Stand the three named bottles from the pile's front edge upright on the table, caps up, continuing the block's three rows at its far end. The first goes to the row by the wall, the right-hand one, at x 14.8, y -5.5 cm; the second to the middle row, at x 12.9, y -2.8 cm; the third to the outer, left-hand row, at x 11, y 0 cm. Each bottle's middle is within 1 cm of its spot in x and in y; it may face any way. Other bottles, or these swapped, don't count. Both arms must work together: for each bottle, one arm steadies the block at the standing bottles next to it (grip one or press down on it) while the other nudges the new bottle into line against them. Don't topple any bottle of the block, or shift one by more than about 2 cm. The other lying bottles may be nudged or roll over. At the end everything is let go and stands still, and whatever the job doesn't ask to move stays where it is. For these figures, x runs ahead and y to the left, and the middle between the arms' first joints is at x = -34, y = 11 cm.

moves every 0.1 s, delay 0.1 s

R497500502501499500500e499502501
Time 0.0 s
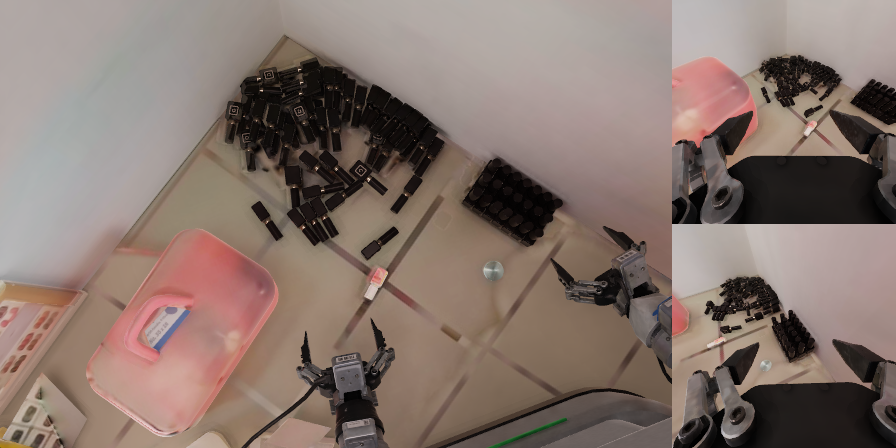C581 R591789291459561568586501551102e667708172 L494781261483556581598499521102e519708113

R490500507504496500500e496508504
R479501514507492500500e491517509
R468503519510488500500e487525514
R457504521512485500500e483531520
R447508520513481499500e479535526
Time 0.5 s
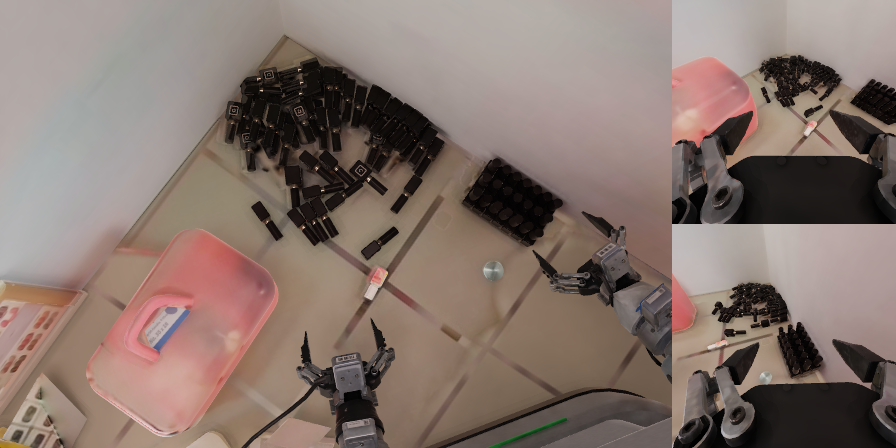C581 R581789297450553568578493562102e663715177 L494781261483556581598499521102e519708113

R438510517515476498500e475538531
R434515512515473496500e472538537
R432521506514471493500e470537541
R432526500514468491500e468534546
R437530496513467489500e466530549
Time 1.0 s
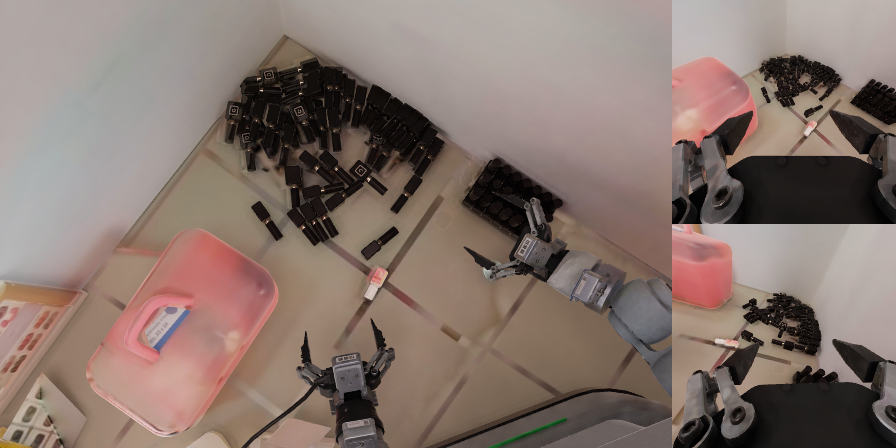C581 R548796302424542549538468587102e650733193 L494781261483556581598499521102e519708113

R446536493511468486500e466525550
R456538492510468485500e466520549
R468538494509470484500e468515548
R481536498508473484500e471510544
R490531500507477485500e475506539
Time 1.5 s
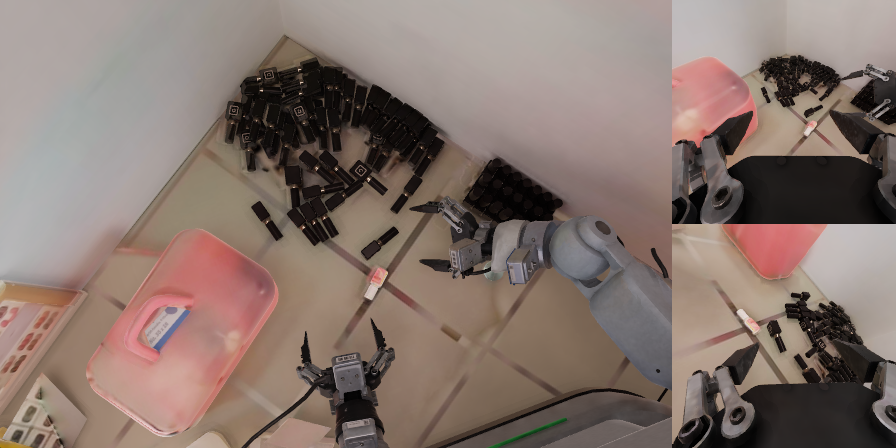C581 R526815297420559510473449582102e634744216 L494781261483556581598499521102e519708113

R497526503506482486500e479503532
R500519503504486489500e484501524
R499510503502492494500e490501515
R499503503501497498500e496500506
hold
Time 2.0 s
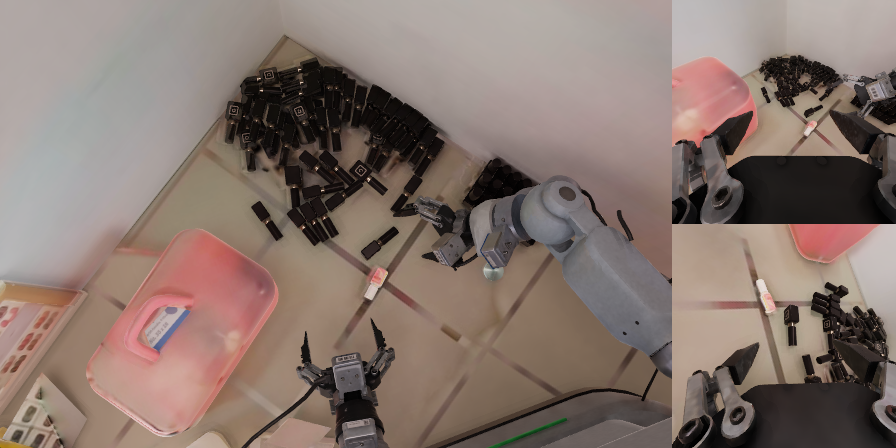C581 R525825299431573497445451567102e626745229 L494781261483556581598499521102e519708113

hold
hold
hold
R498503501500500500460
R497506501500500500460
R494511503500500500460e507498518
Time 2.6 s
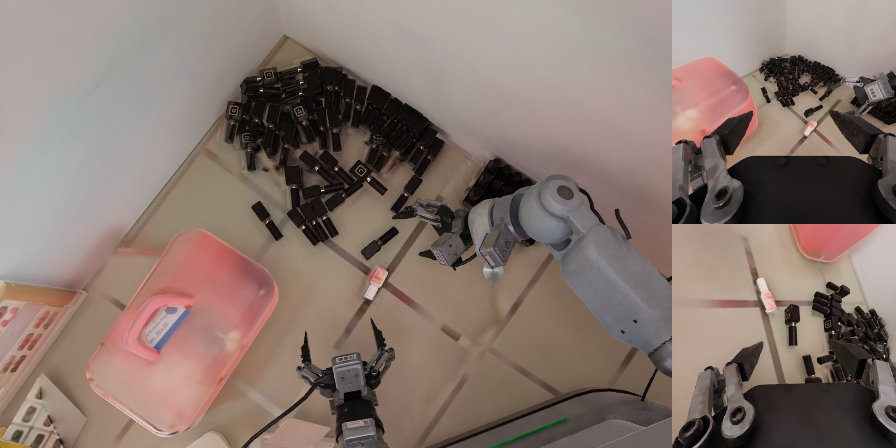C581 R524825299432573496444451567082e625745230 L494781261483556581598499521102e519708113

R492515505500500501460e509497524
R497513504500499499462
R497511502500500499475
R495509503500500500490e505497516
R496509502e507496519
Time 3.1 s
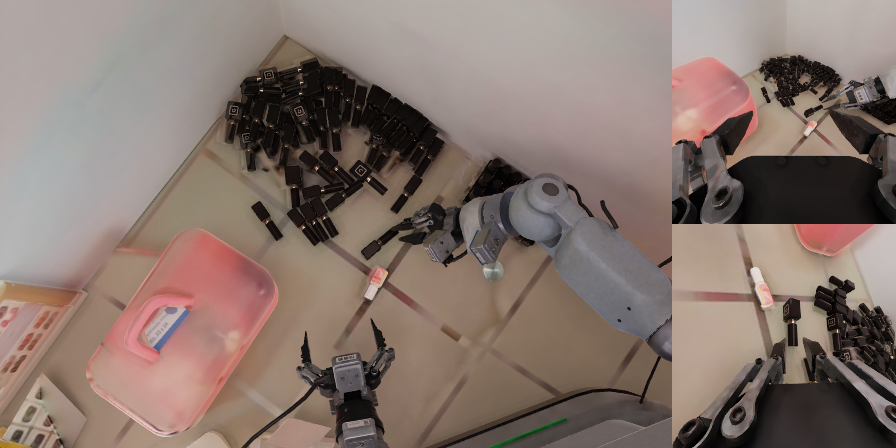C581 R521831300431572496445451567025e626744237 L494781261483556581598499521102e519708113

R500508503
R498507501
R497506502
R496506502e503497513
R497505502e506496515
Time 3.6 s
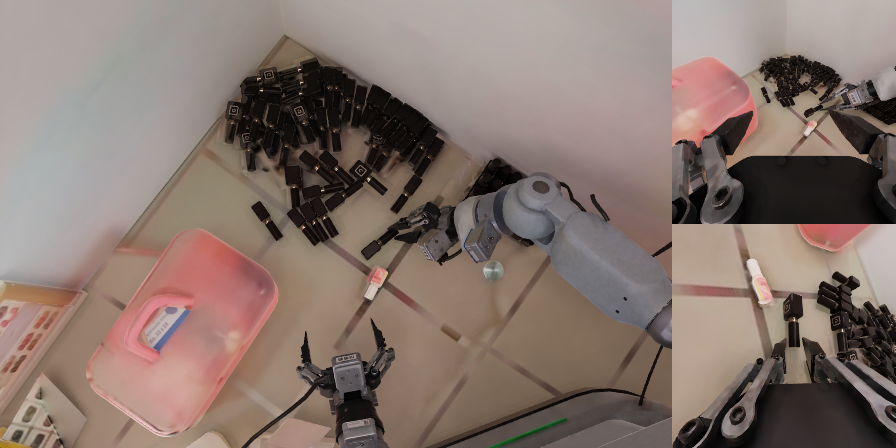C581 R519834301431572496445451567024e627743242 L494781261483556581598499521102e519708113

R500505502
R500503500
R500501501
R500500500500501500477
R500500500500501500477
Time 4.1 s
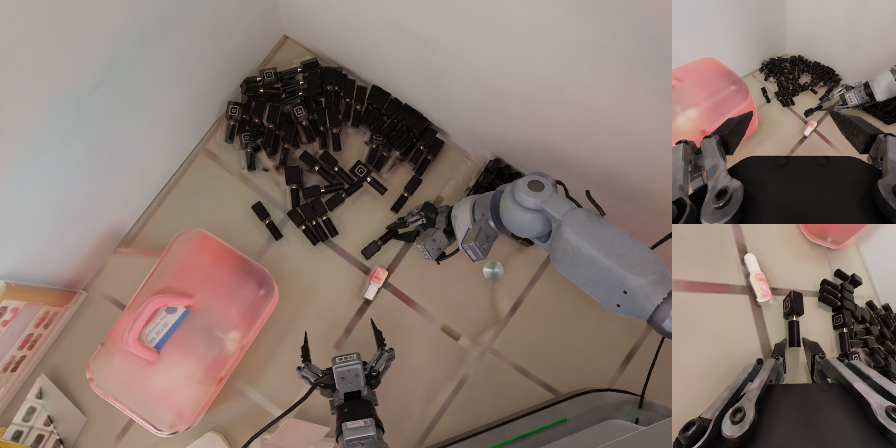C581 R519836302432573496444451567020e627742246 L494781261483556581598499521102e519708113

R499499500500500501486
R499499500500500501486
R500500500500500500486
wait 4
R500491500
R500483500501500500490 L500501500500501500500
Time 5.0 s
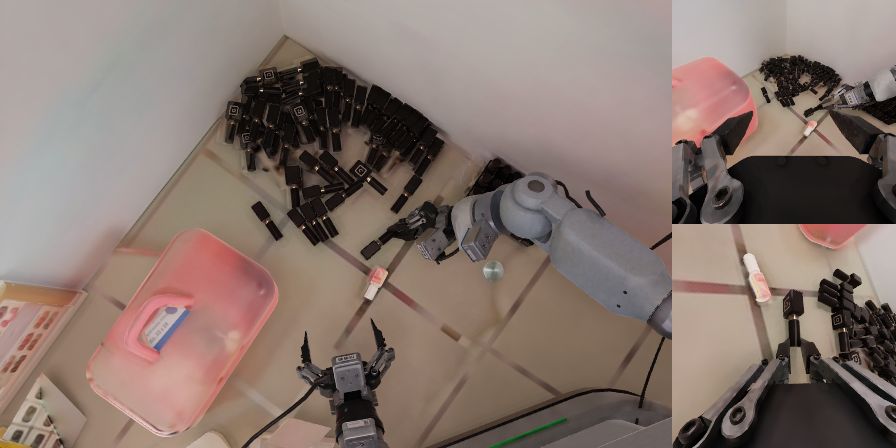C581 R519835302431573496444451567015e628742246 L494781261483556581598499521102e518708113

R502472503507500498490 L501503501499507500500
R505466504511500495490 L501504501498511501500e468497501
R501474500508499498490e521496500 L497503500498507502500
R504476503510498497490e522494503 L502506504498510501460
R516476509516499492490 L506510509498515500460
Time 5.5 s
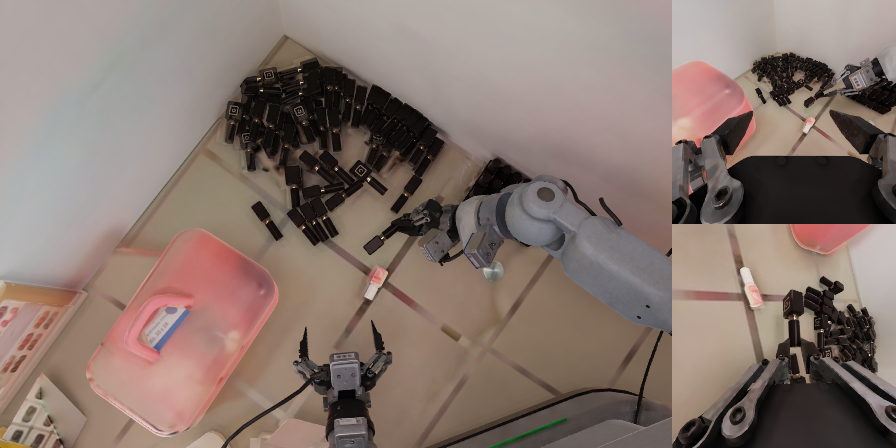C581 R521823304436576506442446561015e636741243 L496783261493557582600500509097e509708114

R516473512518499492490 L505513515497516502460
R518480509517498491490 L508516519497516502460
R521490511515498491490 L514517525498515501460
R519495510513499491490 L515519526498514501461
R514498506509499493490 L513514520498511501476
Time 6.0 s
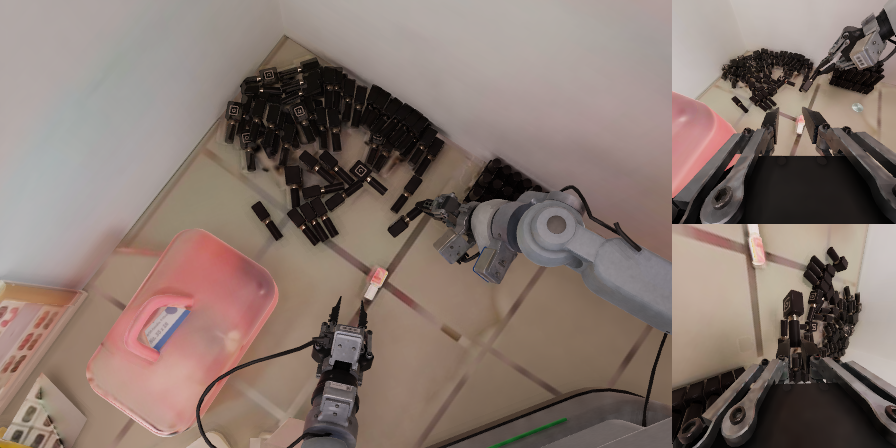C581 R532814312449581529431441543015e646739243 L502790270514561578598501481026e492714124

R510499505508499494490 L511515520498509501490
R514500510510499493490 L515517524498510500500
R515501509510499492490 L515518527498511501500
R515501509510499492490 L514519527498511501500
R513500509510499492490 L515520526498511501500
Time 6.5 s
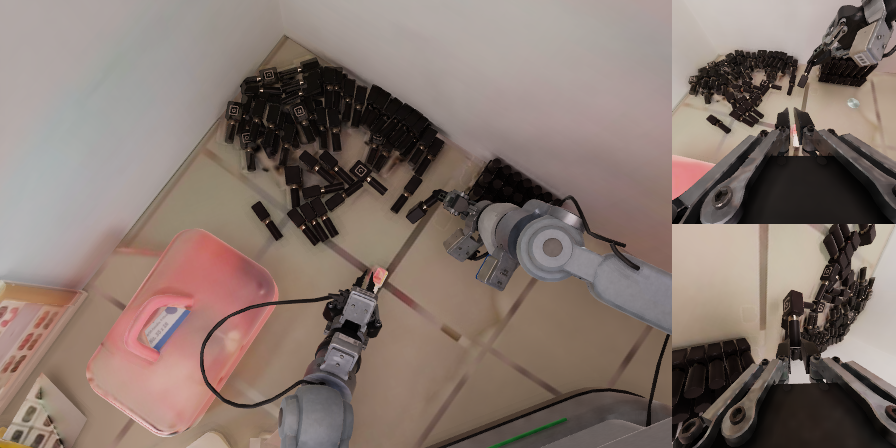C581 R539814317459580543423444531015e648738243 L510798282528563572593502463008e484724140

R513500510509500491490 L515521526498511501500
R512500511509500491490 L517520527498511500500
R511499513510499491490 L516520528498511501500
R512501513509499491490 L515519528498511501500
R512501513509499491490 L516518528498511501500
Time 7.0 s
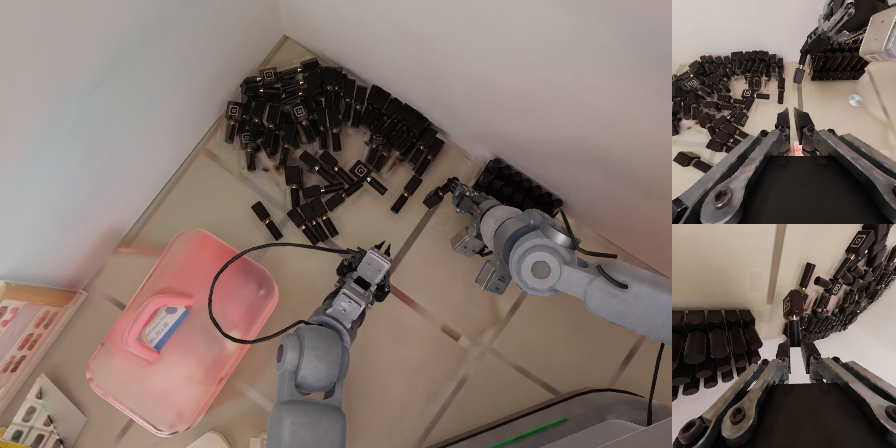C581 R545813322471577557415452521015e648737245 L519808295541566563583501445008e479732160

R513501515509500490490 L516518529498511501500
R511501513508500490490 L516516527498511500500
R509501513508499490490 L515515527499508500500
R509501513509499489490 L514516528499505501500
R508502512508500490490 L516515525499505501500
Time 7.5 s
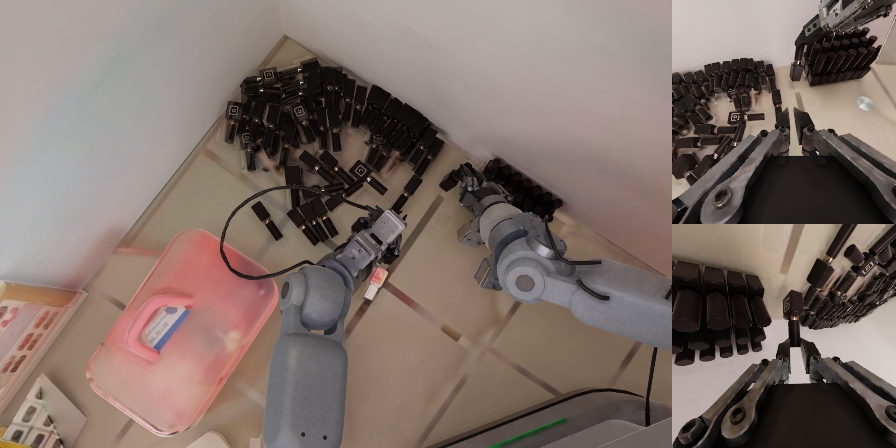C581 R551813329484570569407466513015e645738248 L527815308550568554573500431008e480736182

R506504511508500489490 L516513527
R507504512509500487490 L515513528
R505505509507499489490 L514510523
R504505507506499490490 L510509519
R505504507506500490490 L508509517
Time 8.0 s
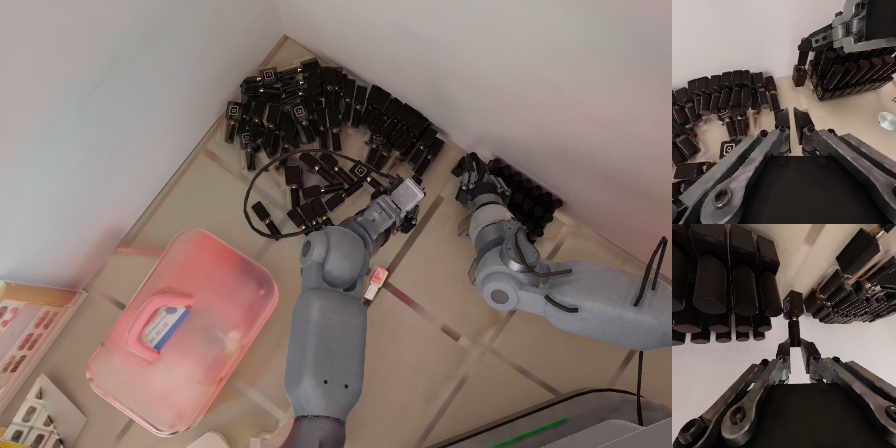C581 R554814334495562578402481509015e639739250 L535820320552568551570500429008e486738197

R503504505505500491490 L509507515
R502503504504500493490 L506505510
R502502504503500495490 L504505508
R501501503502500496490 L504504507e498496511
R502500503502500496490 L505503507e497496511
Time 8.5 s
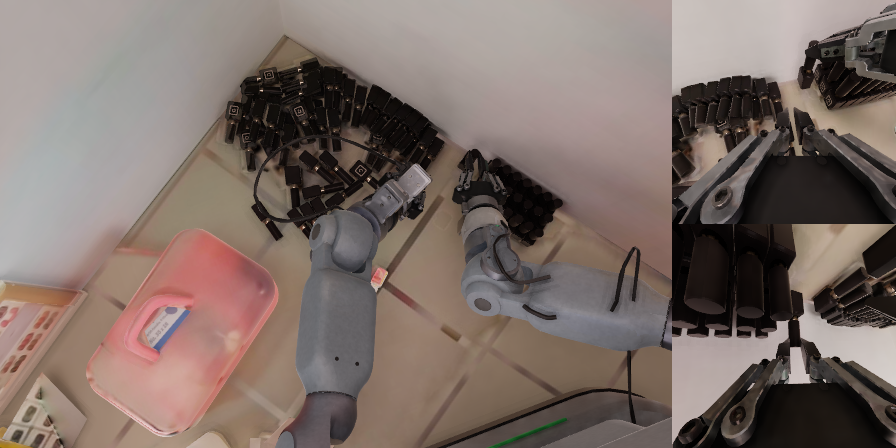C581 R555816336504556583400495508015e633740251 L538823327552568552570500429008e490738205

R501500502502500497490 L503504505
R501500502502500497490 L502504505
L504503505
L504502506
L502502503
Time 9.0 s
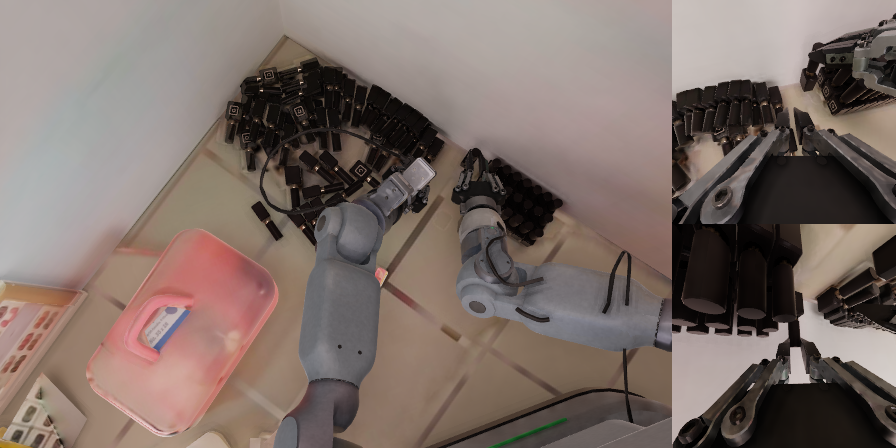C581 R555816336506553584400499508015e631740251 L540825330552568551570500429008e490737209

Le496498503
Le496498502
hold
hold
hold
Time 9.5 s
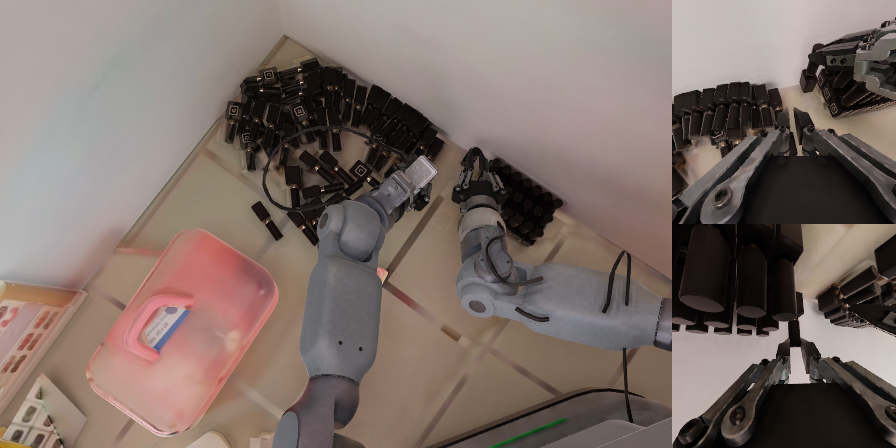C581 R555816337506553584400499508015e631740252 L541825331552568551570500429008e490736210

hold
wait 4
R501504501
R502507502
R504509503
R505510503
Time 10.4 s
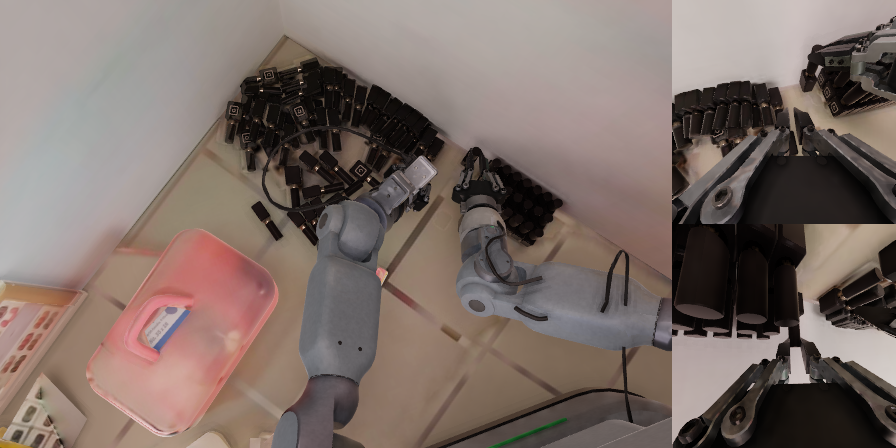C581 R556818337506553585400499508015e630740252 L541825331552568551570500429008e489736210

R504508502
R502505501 Le494497503
R502502501 Le494497503
R502502501e503498504
R502502501500499500514
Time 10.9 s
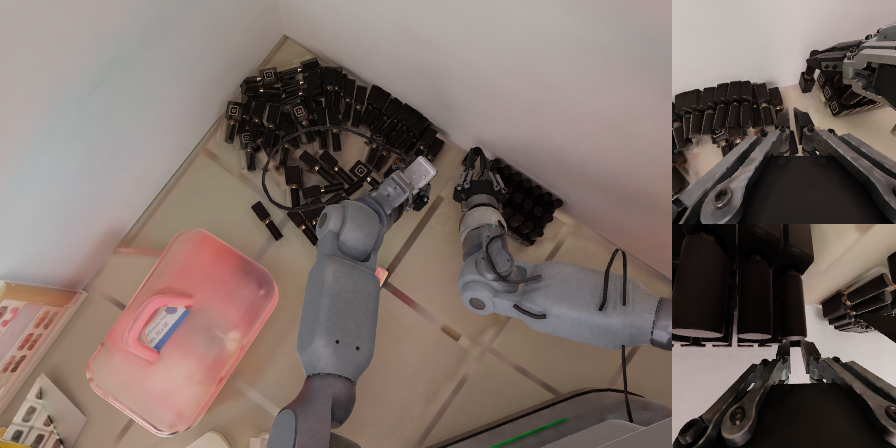C581 R557820338506553585400499508015e630740252 L540825331552569551570501429008e488736211

R502502500500499500510
R502502499499500500507
R500501499
hold
hold
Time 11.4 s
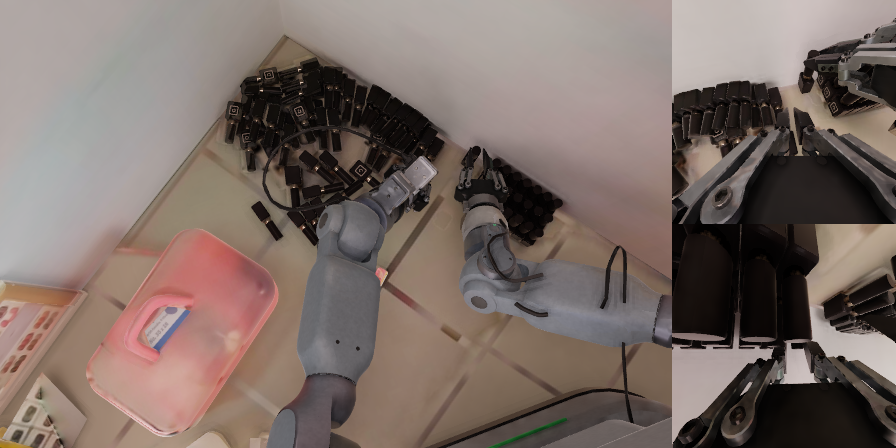C581 R557821338506553584400499507024e631740253 L541825331552568551570500429008e488736211

R500495500
R500491500
R500486499501500502500 L502501503
R501483498502500504500 L504502506
R509489492504500508483 L513505512499500499500
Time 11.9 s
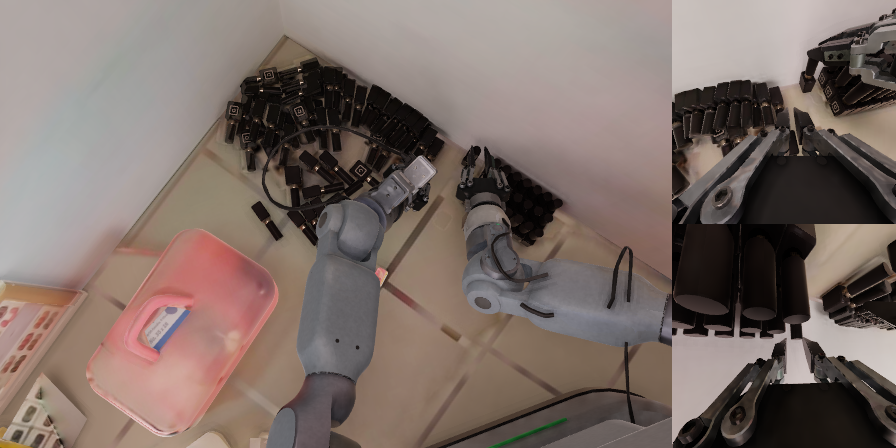C581 R557816338505553585400497507024e634739252 L541826331552569551570500429008e489735212

R516496486506501511483 L520508517
R520503482505501510490 L524510517
R516504483504500509500 L524511515e517494526
R509506490503500505500e509503478 L522511511e514493522
R504510495e499506479 L520509509
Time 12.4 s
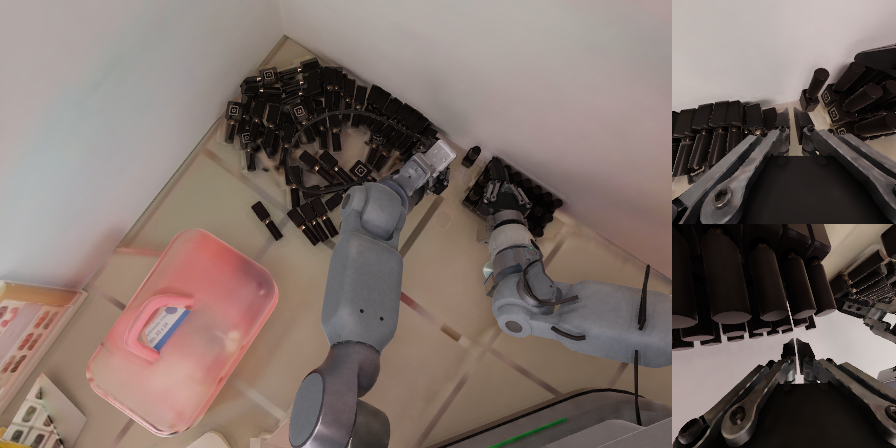C581 R564814333498545589402480507004e644738247 L550829339552568551571499429008e496734222

R503511497 L514506505
R505508498 L510504503
R505505498 L506503501
R504505497e500503485 L506501499
R503505497e499503483 L509500496
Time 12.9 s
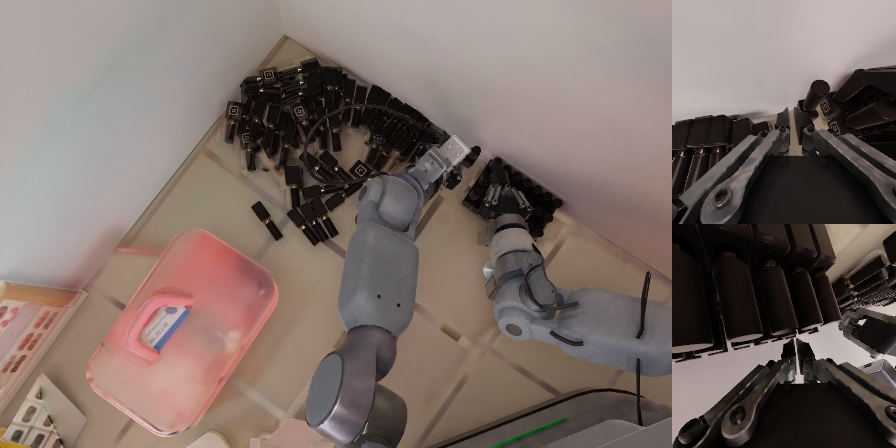C581 R565816332497543590403479507004e643740242 L556831342552569551570499429008e501732228

R503506497 L511500493e494501496
R503505497 L510500493e493500497
R503505497 L505501495
R502505497e500502489 L506499497
R502505497e499502487 L507500496
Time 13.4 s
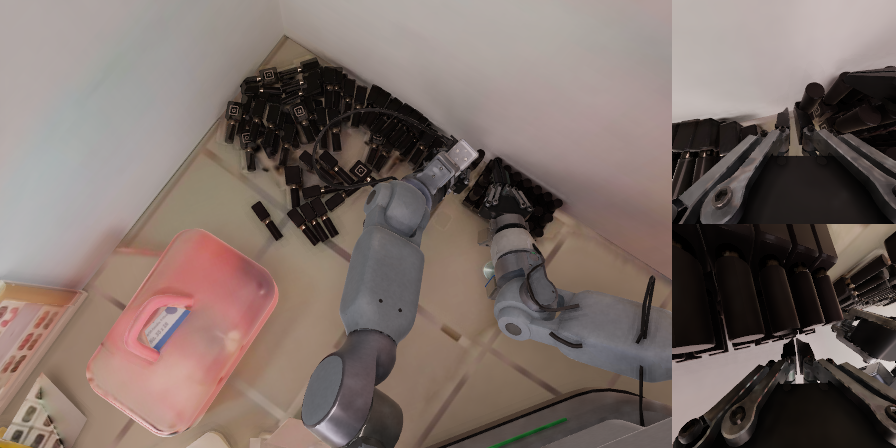C581 R565816332497543590403478507004e642741238 L560831340552569551570499429008e500733226

R503505497 L508501494
R502505497 L506501495
R502504497 L505500496e494498500
R502504497 L503500497e494498501
R502504497e500501490 L501500498
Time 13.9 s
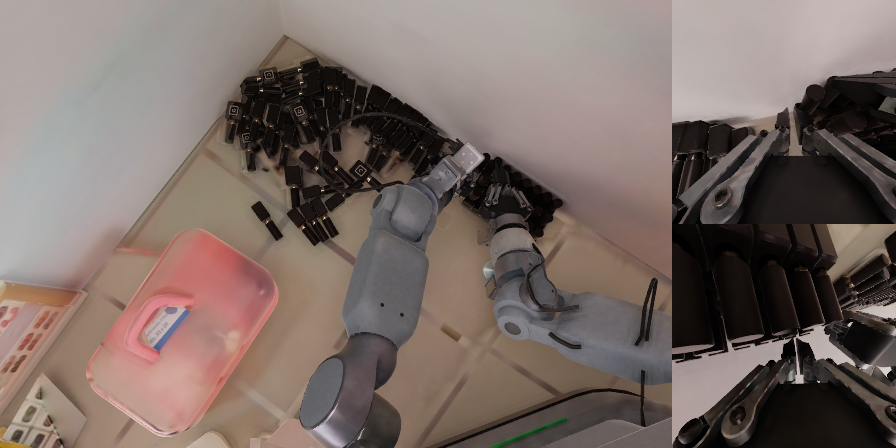C581 R565816332497543590403478507004e642741236 L562831338552568551571499429008e499733225

R502504497e500501490
R502504497
R502504497
R502504497
R502504497
R502504497
R502504497
R502504497
R502504497
R502504497
R502504497
R502504497 L496500503
R502504497 L491500506
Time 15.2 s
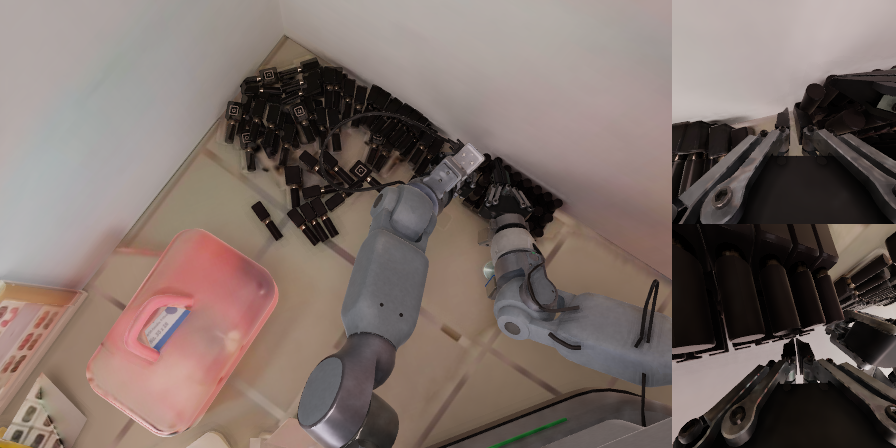C581 R565816332497543590403478507004e642742235 L562831338552569551570499429008e498733226

R500502498 L488497507
R499499499 L487493506500500502500
R499495499 L487485501500505507500
R499491499 L488478497501510511500
R497492497e501501489 L490473495502513513500
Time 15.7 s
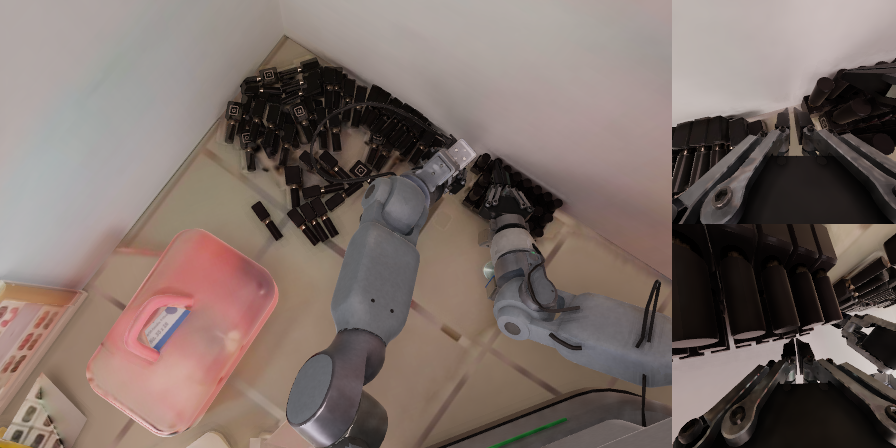C581 R565816331497544590402479507004e642742235 L557830338551572548568501426008e495731227

R493492497e498502488 L489474492502514514500e468482506
R491495493 L485479491502514514500e469480508
R490495491 L482484489502514515500
R489495491 L478491488501513515512
R490495492 L477495487501513515512
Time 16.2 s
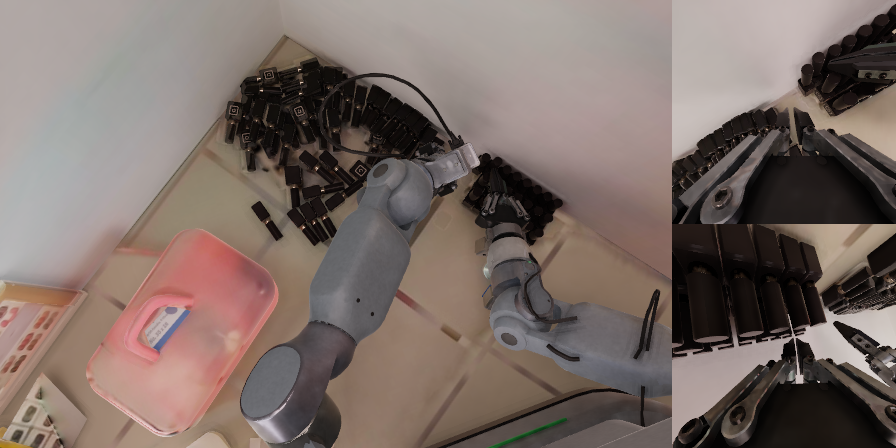C581 R563816327498545589402480508004e641742231 L548820332540584537543519412010e479722229

R493494496 L473497487501513515508
R494495498 L472498486501514514500
R496495501 L472498486501514515500
R497495502 L472499486501513515500
R498495503 L474499486501513514500
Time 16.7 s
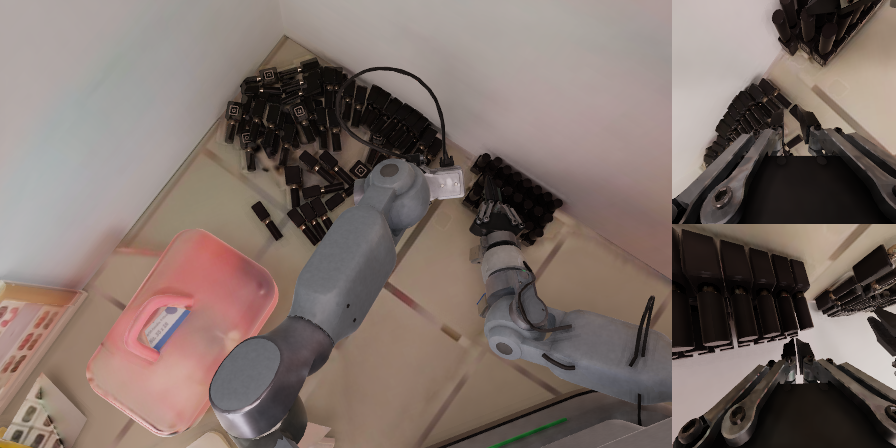C581 R561815324497545589402480508004e640743230 L534820323523593530513527405019e470714231

R498495503 L472499486500513515500
R498496503 L472499486500514515500
R498498502 L473498486501514514500
L472499485501513515500
L473499485501513515500
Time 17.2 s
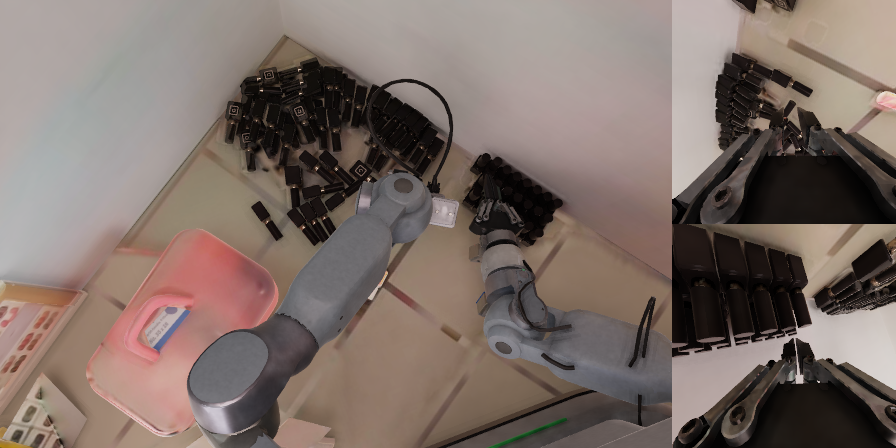C581 R561814324497544590402479507004e639743230 L519821314504596527482527405019e464706233

L475499485500514514500e491492498
L472499485500513514500e491493496
L476500486500513514500
L478500486500514515500
L480500489501513515500
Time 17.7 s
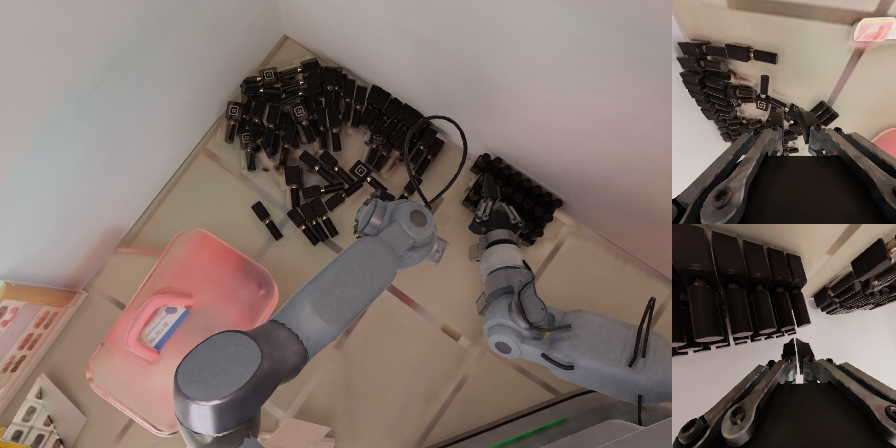C581 R560814324497544590402479507004e639743229 L505821306485595528453518414019e461701233

L481502489501513514500
L484505490500514514500
L486507492500514514500e506504503
L489511494500513515500e510510503
L492515492500511513500
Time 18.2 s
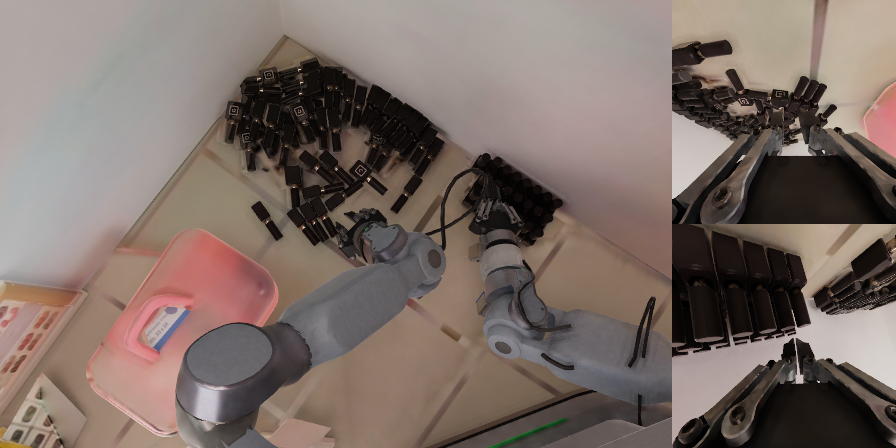C581 R560814324497544590402479507004e639743229 L494823302468588536430503429019e461699236

L496512495500508508500
L494509497500506508500
L495508500500507509500
L498510498500507508500e508511499
L495508499500505506500e504511495
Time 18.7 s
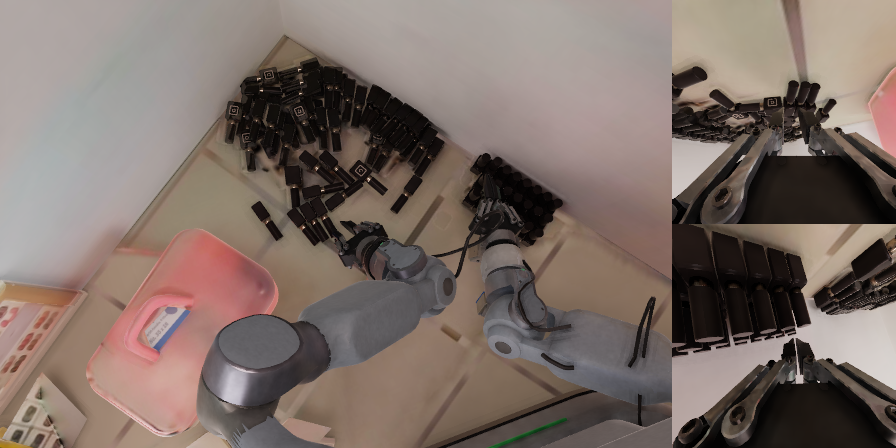C581 R561814324497544590402479507004e639743229 L491828300459581542420490440019e467703239

L497508498499505506500
L498506502500507507500
L500507500500506507500
L498506498500503504500
L499504501e501508493
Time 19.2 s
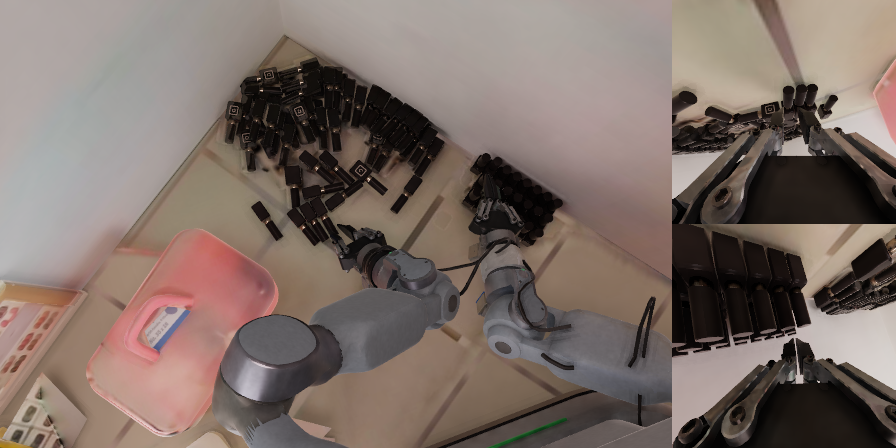C581 R561814324497544590402479507004e639743229 L490831299454576546416481449019e470706239

L498502502e499507493
L498502500
hold
L498499502
hold
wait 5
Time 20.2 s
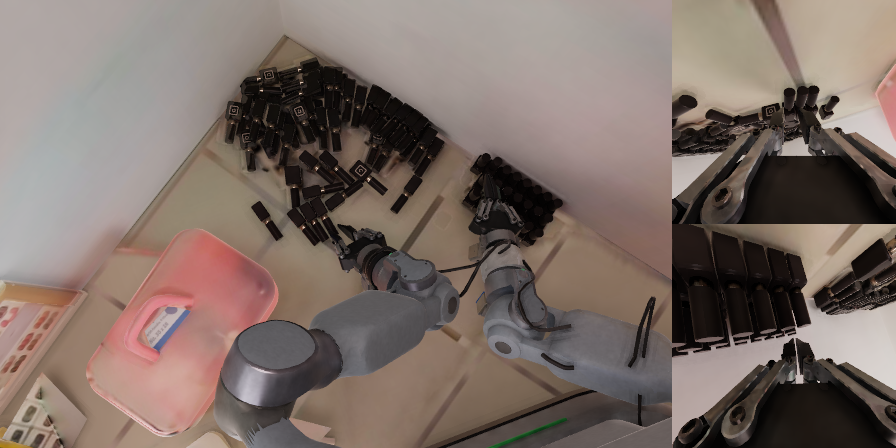C581 R561814324497544590402479507004e639743229 L490832300454576546416481449019e471708238

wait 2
L500505500500501501500
L500510501
L502509499
L501508498
L501508499
L501509499e503510492
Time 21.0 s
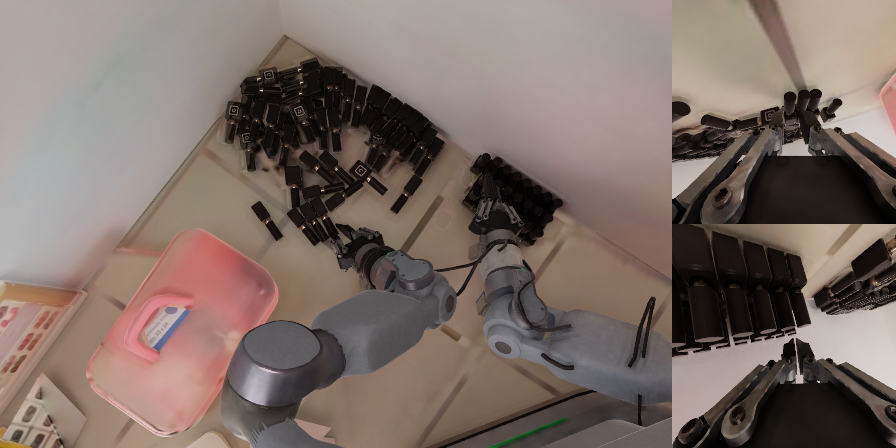C581 R561814324497544590402479507004e639743229 L489835300454576547416480449019e472710237

L501509498e503511491
L500507497
L499505498
L500505500
L501504499
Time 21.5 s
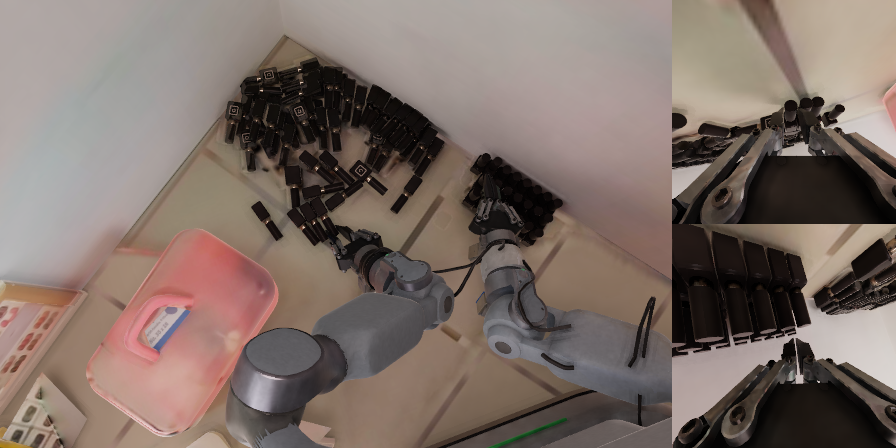C581 R561814324497544590402479507004e639743229 L488838300454576546416480449019e473713235

L502502499
L503501500500501500480
L503501500500501500480
L503501500500500500485
L502501499500500500485
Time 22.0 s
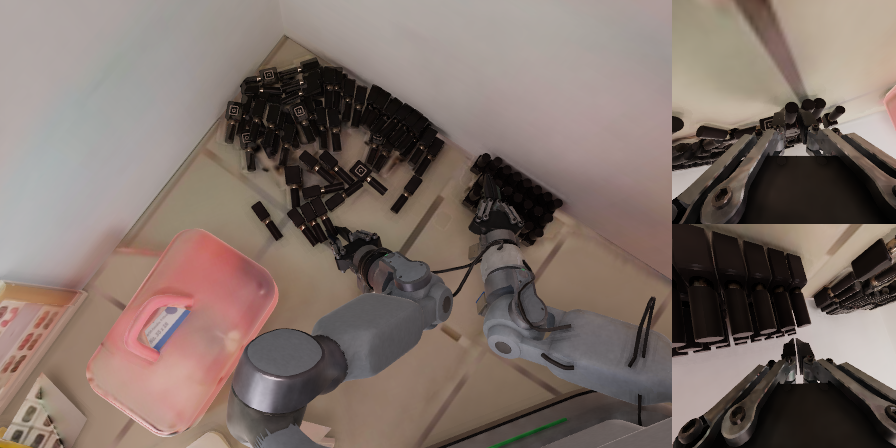C581 R561814324497544590402479507004e639743229 L488839300454576547416480450016e473713235

L501500499499500500485
hold
hold
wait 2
L501496500
L501492500
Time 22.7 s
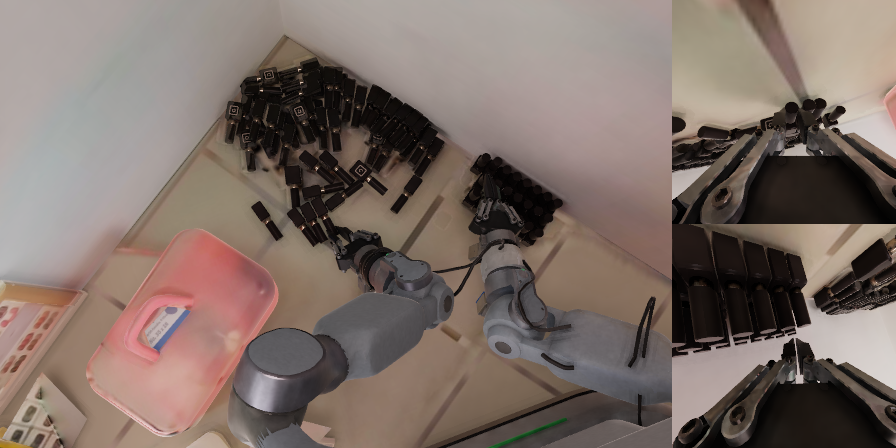C581 R561814324497544590402479507004e639743229 L489839300454576546416479450016e473713235

L500481502
L498473502501499499490
L501468504501495494490
L504467504501491489490
L507468509501489486490e477486488
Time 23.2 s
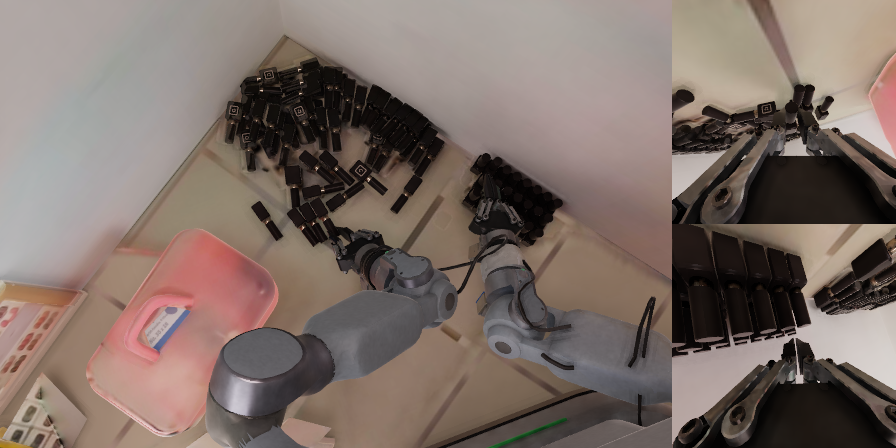C581 R561814324497544590402479507004e639743229 L489829298456579543418483446016e467707235

L510472509501488485490e481490487
L513477510501488485490
L515480511501488485490
L517486513501487485490
L519490514501487485490
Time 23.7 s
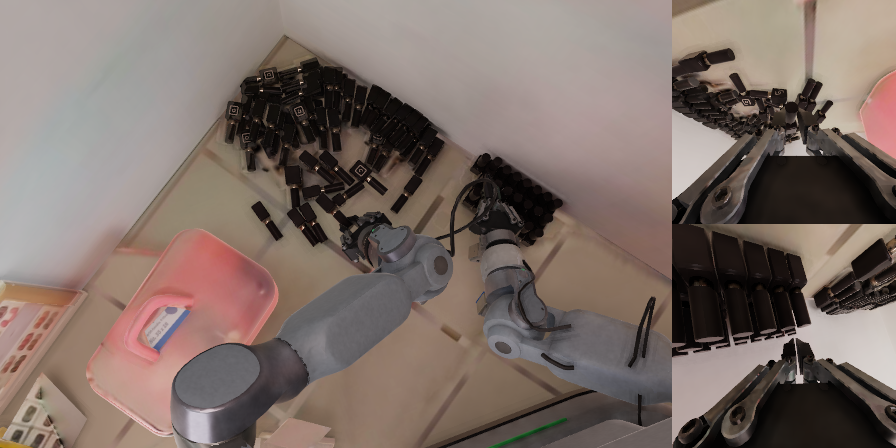C581 R561814324497544590402479507004e639743229 L497818301470589534430504428016e459703230

L521495514501487486490
L520498514501486486490
L521499514501486485490
L521499514501487485490
L521499514500487486490
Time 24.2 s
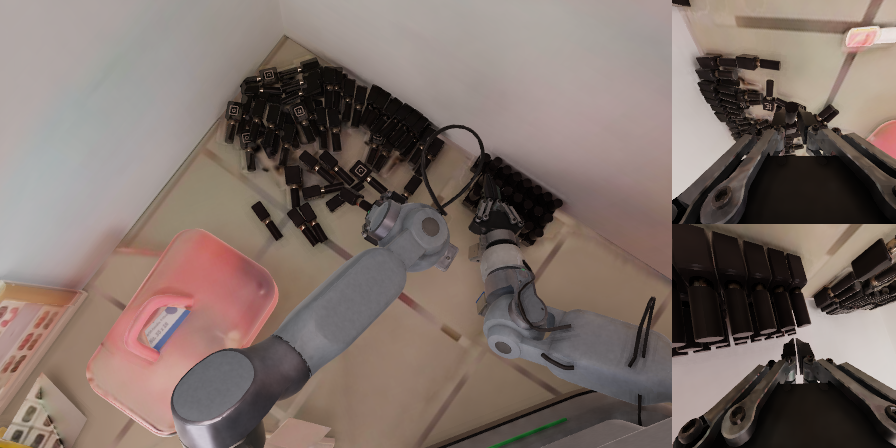C581 R561814324497544590402479507004e639743229 L510817306489595529452520414016e461707228

L522499514500487486490
L521499515500486486490e511518492
L520500514500486486490e511519490
L522500513500486485490
L521500513500486485490
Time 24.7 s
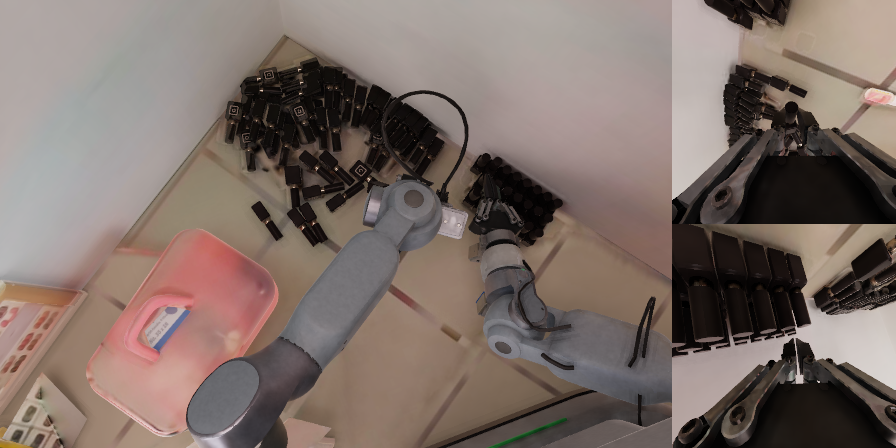C581 R561814324497544590402479507004e639743229 L524816313508596527480529406016e466715225

L520500513500486486490
L520501513500487486490
L521501512500487485490
L520501512500486485490
L520501512499486486490
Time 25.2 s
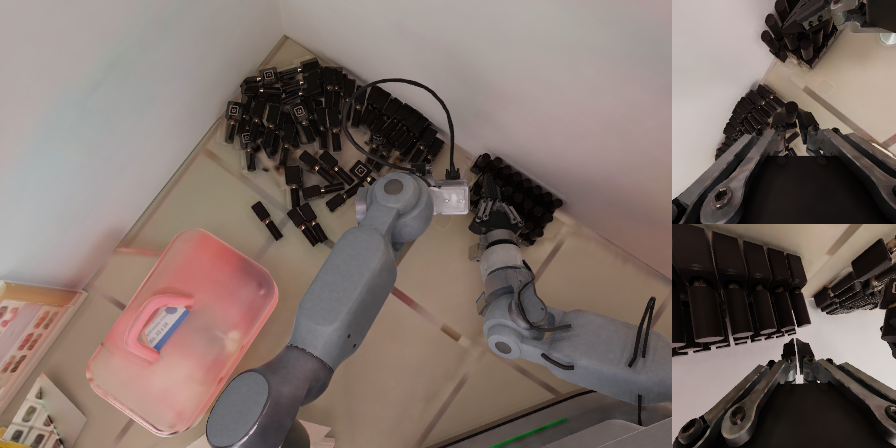C581 R561814324497544590402479507004e639743229 L538815319528591532511530405016e472722221

L520501511499487486490
L517502511500487486490
L514504509499486486490
R501503500 L513506507499486485490
R501506499 L511506507500488486490
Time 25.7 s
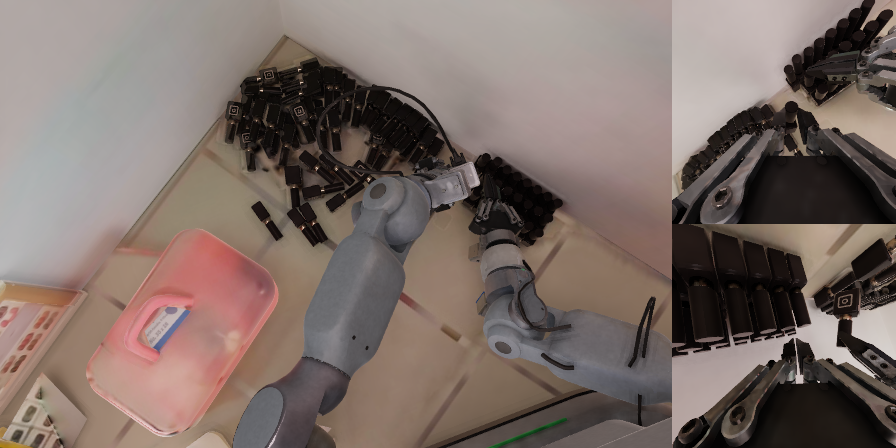C581 R560814324497544590402479507004e639743229 L549814325543581539540522411016e479729216

R501505500 L504507503499492492490
R501504500 L502507503499493493490
R501504500 L504505505500492492490
R501504500 L503508503499492492490
R501504499 L502506501499495494490
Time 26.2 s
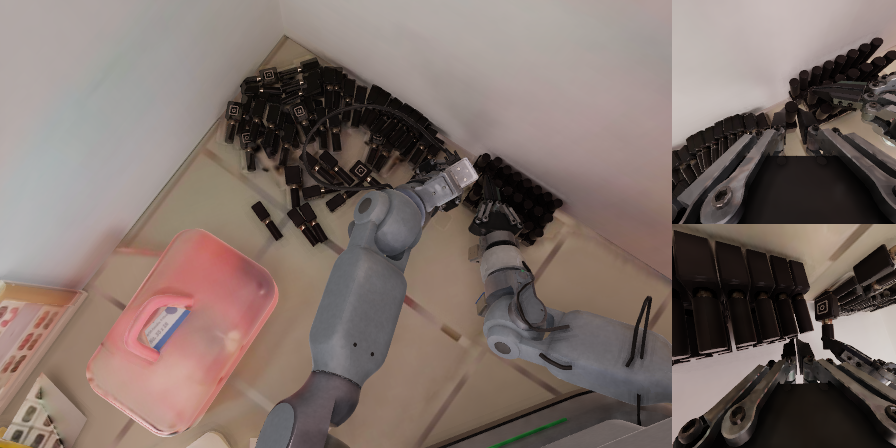C581 R561816324497544590403479507004e639743229 L553816328551573546556512418016e485734212

R503504498 L500505503500493493490
R503505498 L501505504500490490490
R503505498 L502507501499492491490
R504505498 L500506500499494494490
R504505498 L499503502500494495490e500501497
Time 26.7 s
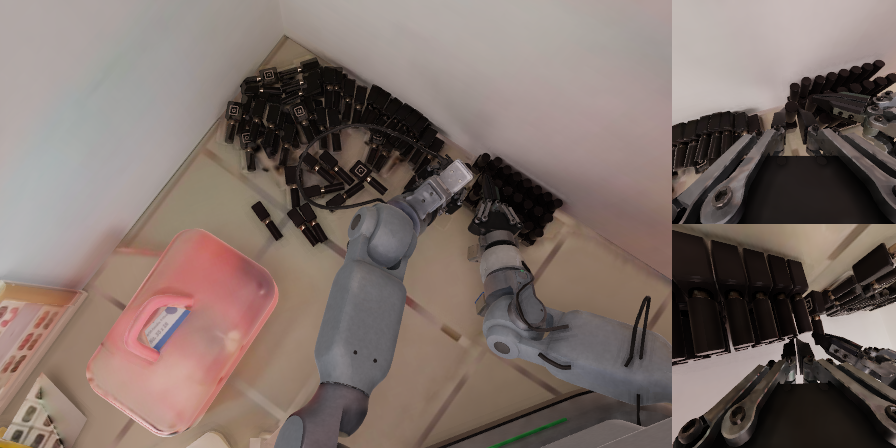C581 R560816325497543590403478507004e638743229 L555818329555565552567503426016e489737208

R503505498 L499503501500496497490e497499499
R503504498 L497504498
R503504498 L496502501
R503504498 L497500502
R503504498 L498501501
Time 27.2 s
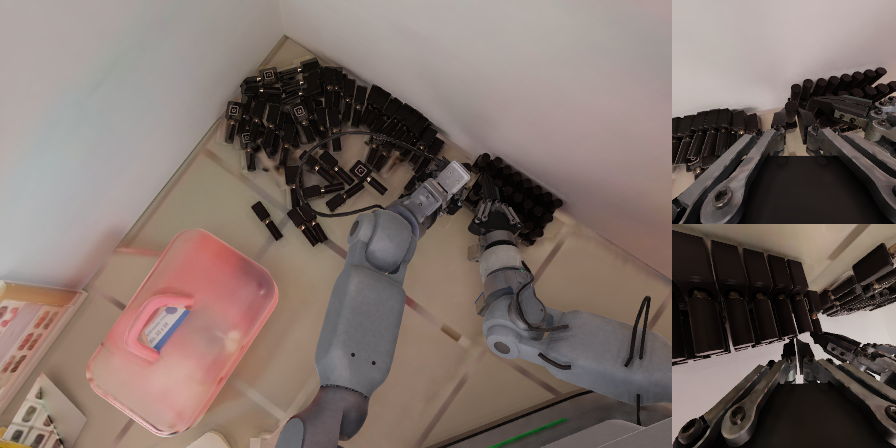C581 R560816325497543590403478507004e638743229 L555818329555563554570500429016e489737207

R503504498 L498501500
R503504498
R503504498
R503504498
R503504498
R503504498
R503504498
R503504498
R503504498 L501503501
R503504498 L502507501
R503504498 L505509501
R503504498 L506509501
R503504498 L504506501
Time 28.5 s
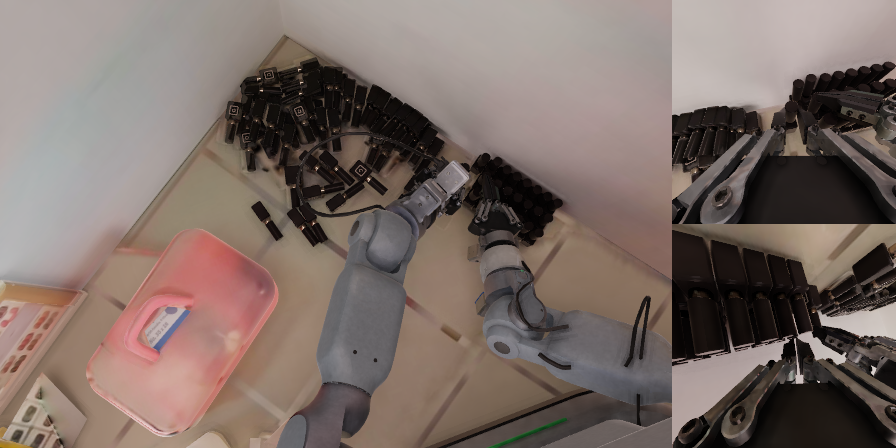C581 R560816325497543590403478507004e638743229 L555821330555564554570500429016e490737208

R503504498 L502504501e497497507
R503504498 L502501501e496497506
R503504498
R503504498 L500501500499500499514
R503504498 L500501500499500499508
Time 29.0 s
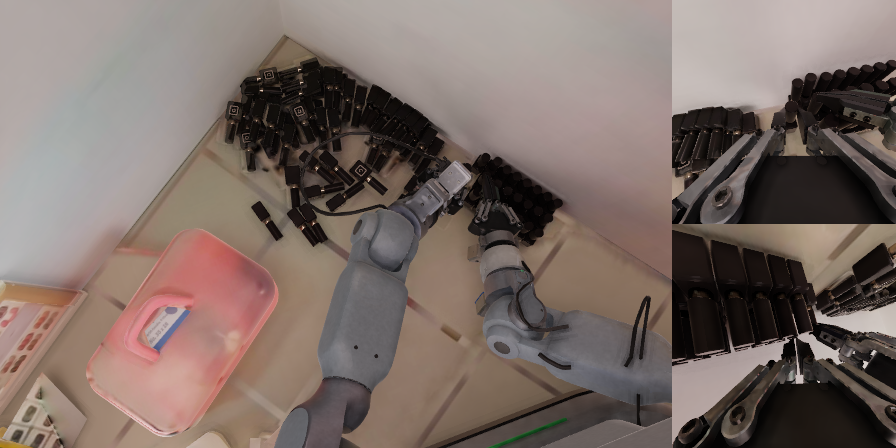C581 R560816325497543590403478507004e638743229 L556822330555563554570500429016e490737210

R503504498 L501500500500500499506
R503504498 L502499500
R503504498
R503504498
R503504498 L498500495
R503504498 L494500490
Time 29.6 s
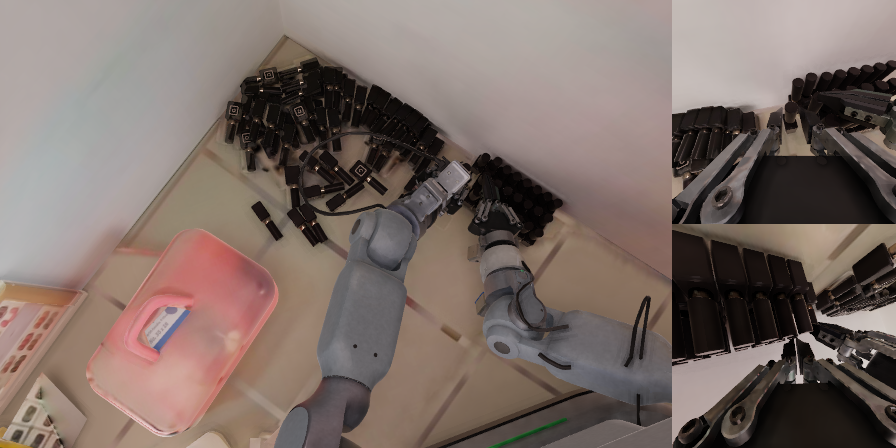C581 R560816325497543590403478507004e638743229 L556822330556563554570499429023e490737210

R503504498 L490500488
R503504498 L489500490
R503504498 L487504499500502500485
R503504498 L484509508500503500485
R503504498 L486519514500503501491
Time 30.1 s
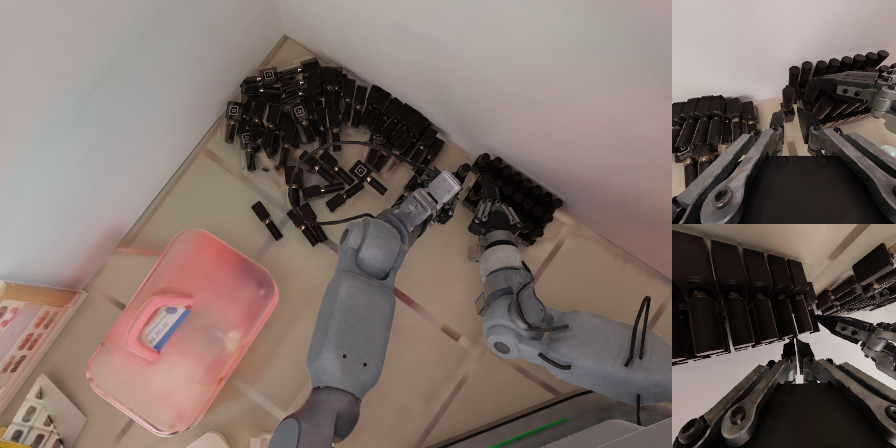C581 R560816325497543590403478507004e638743229 L552823326557563553569499427014e487736208

R503504498 L496525513500504501500
R503504498 L499519505
R503504498 L500515507
R503504498 L504512511500501501500e511493524
R503504498 L507508509e508493521
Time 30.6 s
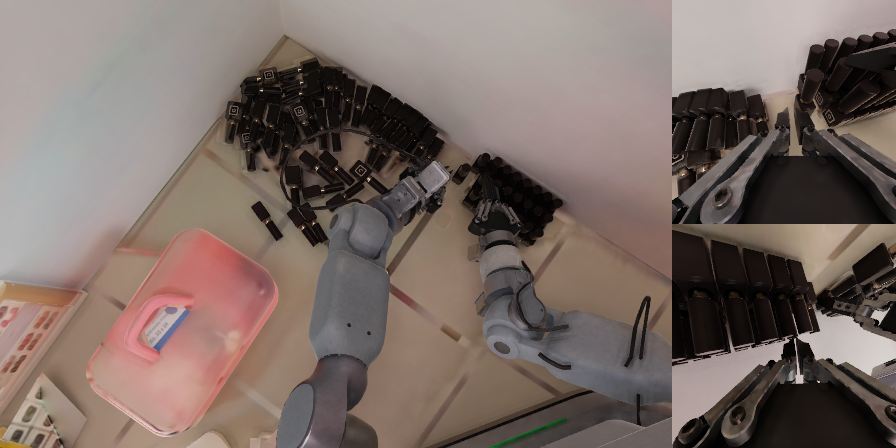C581 R560816325497543590403478507004e638743229 L551831332559563551566499425008e492734218

R503504498 L500506503
R503504498 L499504498
R503504498 L505501495
R503504498 L509500494
R503504498 L508501493
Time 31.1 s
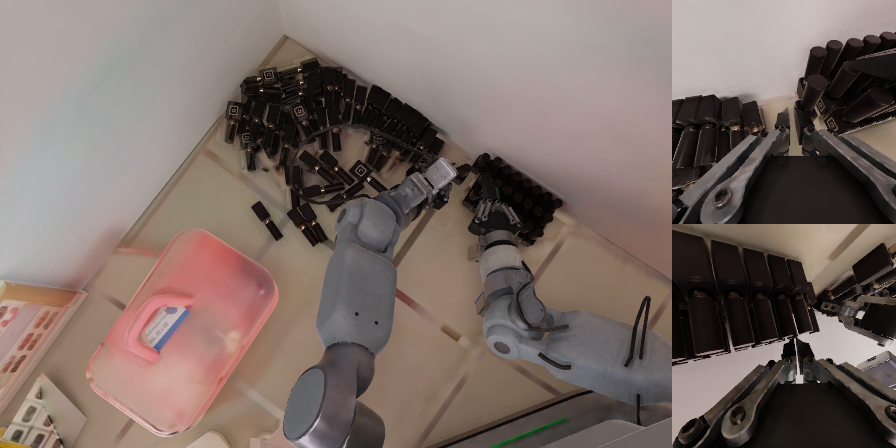C581 R560816325497543590403478507004e638743229 L554833333559563551565500424008e494733222

R503504498 L504501496
R503504498 L502501496e495498500
R503504498 L503501496e494498500
R503504498 L504501495
R503504498 L504499497
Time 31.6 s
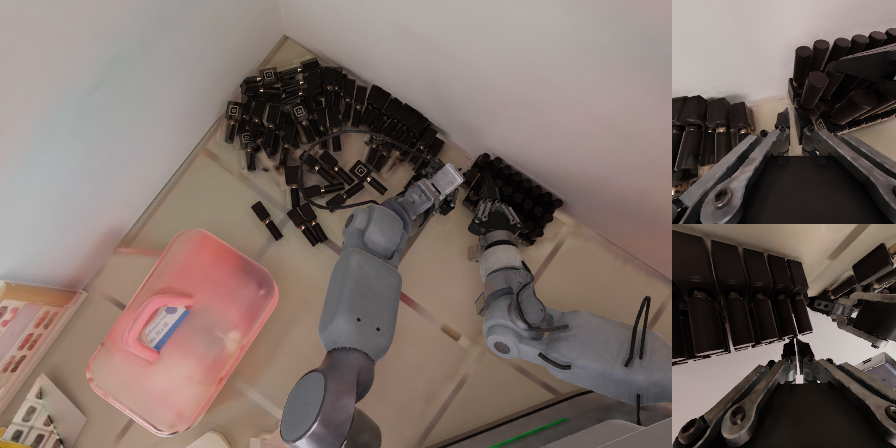C581 R560816325497543590403478507004e638743229 L556833331559563551565500424008e493733221

R503504498 L503500497
R503504498 L502501497
R503504498 L502501497
R503504498 L502501497
R503504498 L502501497
R503504498 L502501498
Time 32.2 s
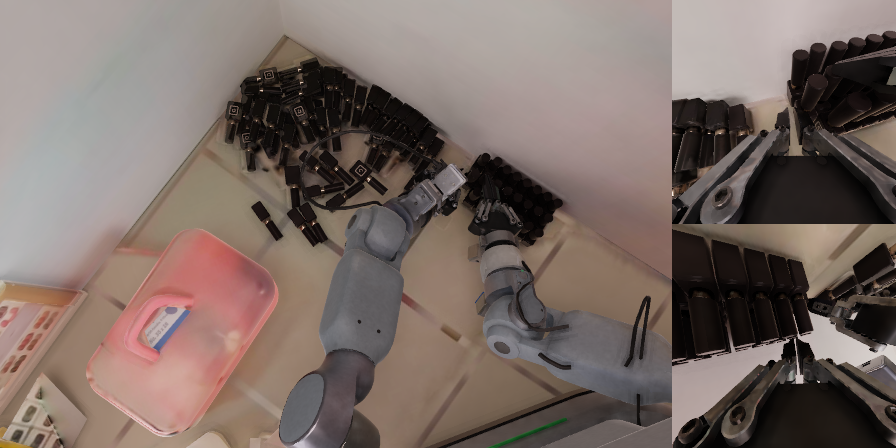C581 R561816325497543590403478507004e638743229 L557833330559563551566500424008e493734220

R502504498 L501501498
R502504498 L501501498
R502504498 L501501499
R502504498
R502504498
R502504498
R502504498
R502504498
R502504498
R502504498 L496499503
R502504498 L492499506
R501501498 L488495508500501501500
R500499499 L484491509
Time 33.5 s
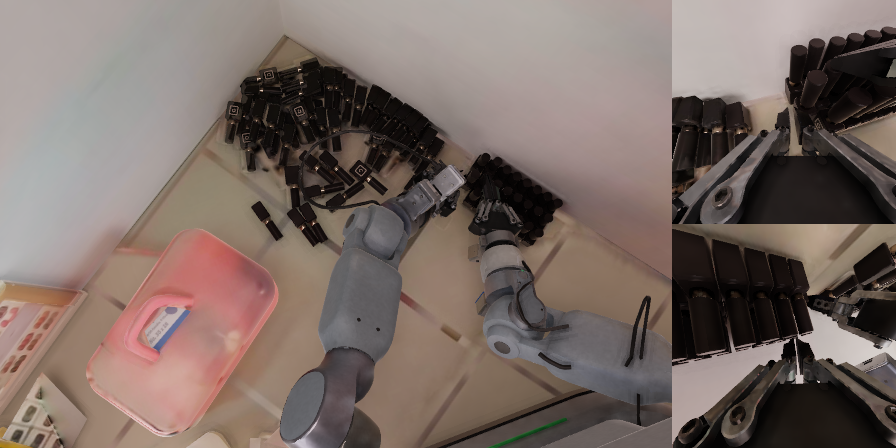C581 R561816325497543590403479507004e639743229 L557833330560563549564499423008e492733221

R500495499 L482482506501504507500
R499491499 L483477500502508512500
R496491497500499501500 L486470500503511514500
R493493495 L487470497503512515500
R492496491 L482475497503512515500
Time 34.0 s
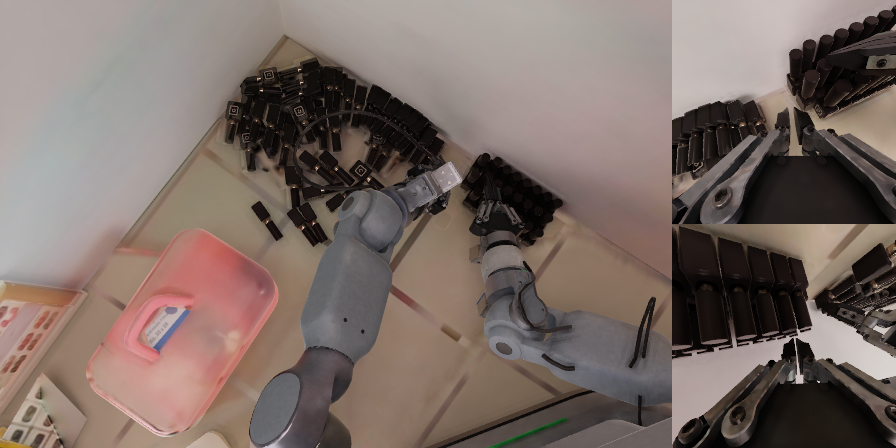C581 R561815324497545589402480507004e639743229 L550827327554574541552509415008e482729221

R490497488 L480480496503512514500e474479508
R488497487 L475487495502512515512e476479509
R490497489 L471492493502513516512
R494497493 L471494493502512515508
R496498496 L470496493502511515500
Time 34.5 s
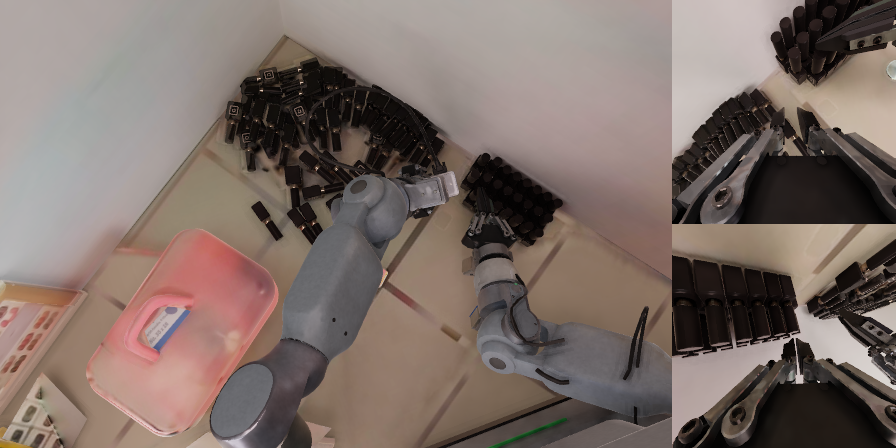C581 R557815318497545589402479507004e638743227 L539822320540586531526522406018e471720224

R497497498 L470496493503512515500
R497497499 L470495493502512515500
R498497500 L469495492502512515500
R498497501 L470495493503512515500
R498497501 L470496492502511515500
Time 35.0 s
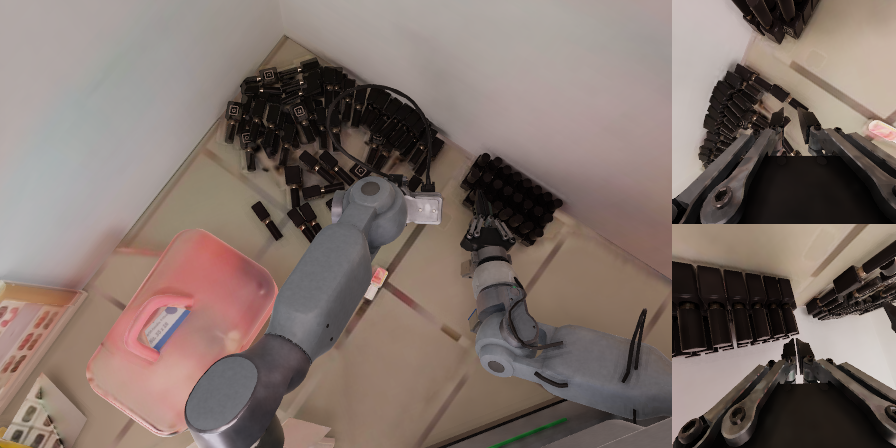C581 R557815317497545589402479507004e638743226 L524823313522594526497527404019e464712226

R498498501 L471496492502512515500
R499498500 L471495493502512515500
L470496491502512515500
L472495492502512515500
L472496491502512515500e493491499
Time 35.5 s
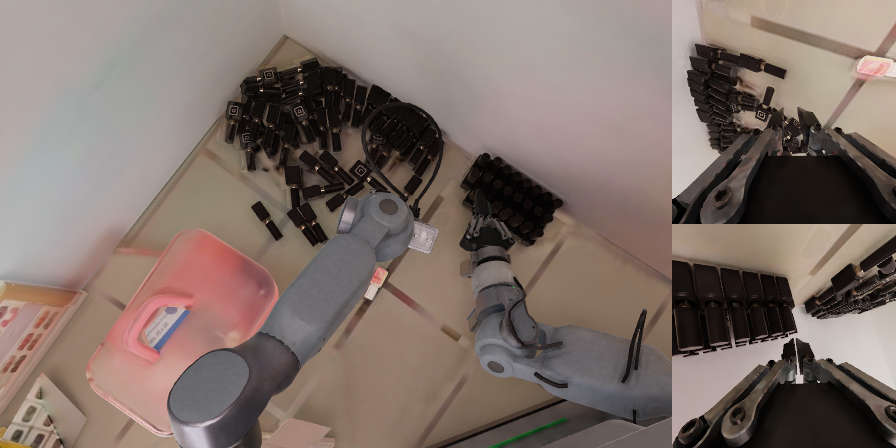C581 R556814317496545589402479507004e637743226 L509824306500597524468523408019e459705228

L475496493502512515500e494493499
L476497492501511514500
L479497494501512514500
L479498495502512515500
L483501496502512514500
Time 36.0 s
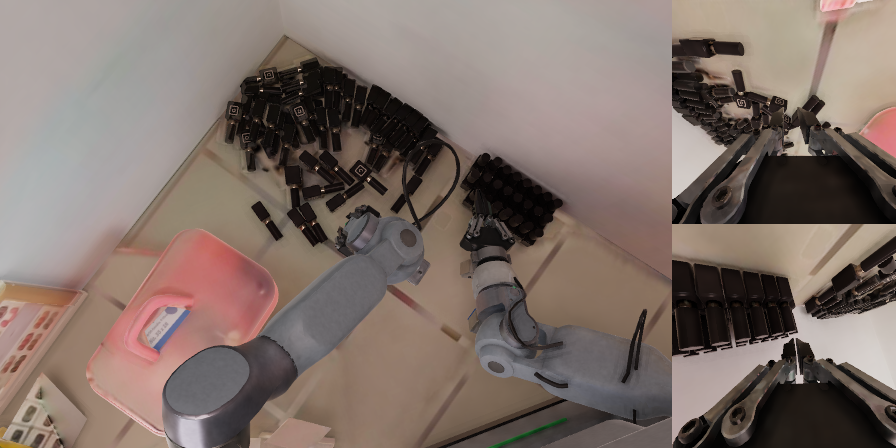C581 R556814317496544589402479507004e638743226 L495824300479594528443511418019e458702229

L488504496501512514500
L488507498502512515500
L490509499502511513500
L492506499501507508500e505507500
L493505500501506507500e506508499
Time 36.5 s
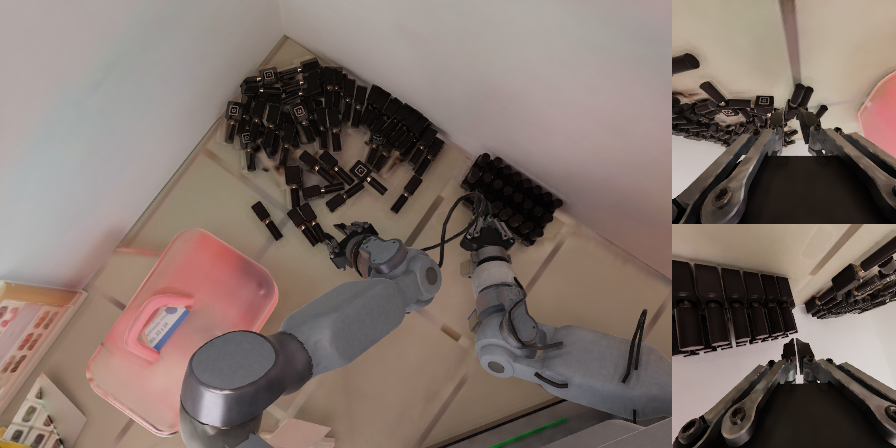C581 R556814317496544589402479507004e638743226 L489827298464586535427497432019e461702234

L495506502501506508500
L496506501500506508500
L497504502501504506500
L495504503501505507500
L496505503501507509500e509510500
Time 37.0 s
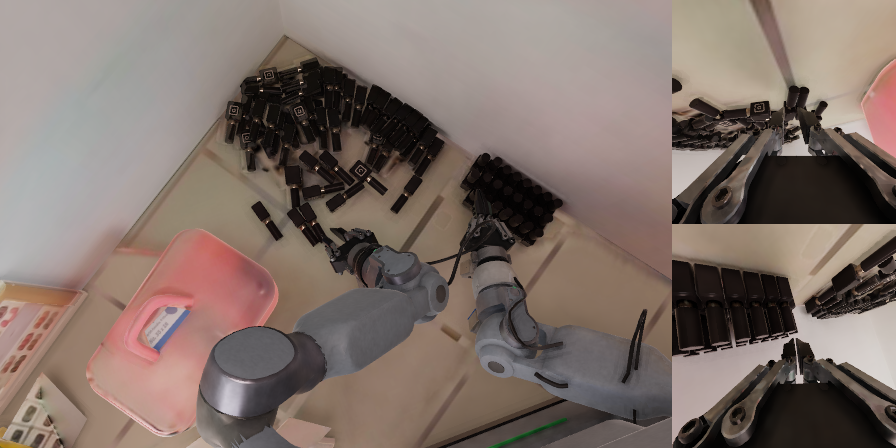C581 R556814317496544589402479507004e638743226 L487831297456580541420486441019e466706235

L497504502501505506500e506509497
L498504499500502502500
L498500504
L499500504
L499499503
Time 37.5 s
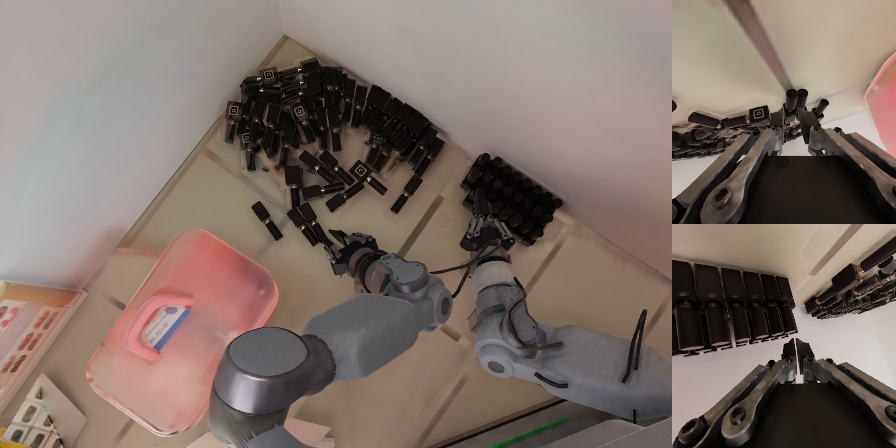C581 R556814317496544589402479507004e638743226 L486833297452576544418480446019e469708235

L499499503
L499499503
L499499503
L499499503
L499499502
L499499502
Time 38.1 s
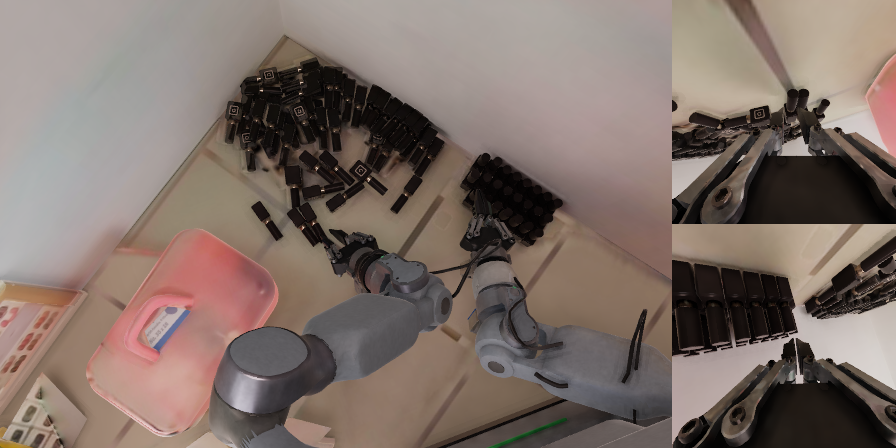C581 R556814317496544589402479507004e638743226 L486833297453576544418480446019e469709235

L499499502
hold
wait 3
L498504499500501500500
L496508498500502501500
L496507497
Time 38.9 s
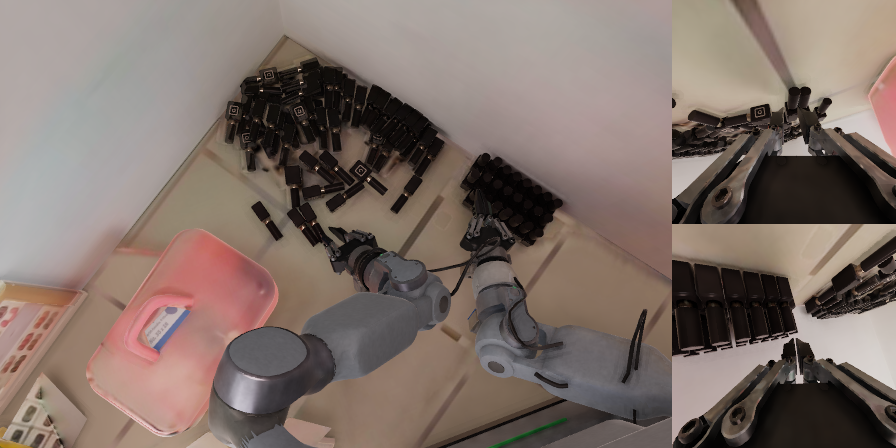C581 R556814317496544589402479507004e638743226 L485833298453576545418481447019e469709235

L498508496
L500508499500502500500e501507493
L500509498e501508492
L498509497
L499506499
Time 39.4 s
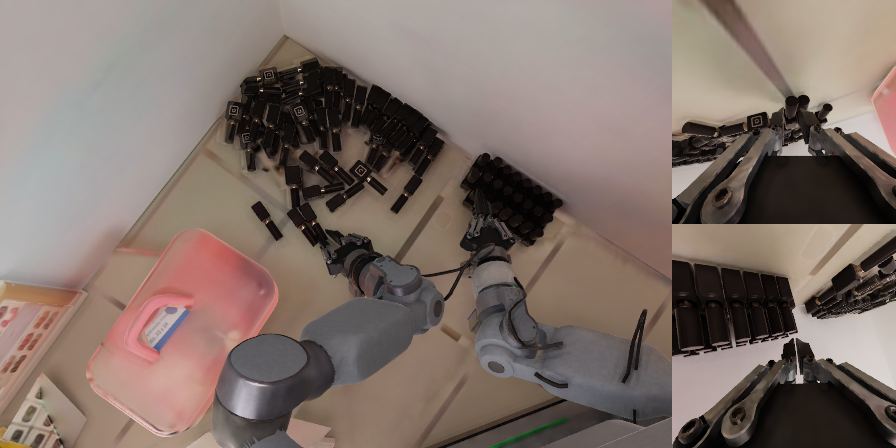C581 R556814317496544589402479507004e638743226 L484837297453576546417480449019e469711233

L500505499
L502506499
L502504499
L502502500
L503501500500500500480
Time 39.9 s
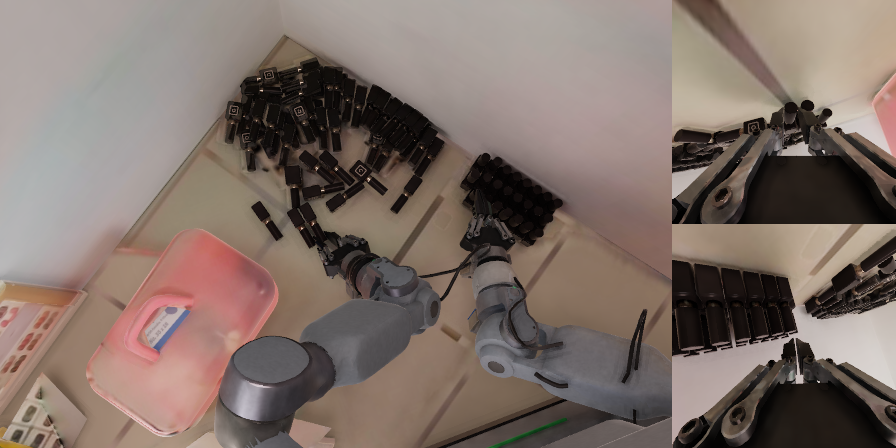C581 R556814317496544589402479507004e638743226 L483839297453576546417479449019e470712232

L503501500500500500480
L503500499500500499485
L502500499500500499485
L502500499500500500485
hold
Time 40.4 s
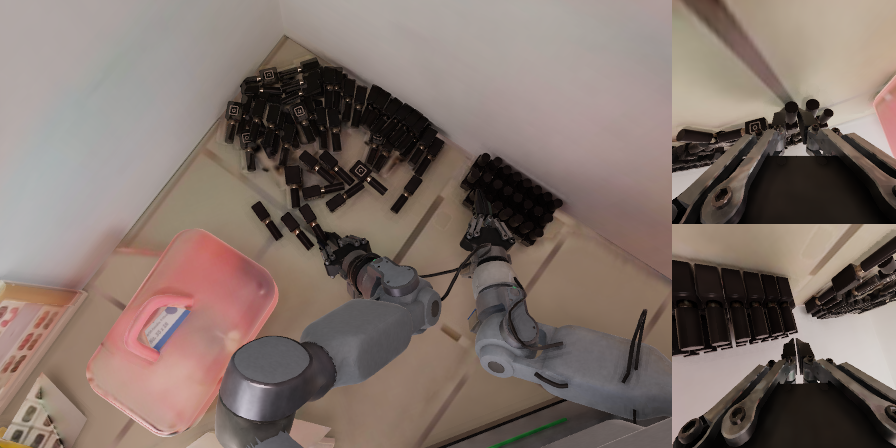C581 R556814317496544589402479507004e638743226 L483839297453576546417480448016e470712233

hold
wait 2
L500496500
L500492500
L499481501
L498473501500499499490
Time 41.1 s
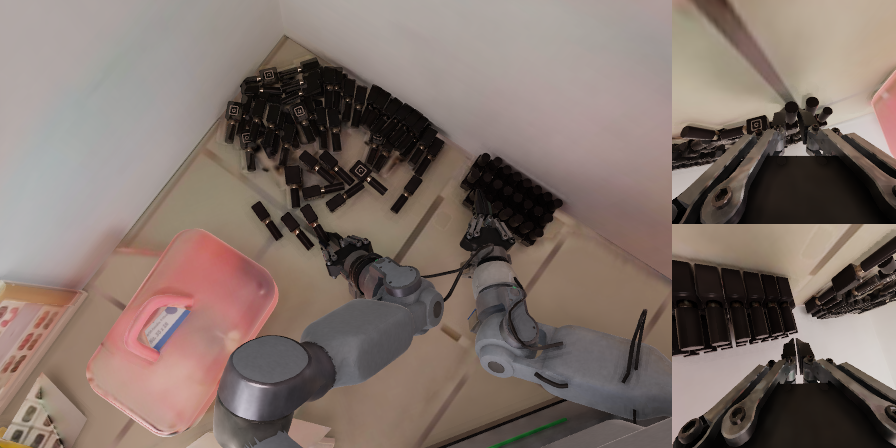C581 R556814317496544589402479506004e638743226 L484837297453576545417480448016e469711232

L502469502500495493490
L505468502500492489490
L508469506501490486490
L512472506500488485490e481490485
L515477508500488485490e487496486
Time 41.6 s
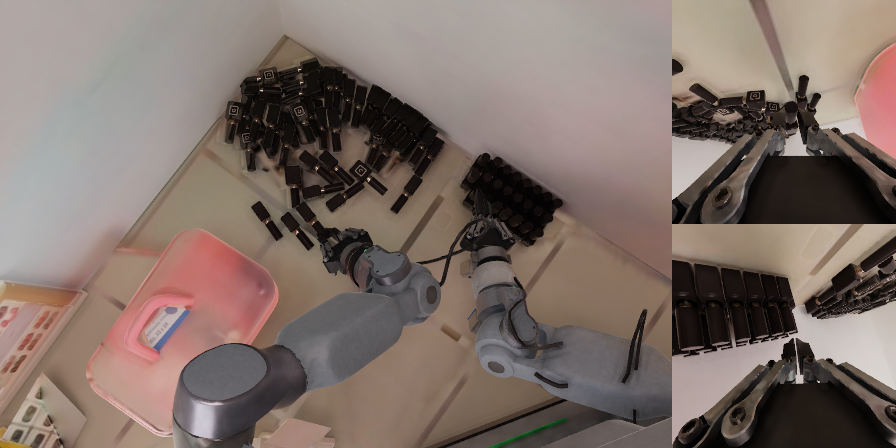C581 R556814317496544589402479506004e638743226 L485823297460583539422492438016e459703230

L517482508501487484490
L519489508501488484490
L520492509500488485490
L523495510500487485490
L523497512500487485490
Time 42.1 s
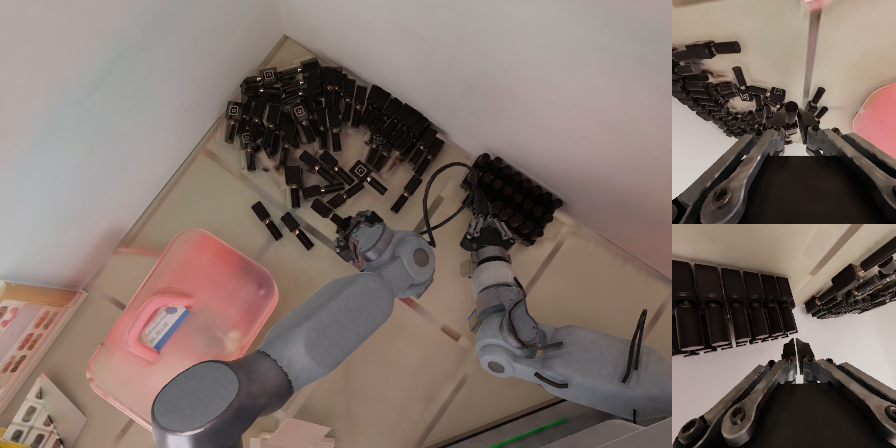C581 R556814317496544589402479506004e638743226 L496817300477592531439511421016e456703225

L524499511500487485490
L524499512501487486490
L524500511500487486490
L524500511500487485490
L522499512500487485490
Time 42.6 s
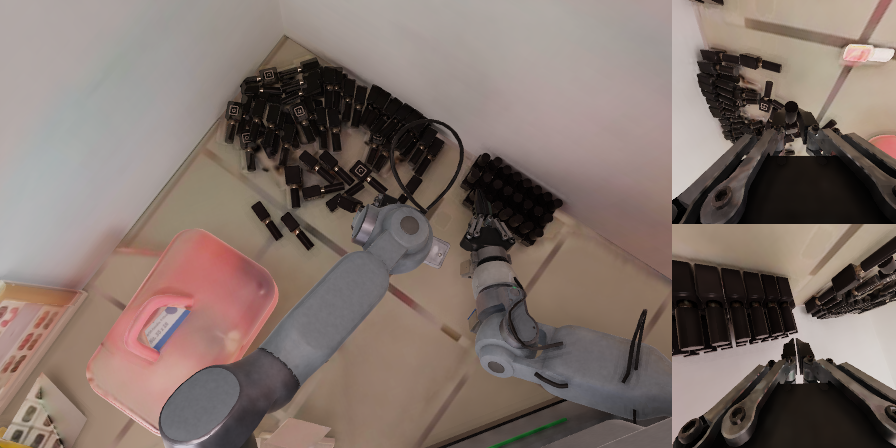C581 R556814317496544589402479506004e638743226 L511816305496596528464524410016e458708223

L522499510500487485490
L524499511500487485490e510519489
L524500510500487485490e512520489
L525500510500487484490
L523500510500487485490
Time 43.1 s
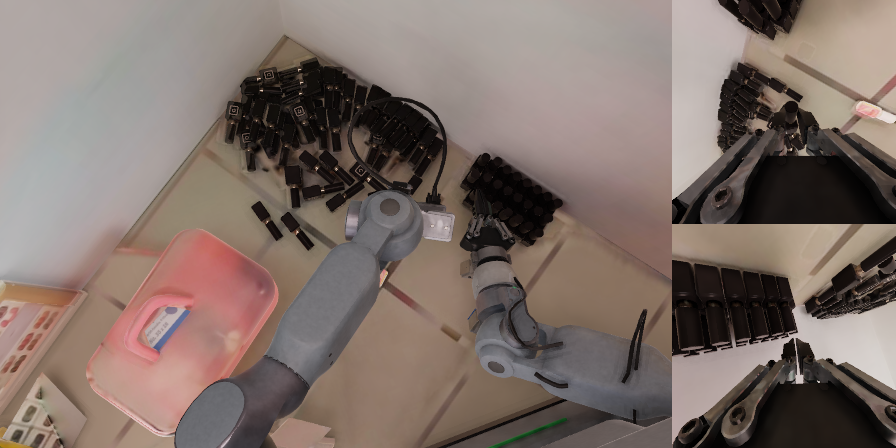C581 R556814317496544589402479506004e638743226 L524815310516594529494530405016e463716218

L523500511500487486490
L524500510499487485490
L522500509499487485490
L520500509500487485490
L520501508500487485490
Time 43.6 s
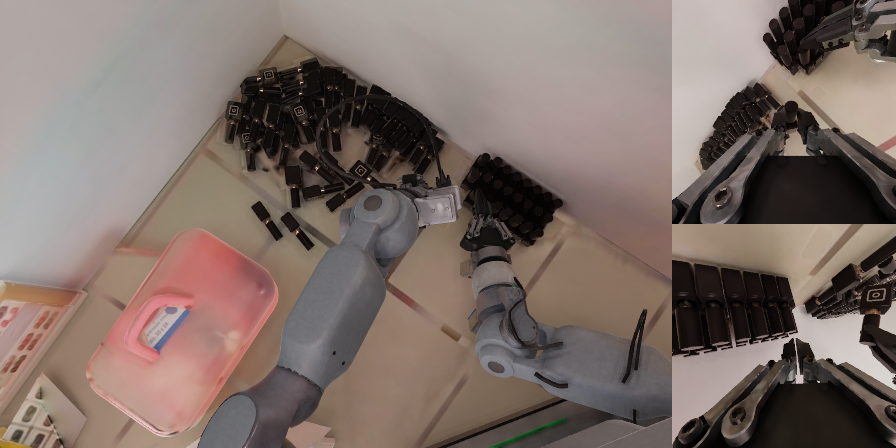C581 R556814317496544589402479506004e638743226 L537814316534588534524527407016e469724214

L519502507499487485490
R499504501 L516504507499487485490
R499507501 L512506506500488486490e519517484
R499506501 L506506503500493491490e513512488
R500504501 L505506502500493492490
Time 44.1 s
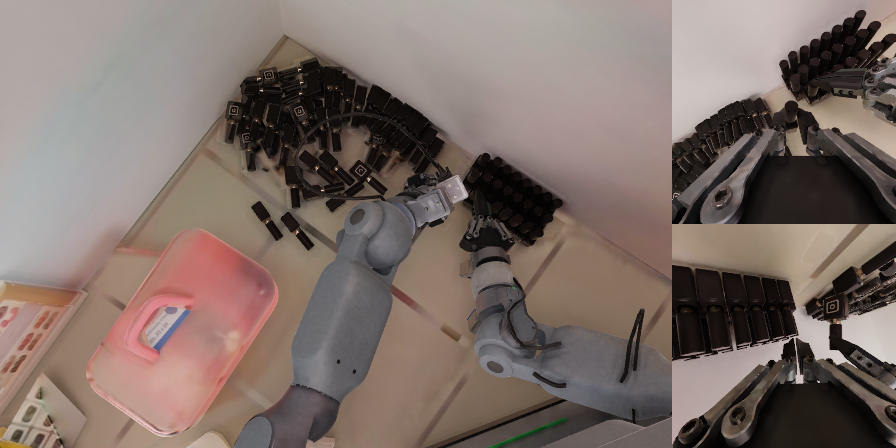C581 R556815317496544589402479507004e637743226 L546815319547578542548517414016e477731207

R500504500 L505504505500492491490
R500505500 L506506502499492491490
R499504500 L503504502500495494490
R500505499 L503503502500494492490
R502505498 L504503503500491489490
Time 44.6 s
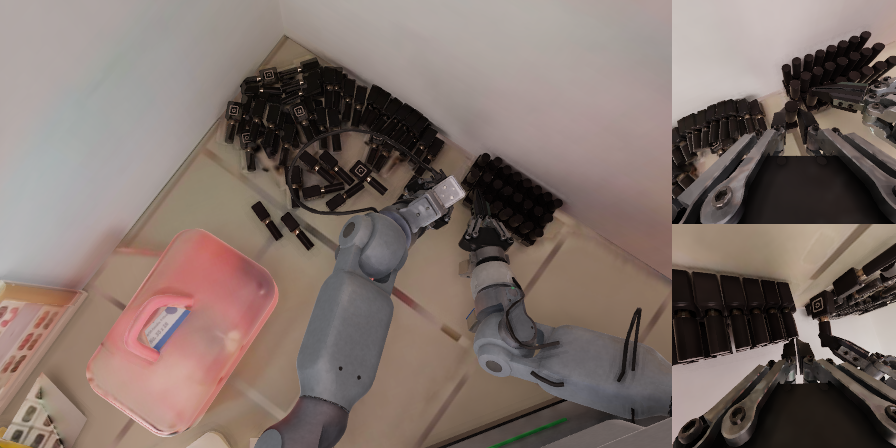C581 R556816318496544590403478506004e636744226 L549817321552571548560509421016e482735203

R502505498 L502505501500492491490
R502505498 L501505500499494493490
R502505498 L501502503500494494490
R502505498 L501500503500496496490
R502505498
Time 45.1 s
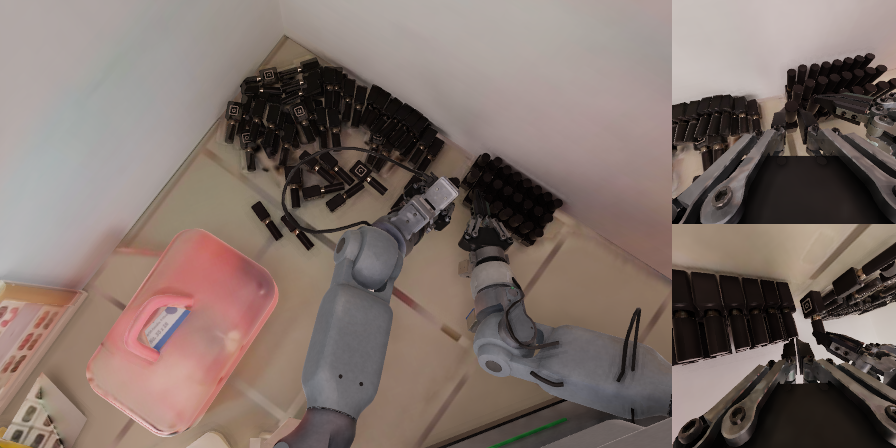C581 R556816318496544590403478506004e636744226 L550818322555564554570500428016e486738200

R502505498
R502505498
R502505498
R502505498
R502505498
R502505498
R502505498
R502505498
R502505498
R502505498
R502505498
R502505498 L500503500
R502505498 L501507501
R502505498 L503509501500500501490
R502505498 L503510502
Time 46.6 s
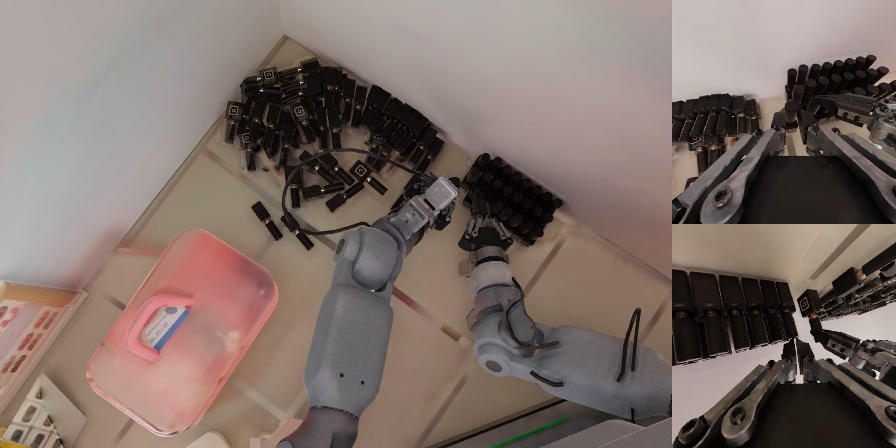C581 R556816318496543590403478506004e636744226 L551819323556563554570499429016e487738200

R502505498 L503508501
R502505498 L500506500
R502505498 L500504499
R502505498 L500502499
R502505498 L501501499500500501514
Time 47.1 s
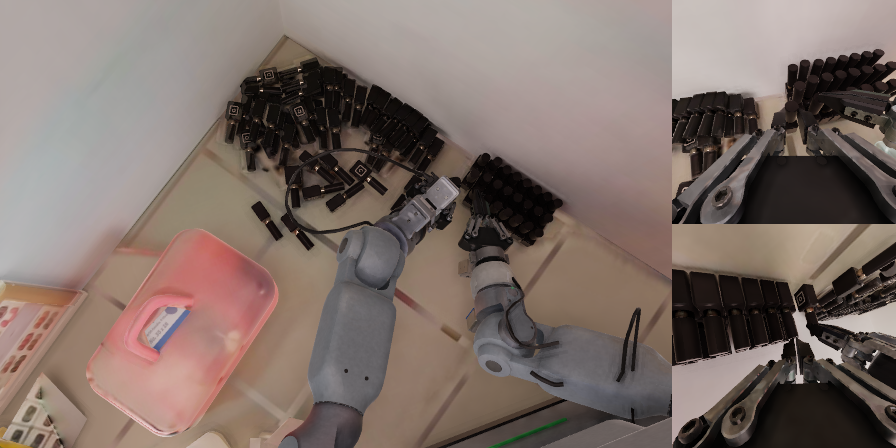C581 R556816318496543590403478506004e636744226 L551822323555563554570500429016e488738202

R502505498 L500501499500500501508
R502505498 L501501499500500500506
R502505498 L500501498
R502505498 L500501499e496498501
R502505498
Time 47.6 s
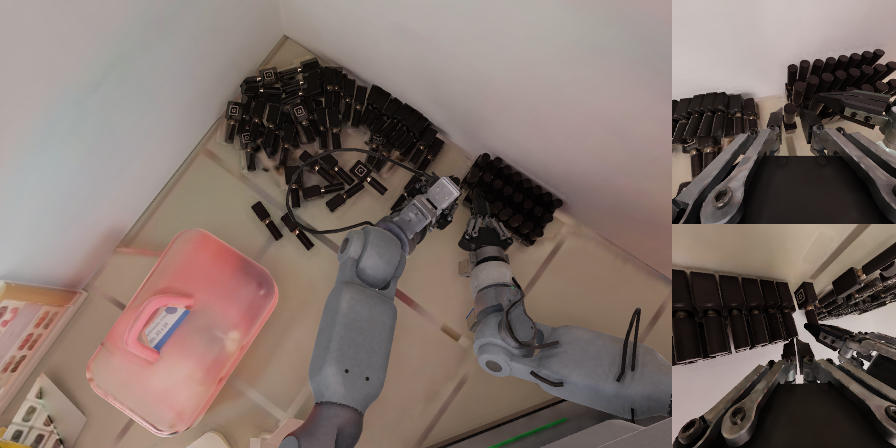C581 R556816318496543590403478506004e636744226 L552822323555563555570500429023e488738201

R502505498 L495500495
R502505498 L492500491
R502505498 L490501489
R502505498 L490500490
R502505498 L487504499500502500485
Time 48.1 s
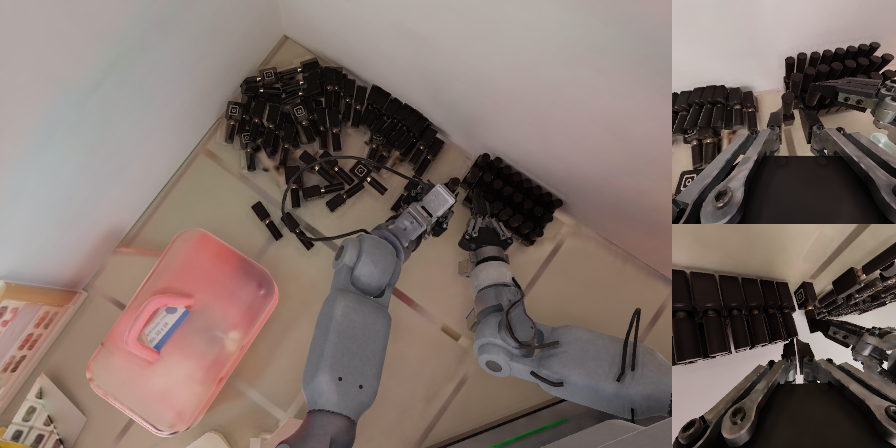C581 R556816318496543590403478506004e636744226 L549822320555564554570500429023e486738200

R502505498 L485509507500503500485
R502505498 L489518514500503500491
R502505498 L498525513500503500500
R502505498 L500519506
R502505498 L501514507499501500500
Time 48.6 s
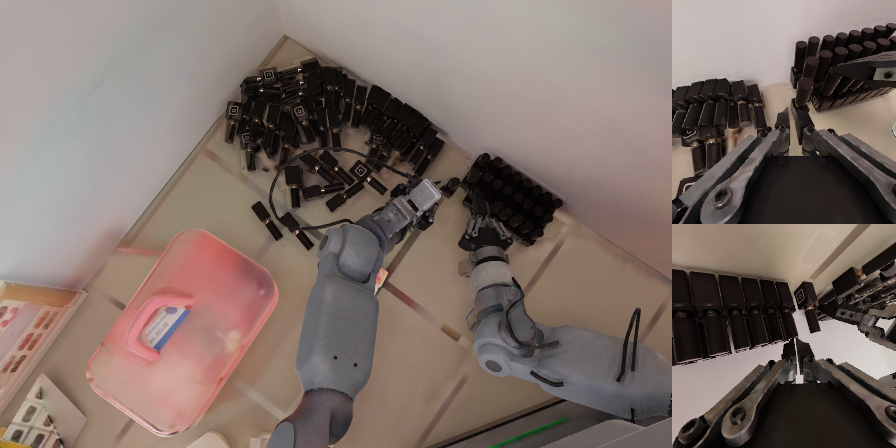C581 R556816318496543590403478506004e636744226 L545829323558563552566501425008e487736207

R502505498 L506511511
R502505498 L507508511
R502505498 L503505503e499496511
R502505498 L501503499e494496504
R502505498 L504501495
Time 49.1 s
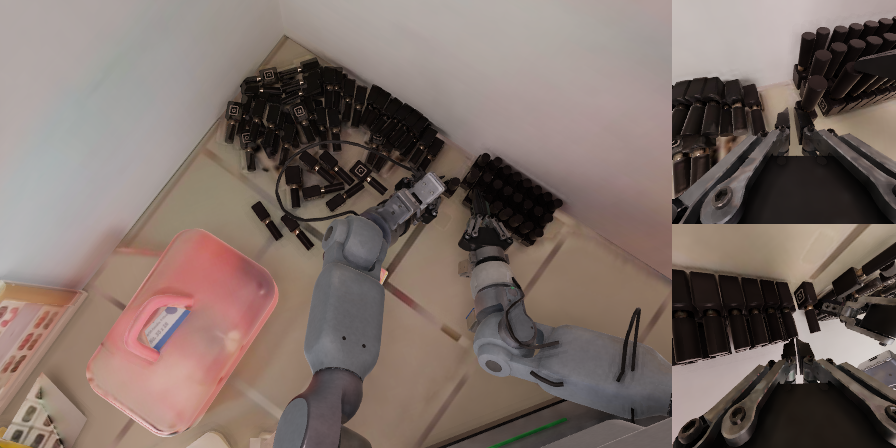C581 R556816318496543590403478506004e636744226 L548833326559563551566500425008e491736213

R502505498 L507499495
R502505498 L508500495
R502505498 L504501496
R502505498 L503500497
R502505498 L504500496
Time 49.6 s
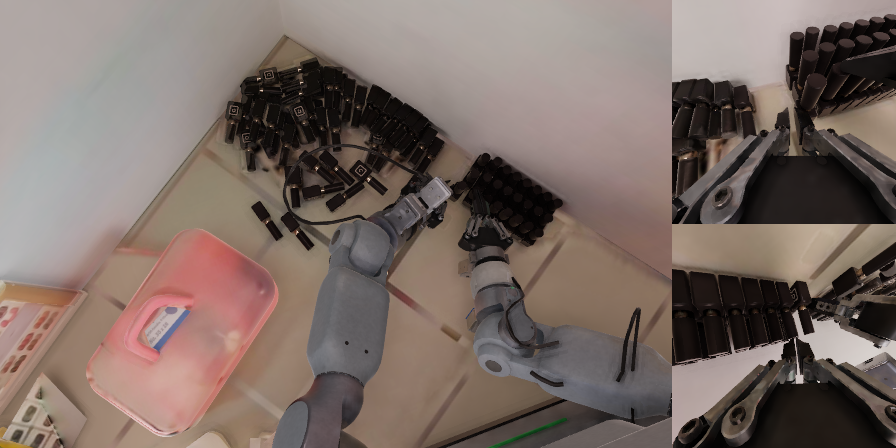C581 R556816318496543590403478506004e636744226 L551833325559563551565500424008e490736212

R502505498 L506501495
R502505498 L505501496e495498501
R502505498 L503500497e494497502
R502505498 L502500497
R502505498 L502500498
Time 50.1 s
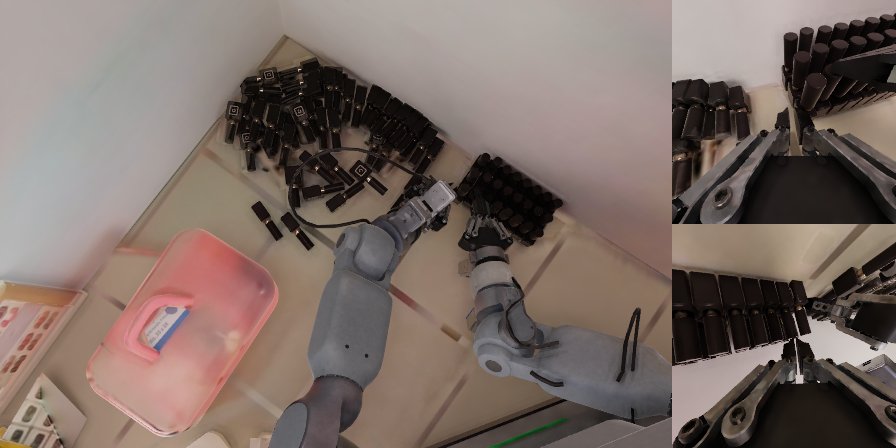C581 R556816318496543590403478506004e636744226 L552833323558563552566501425008e489736211

R502505498 L502500499
R502505498 L502500499
R502505498
R502504498
R502504498
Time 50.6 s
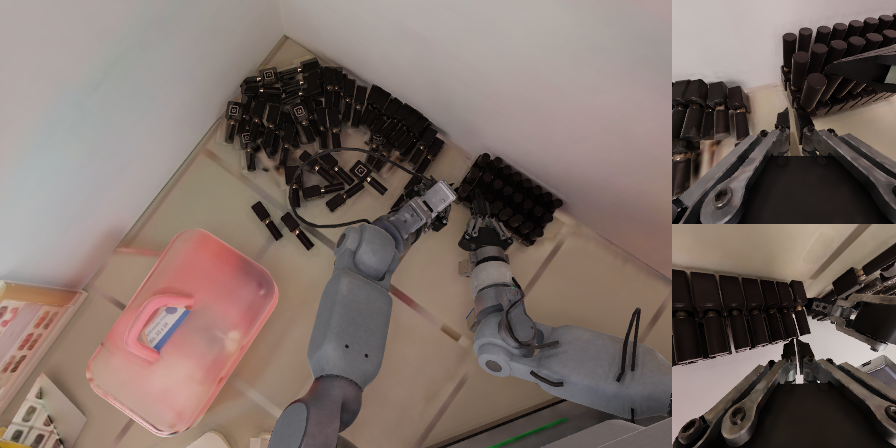C581 R556816318496543590403478506004e636744226 L552833323558563551566500425008e488736211

R502504498
R502504498
R502505498
R502505498
R502504498
R502504498
R502504498 L496500503
R502504498 L491500506
R500501499 L485497506
R499498499 L480493505
R500490497 L477485499
R501483495 L477479494
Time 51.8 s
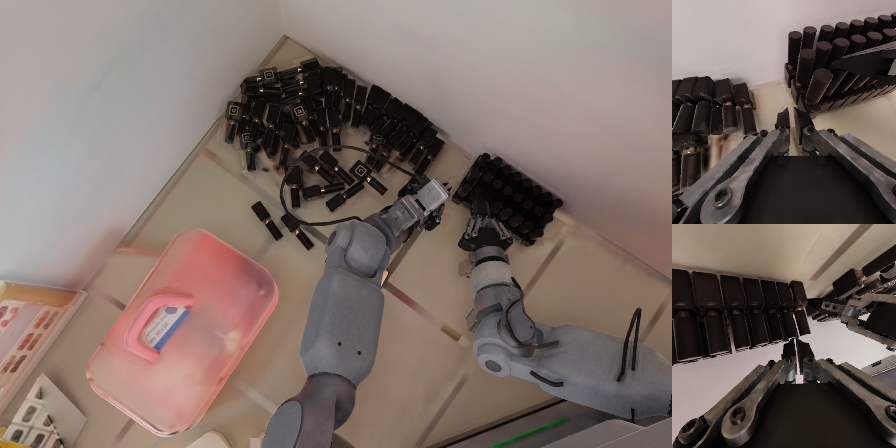C581 R556816317497544589402479507004e637744226 L548831323559563550565500424008e486734211

R499480491 L479474489
R499481488 L479472487
R499485489 L482476491
R500486488500500501540 L482476492501500500540
R500487486500500501540 L483476490501500500540
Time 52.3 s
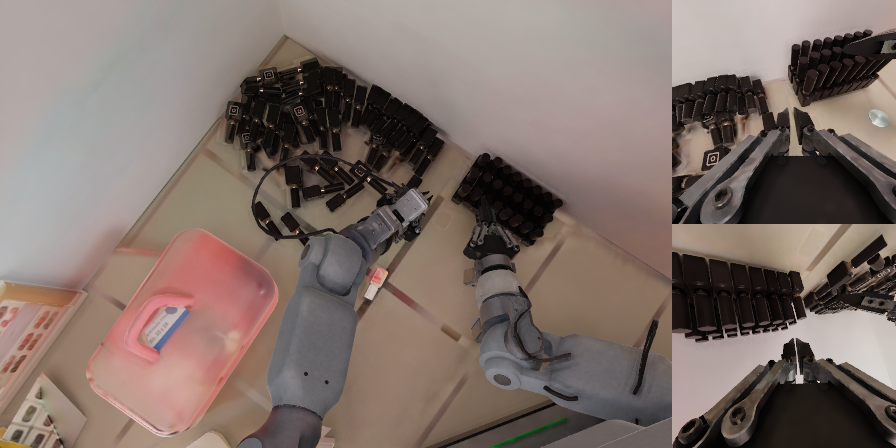C581 R557809313497545589402479507004e641743224 L539822317559563550565500424008e475732201

R500489486500500501540 L481478492501499501540
R500492491500500501540 L487485496501500500540
R500493493500500500540 L490487497501500500540
R500493494500500500540 L488488498501499500538
R499494494500500501528e504499502 L488489498501499500523
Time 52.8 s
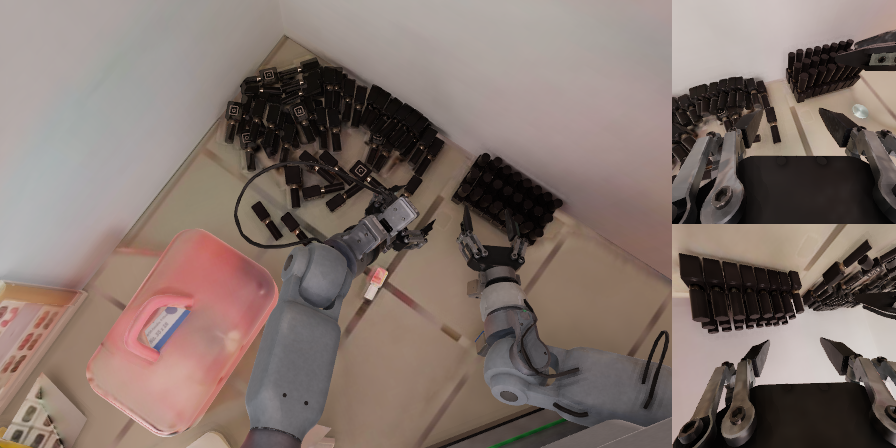C581 R557804308497545589403479507080e643742221 L533813311559563550564500423084e468728194

R500495496500500500515e504499502 L490491499500499501511
R499495497501499500505 L491493500
R499494498 L493493501
R500496497 L492494500
R499496497 L491494499
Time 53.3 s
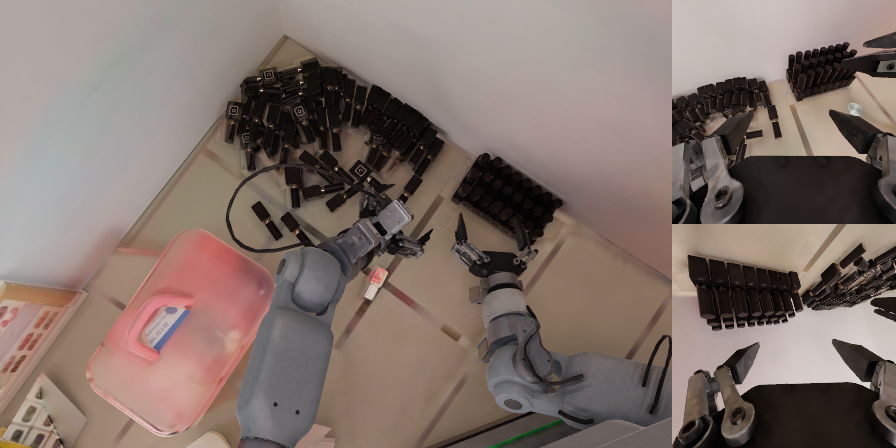C581 R558802305496545589402479506101e645741221 L531809309559564550564500424101e465726191

R499496497 L491494500
R500498498 L493496502
L495497503
L495498503
R499498500 L495498503
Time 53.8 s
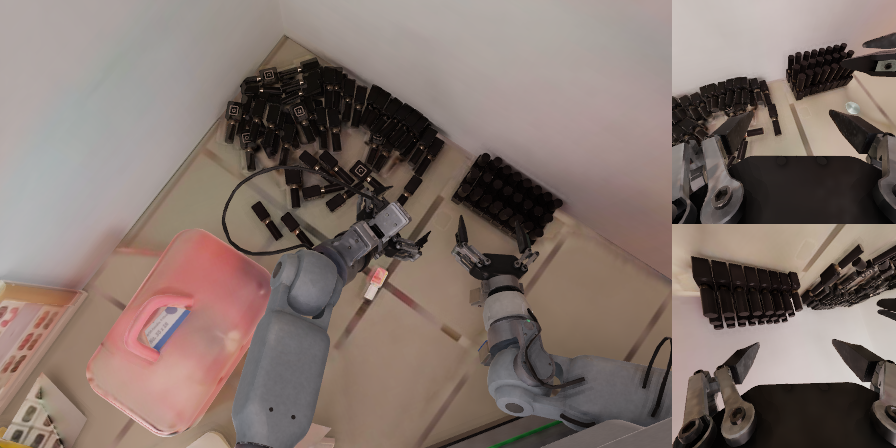C581 R558802304496544589403479506101e645741221 L530808308559564550564500424101e464725190

R499498500 L494499503
L494499503
L496499503
L497500502
L498500501
hold
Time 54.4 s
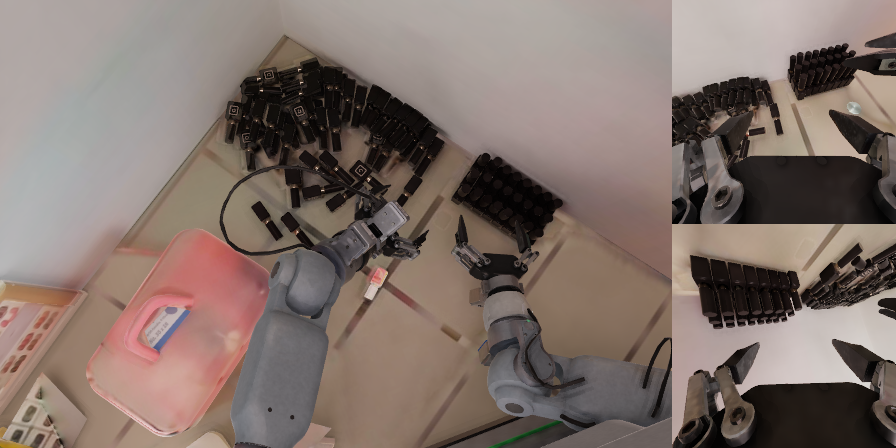C581 R558801304496544590403478506101e645741221 L529808309559564550565500424101e464725190

hold
hold
hold
hold
hold
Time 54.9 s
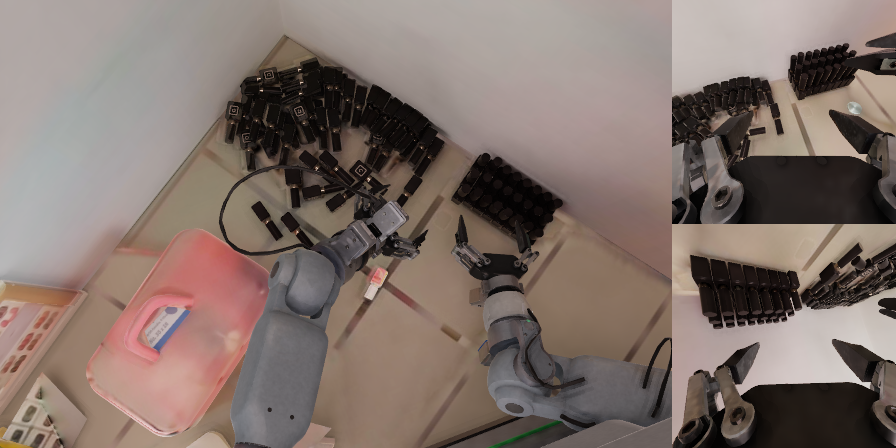C581 R558801304496544590403478506101e645741221 L529808309558564550565500424101e464725190

hold
hold
hold
hold
hold
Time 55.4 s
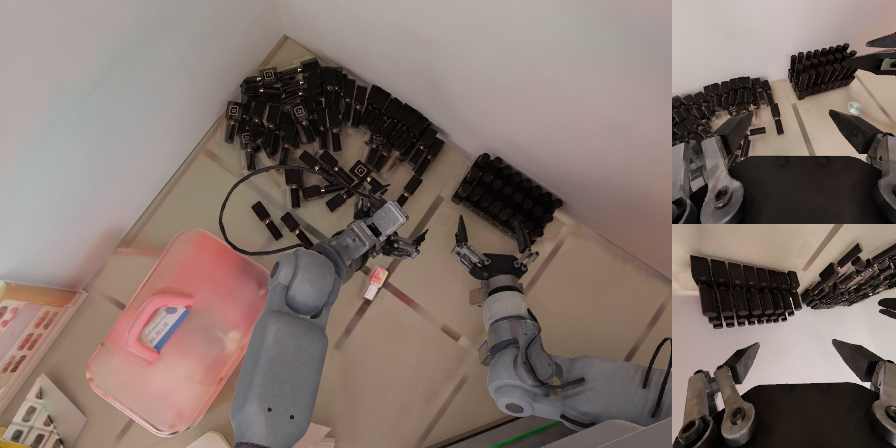C581 R558801304496544590403478506101e645741221 L529808309558564550565500424101e464725190

done
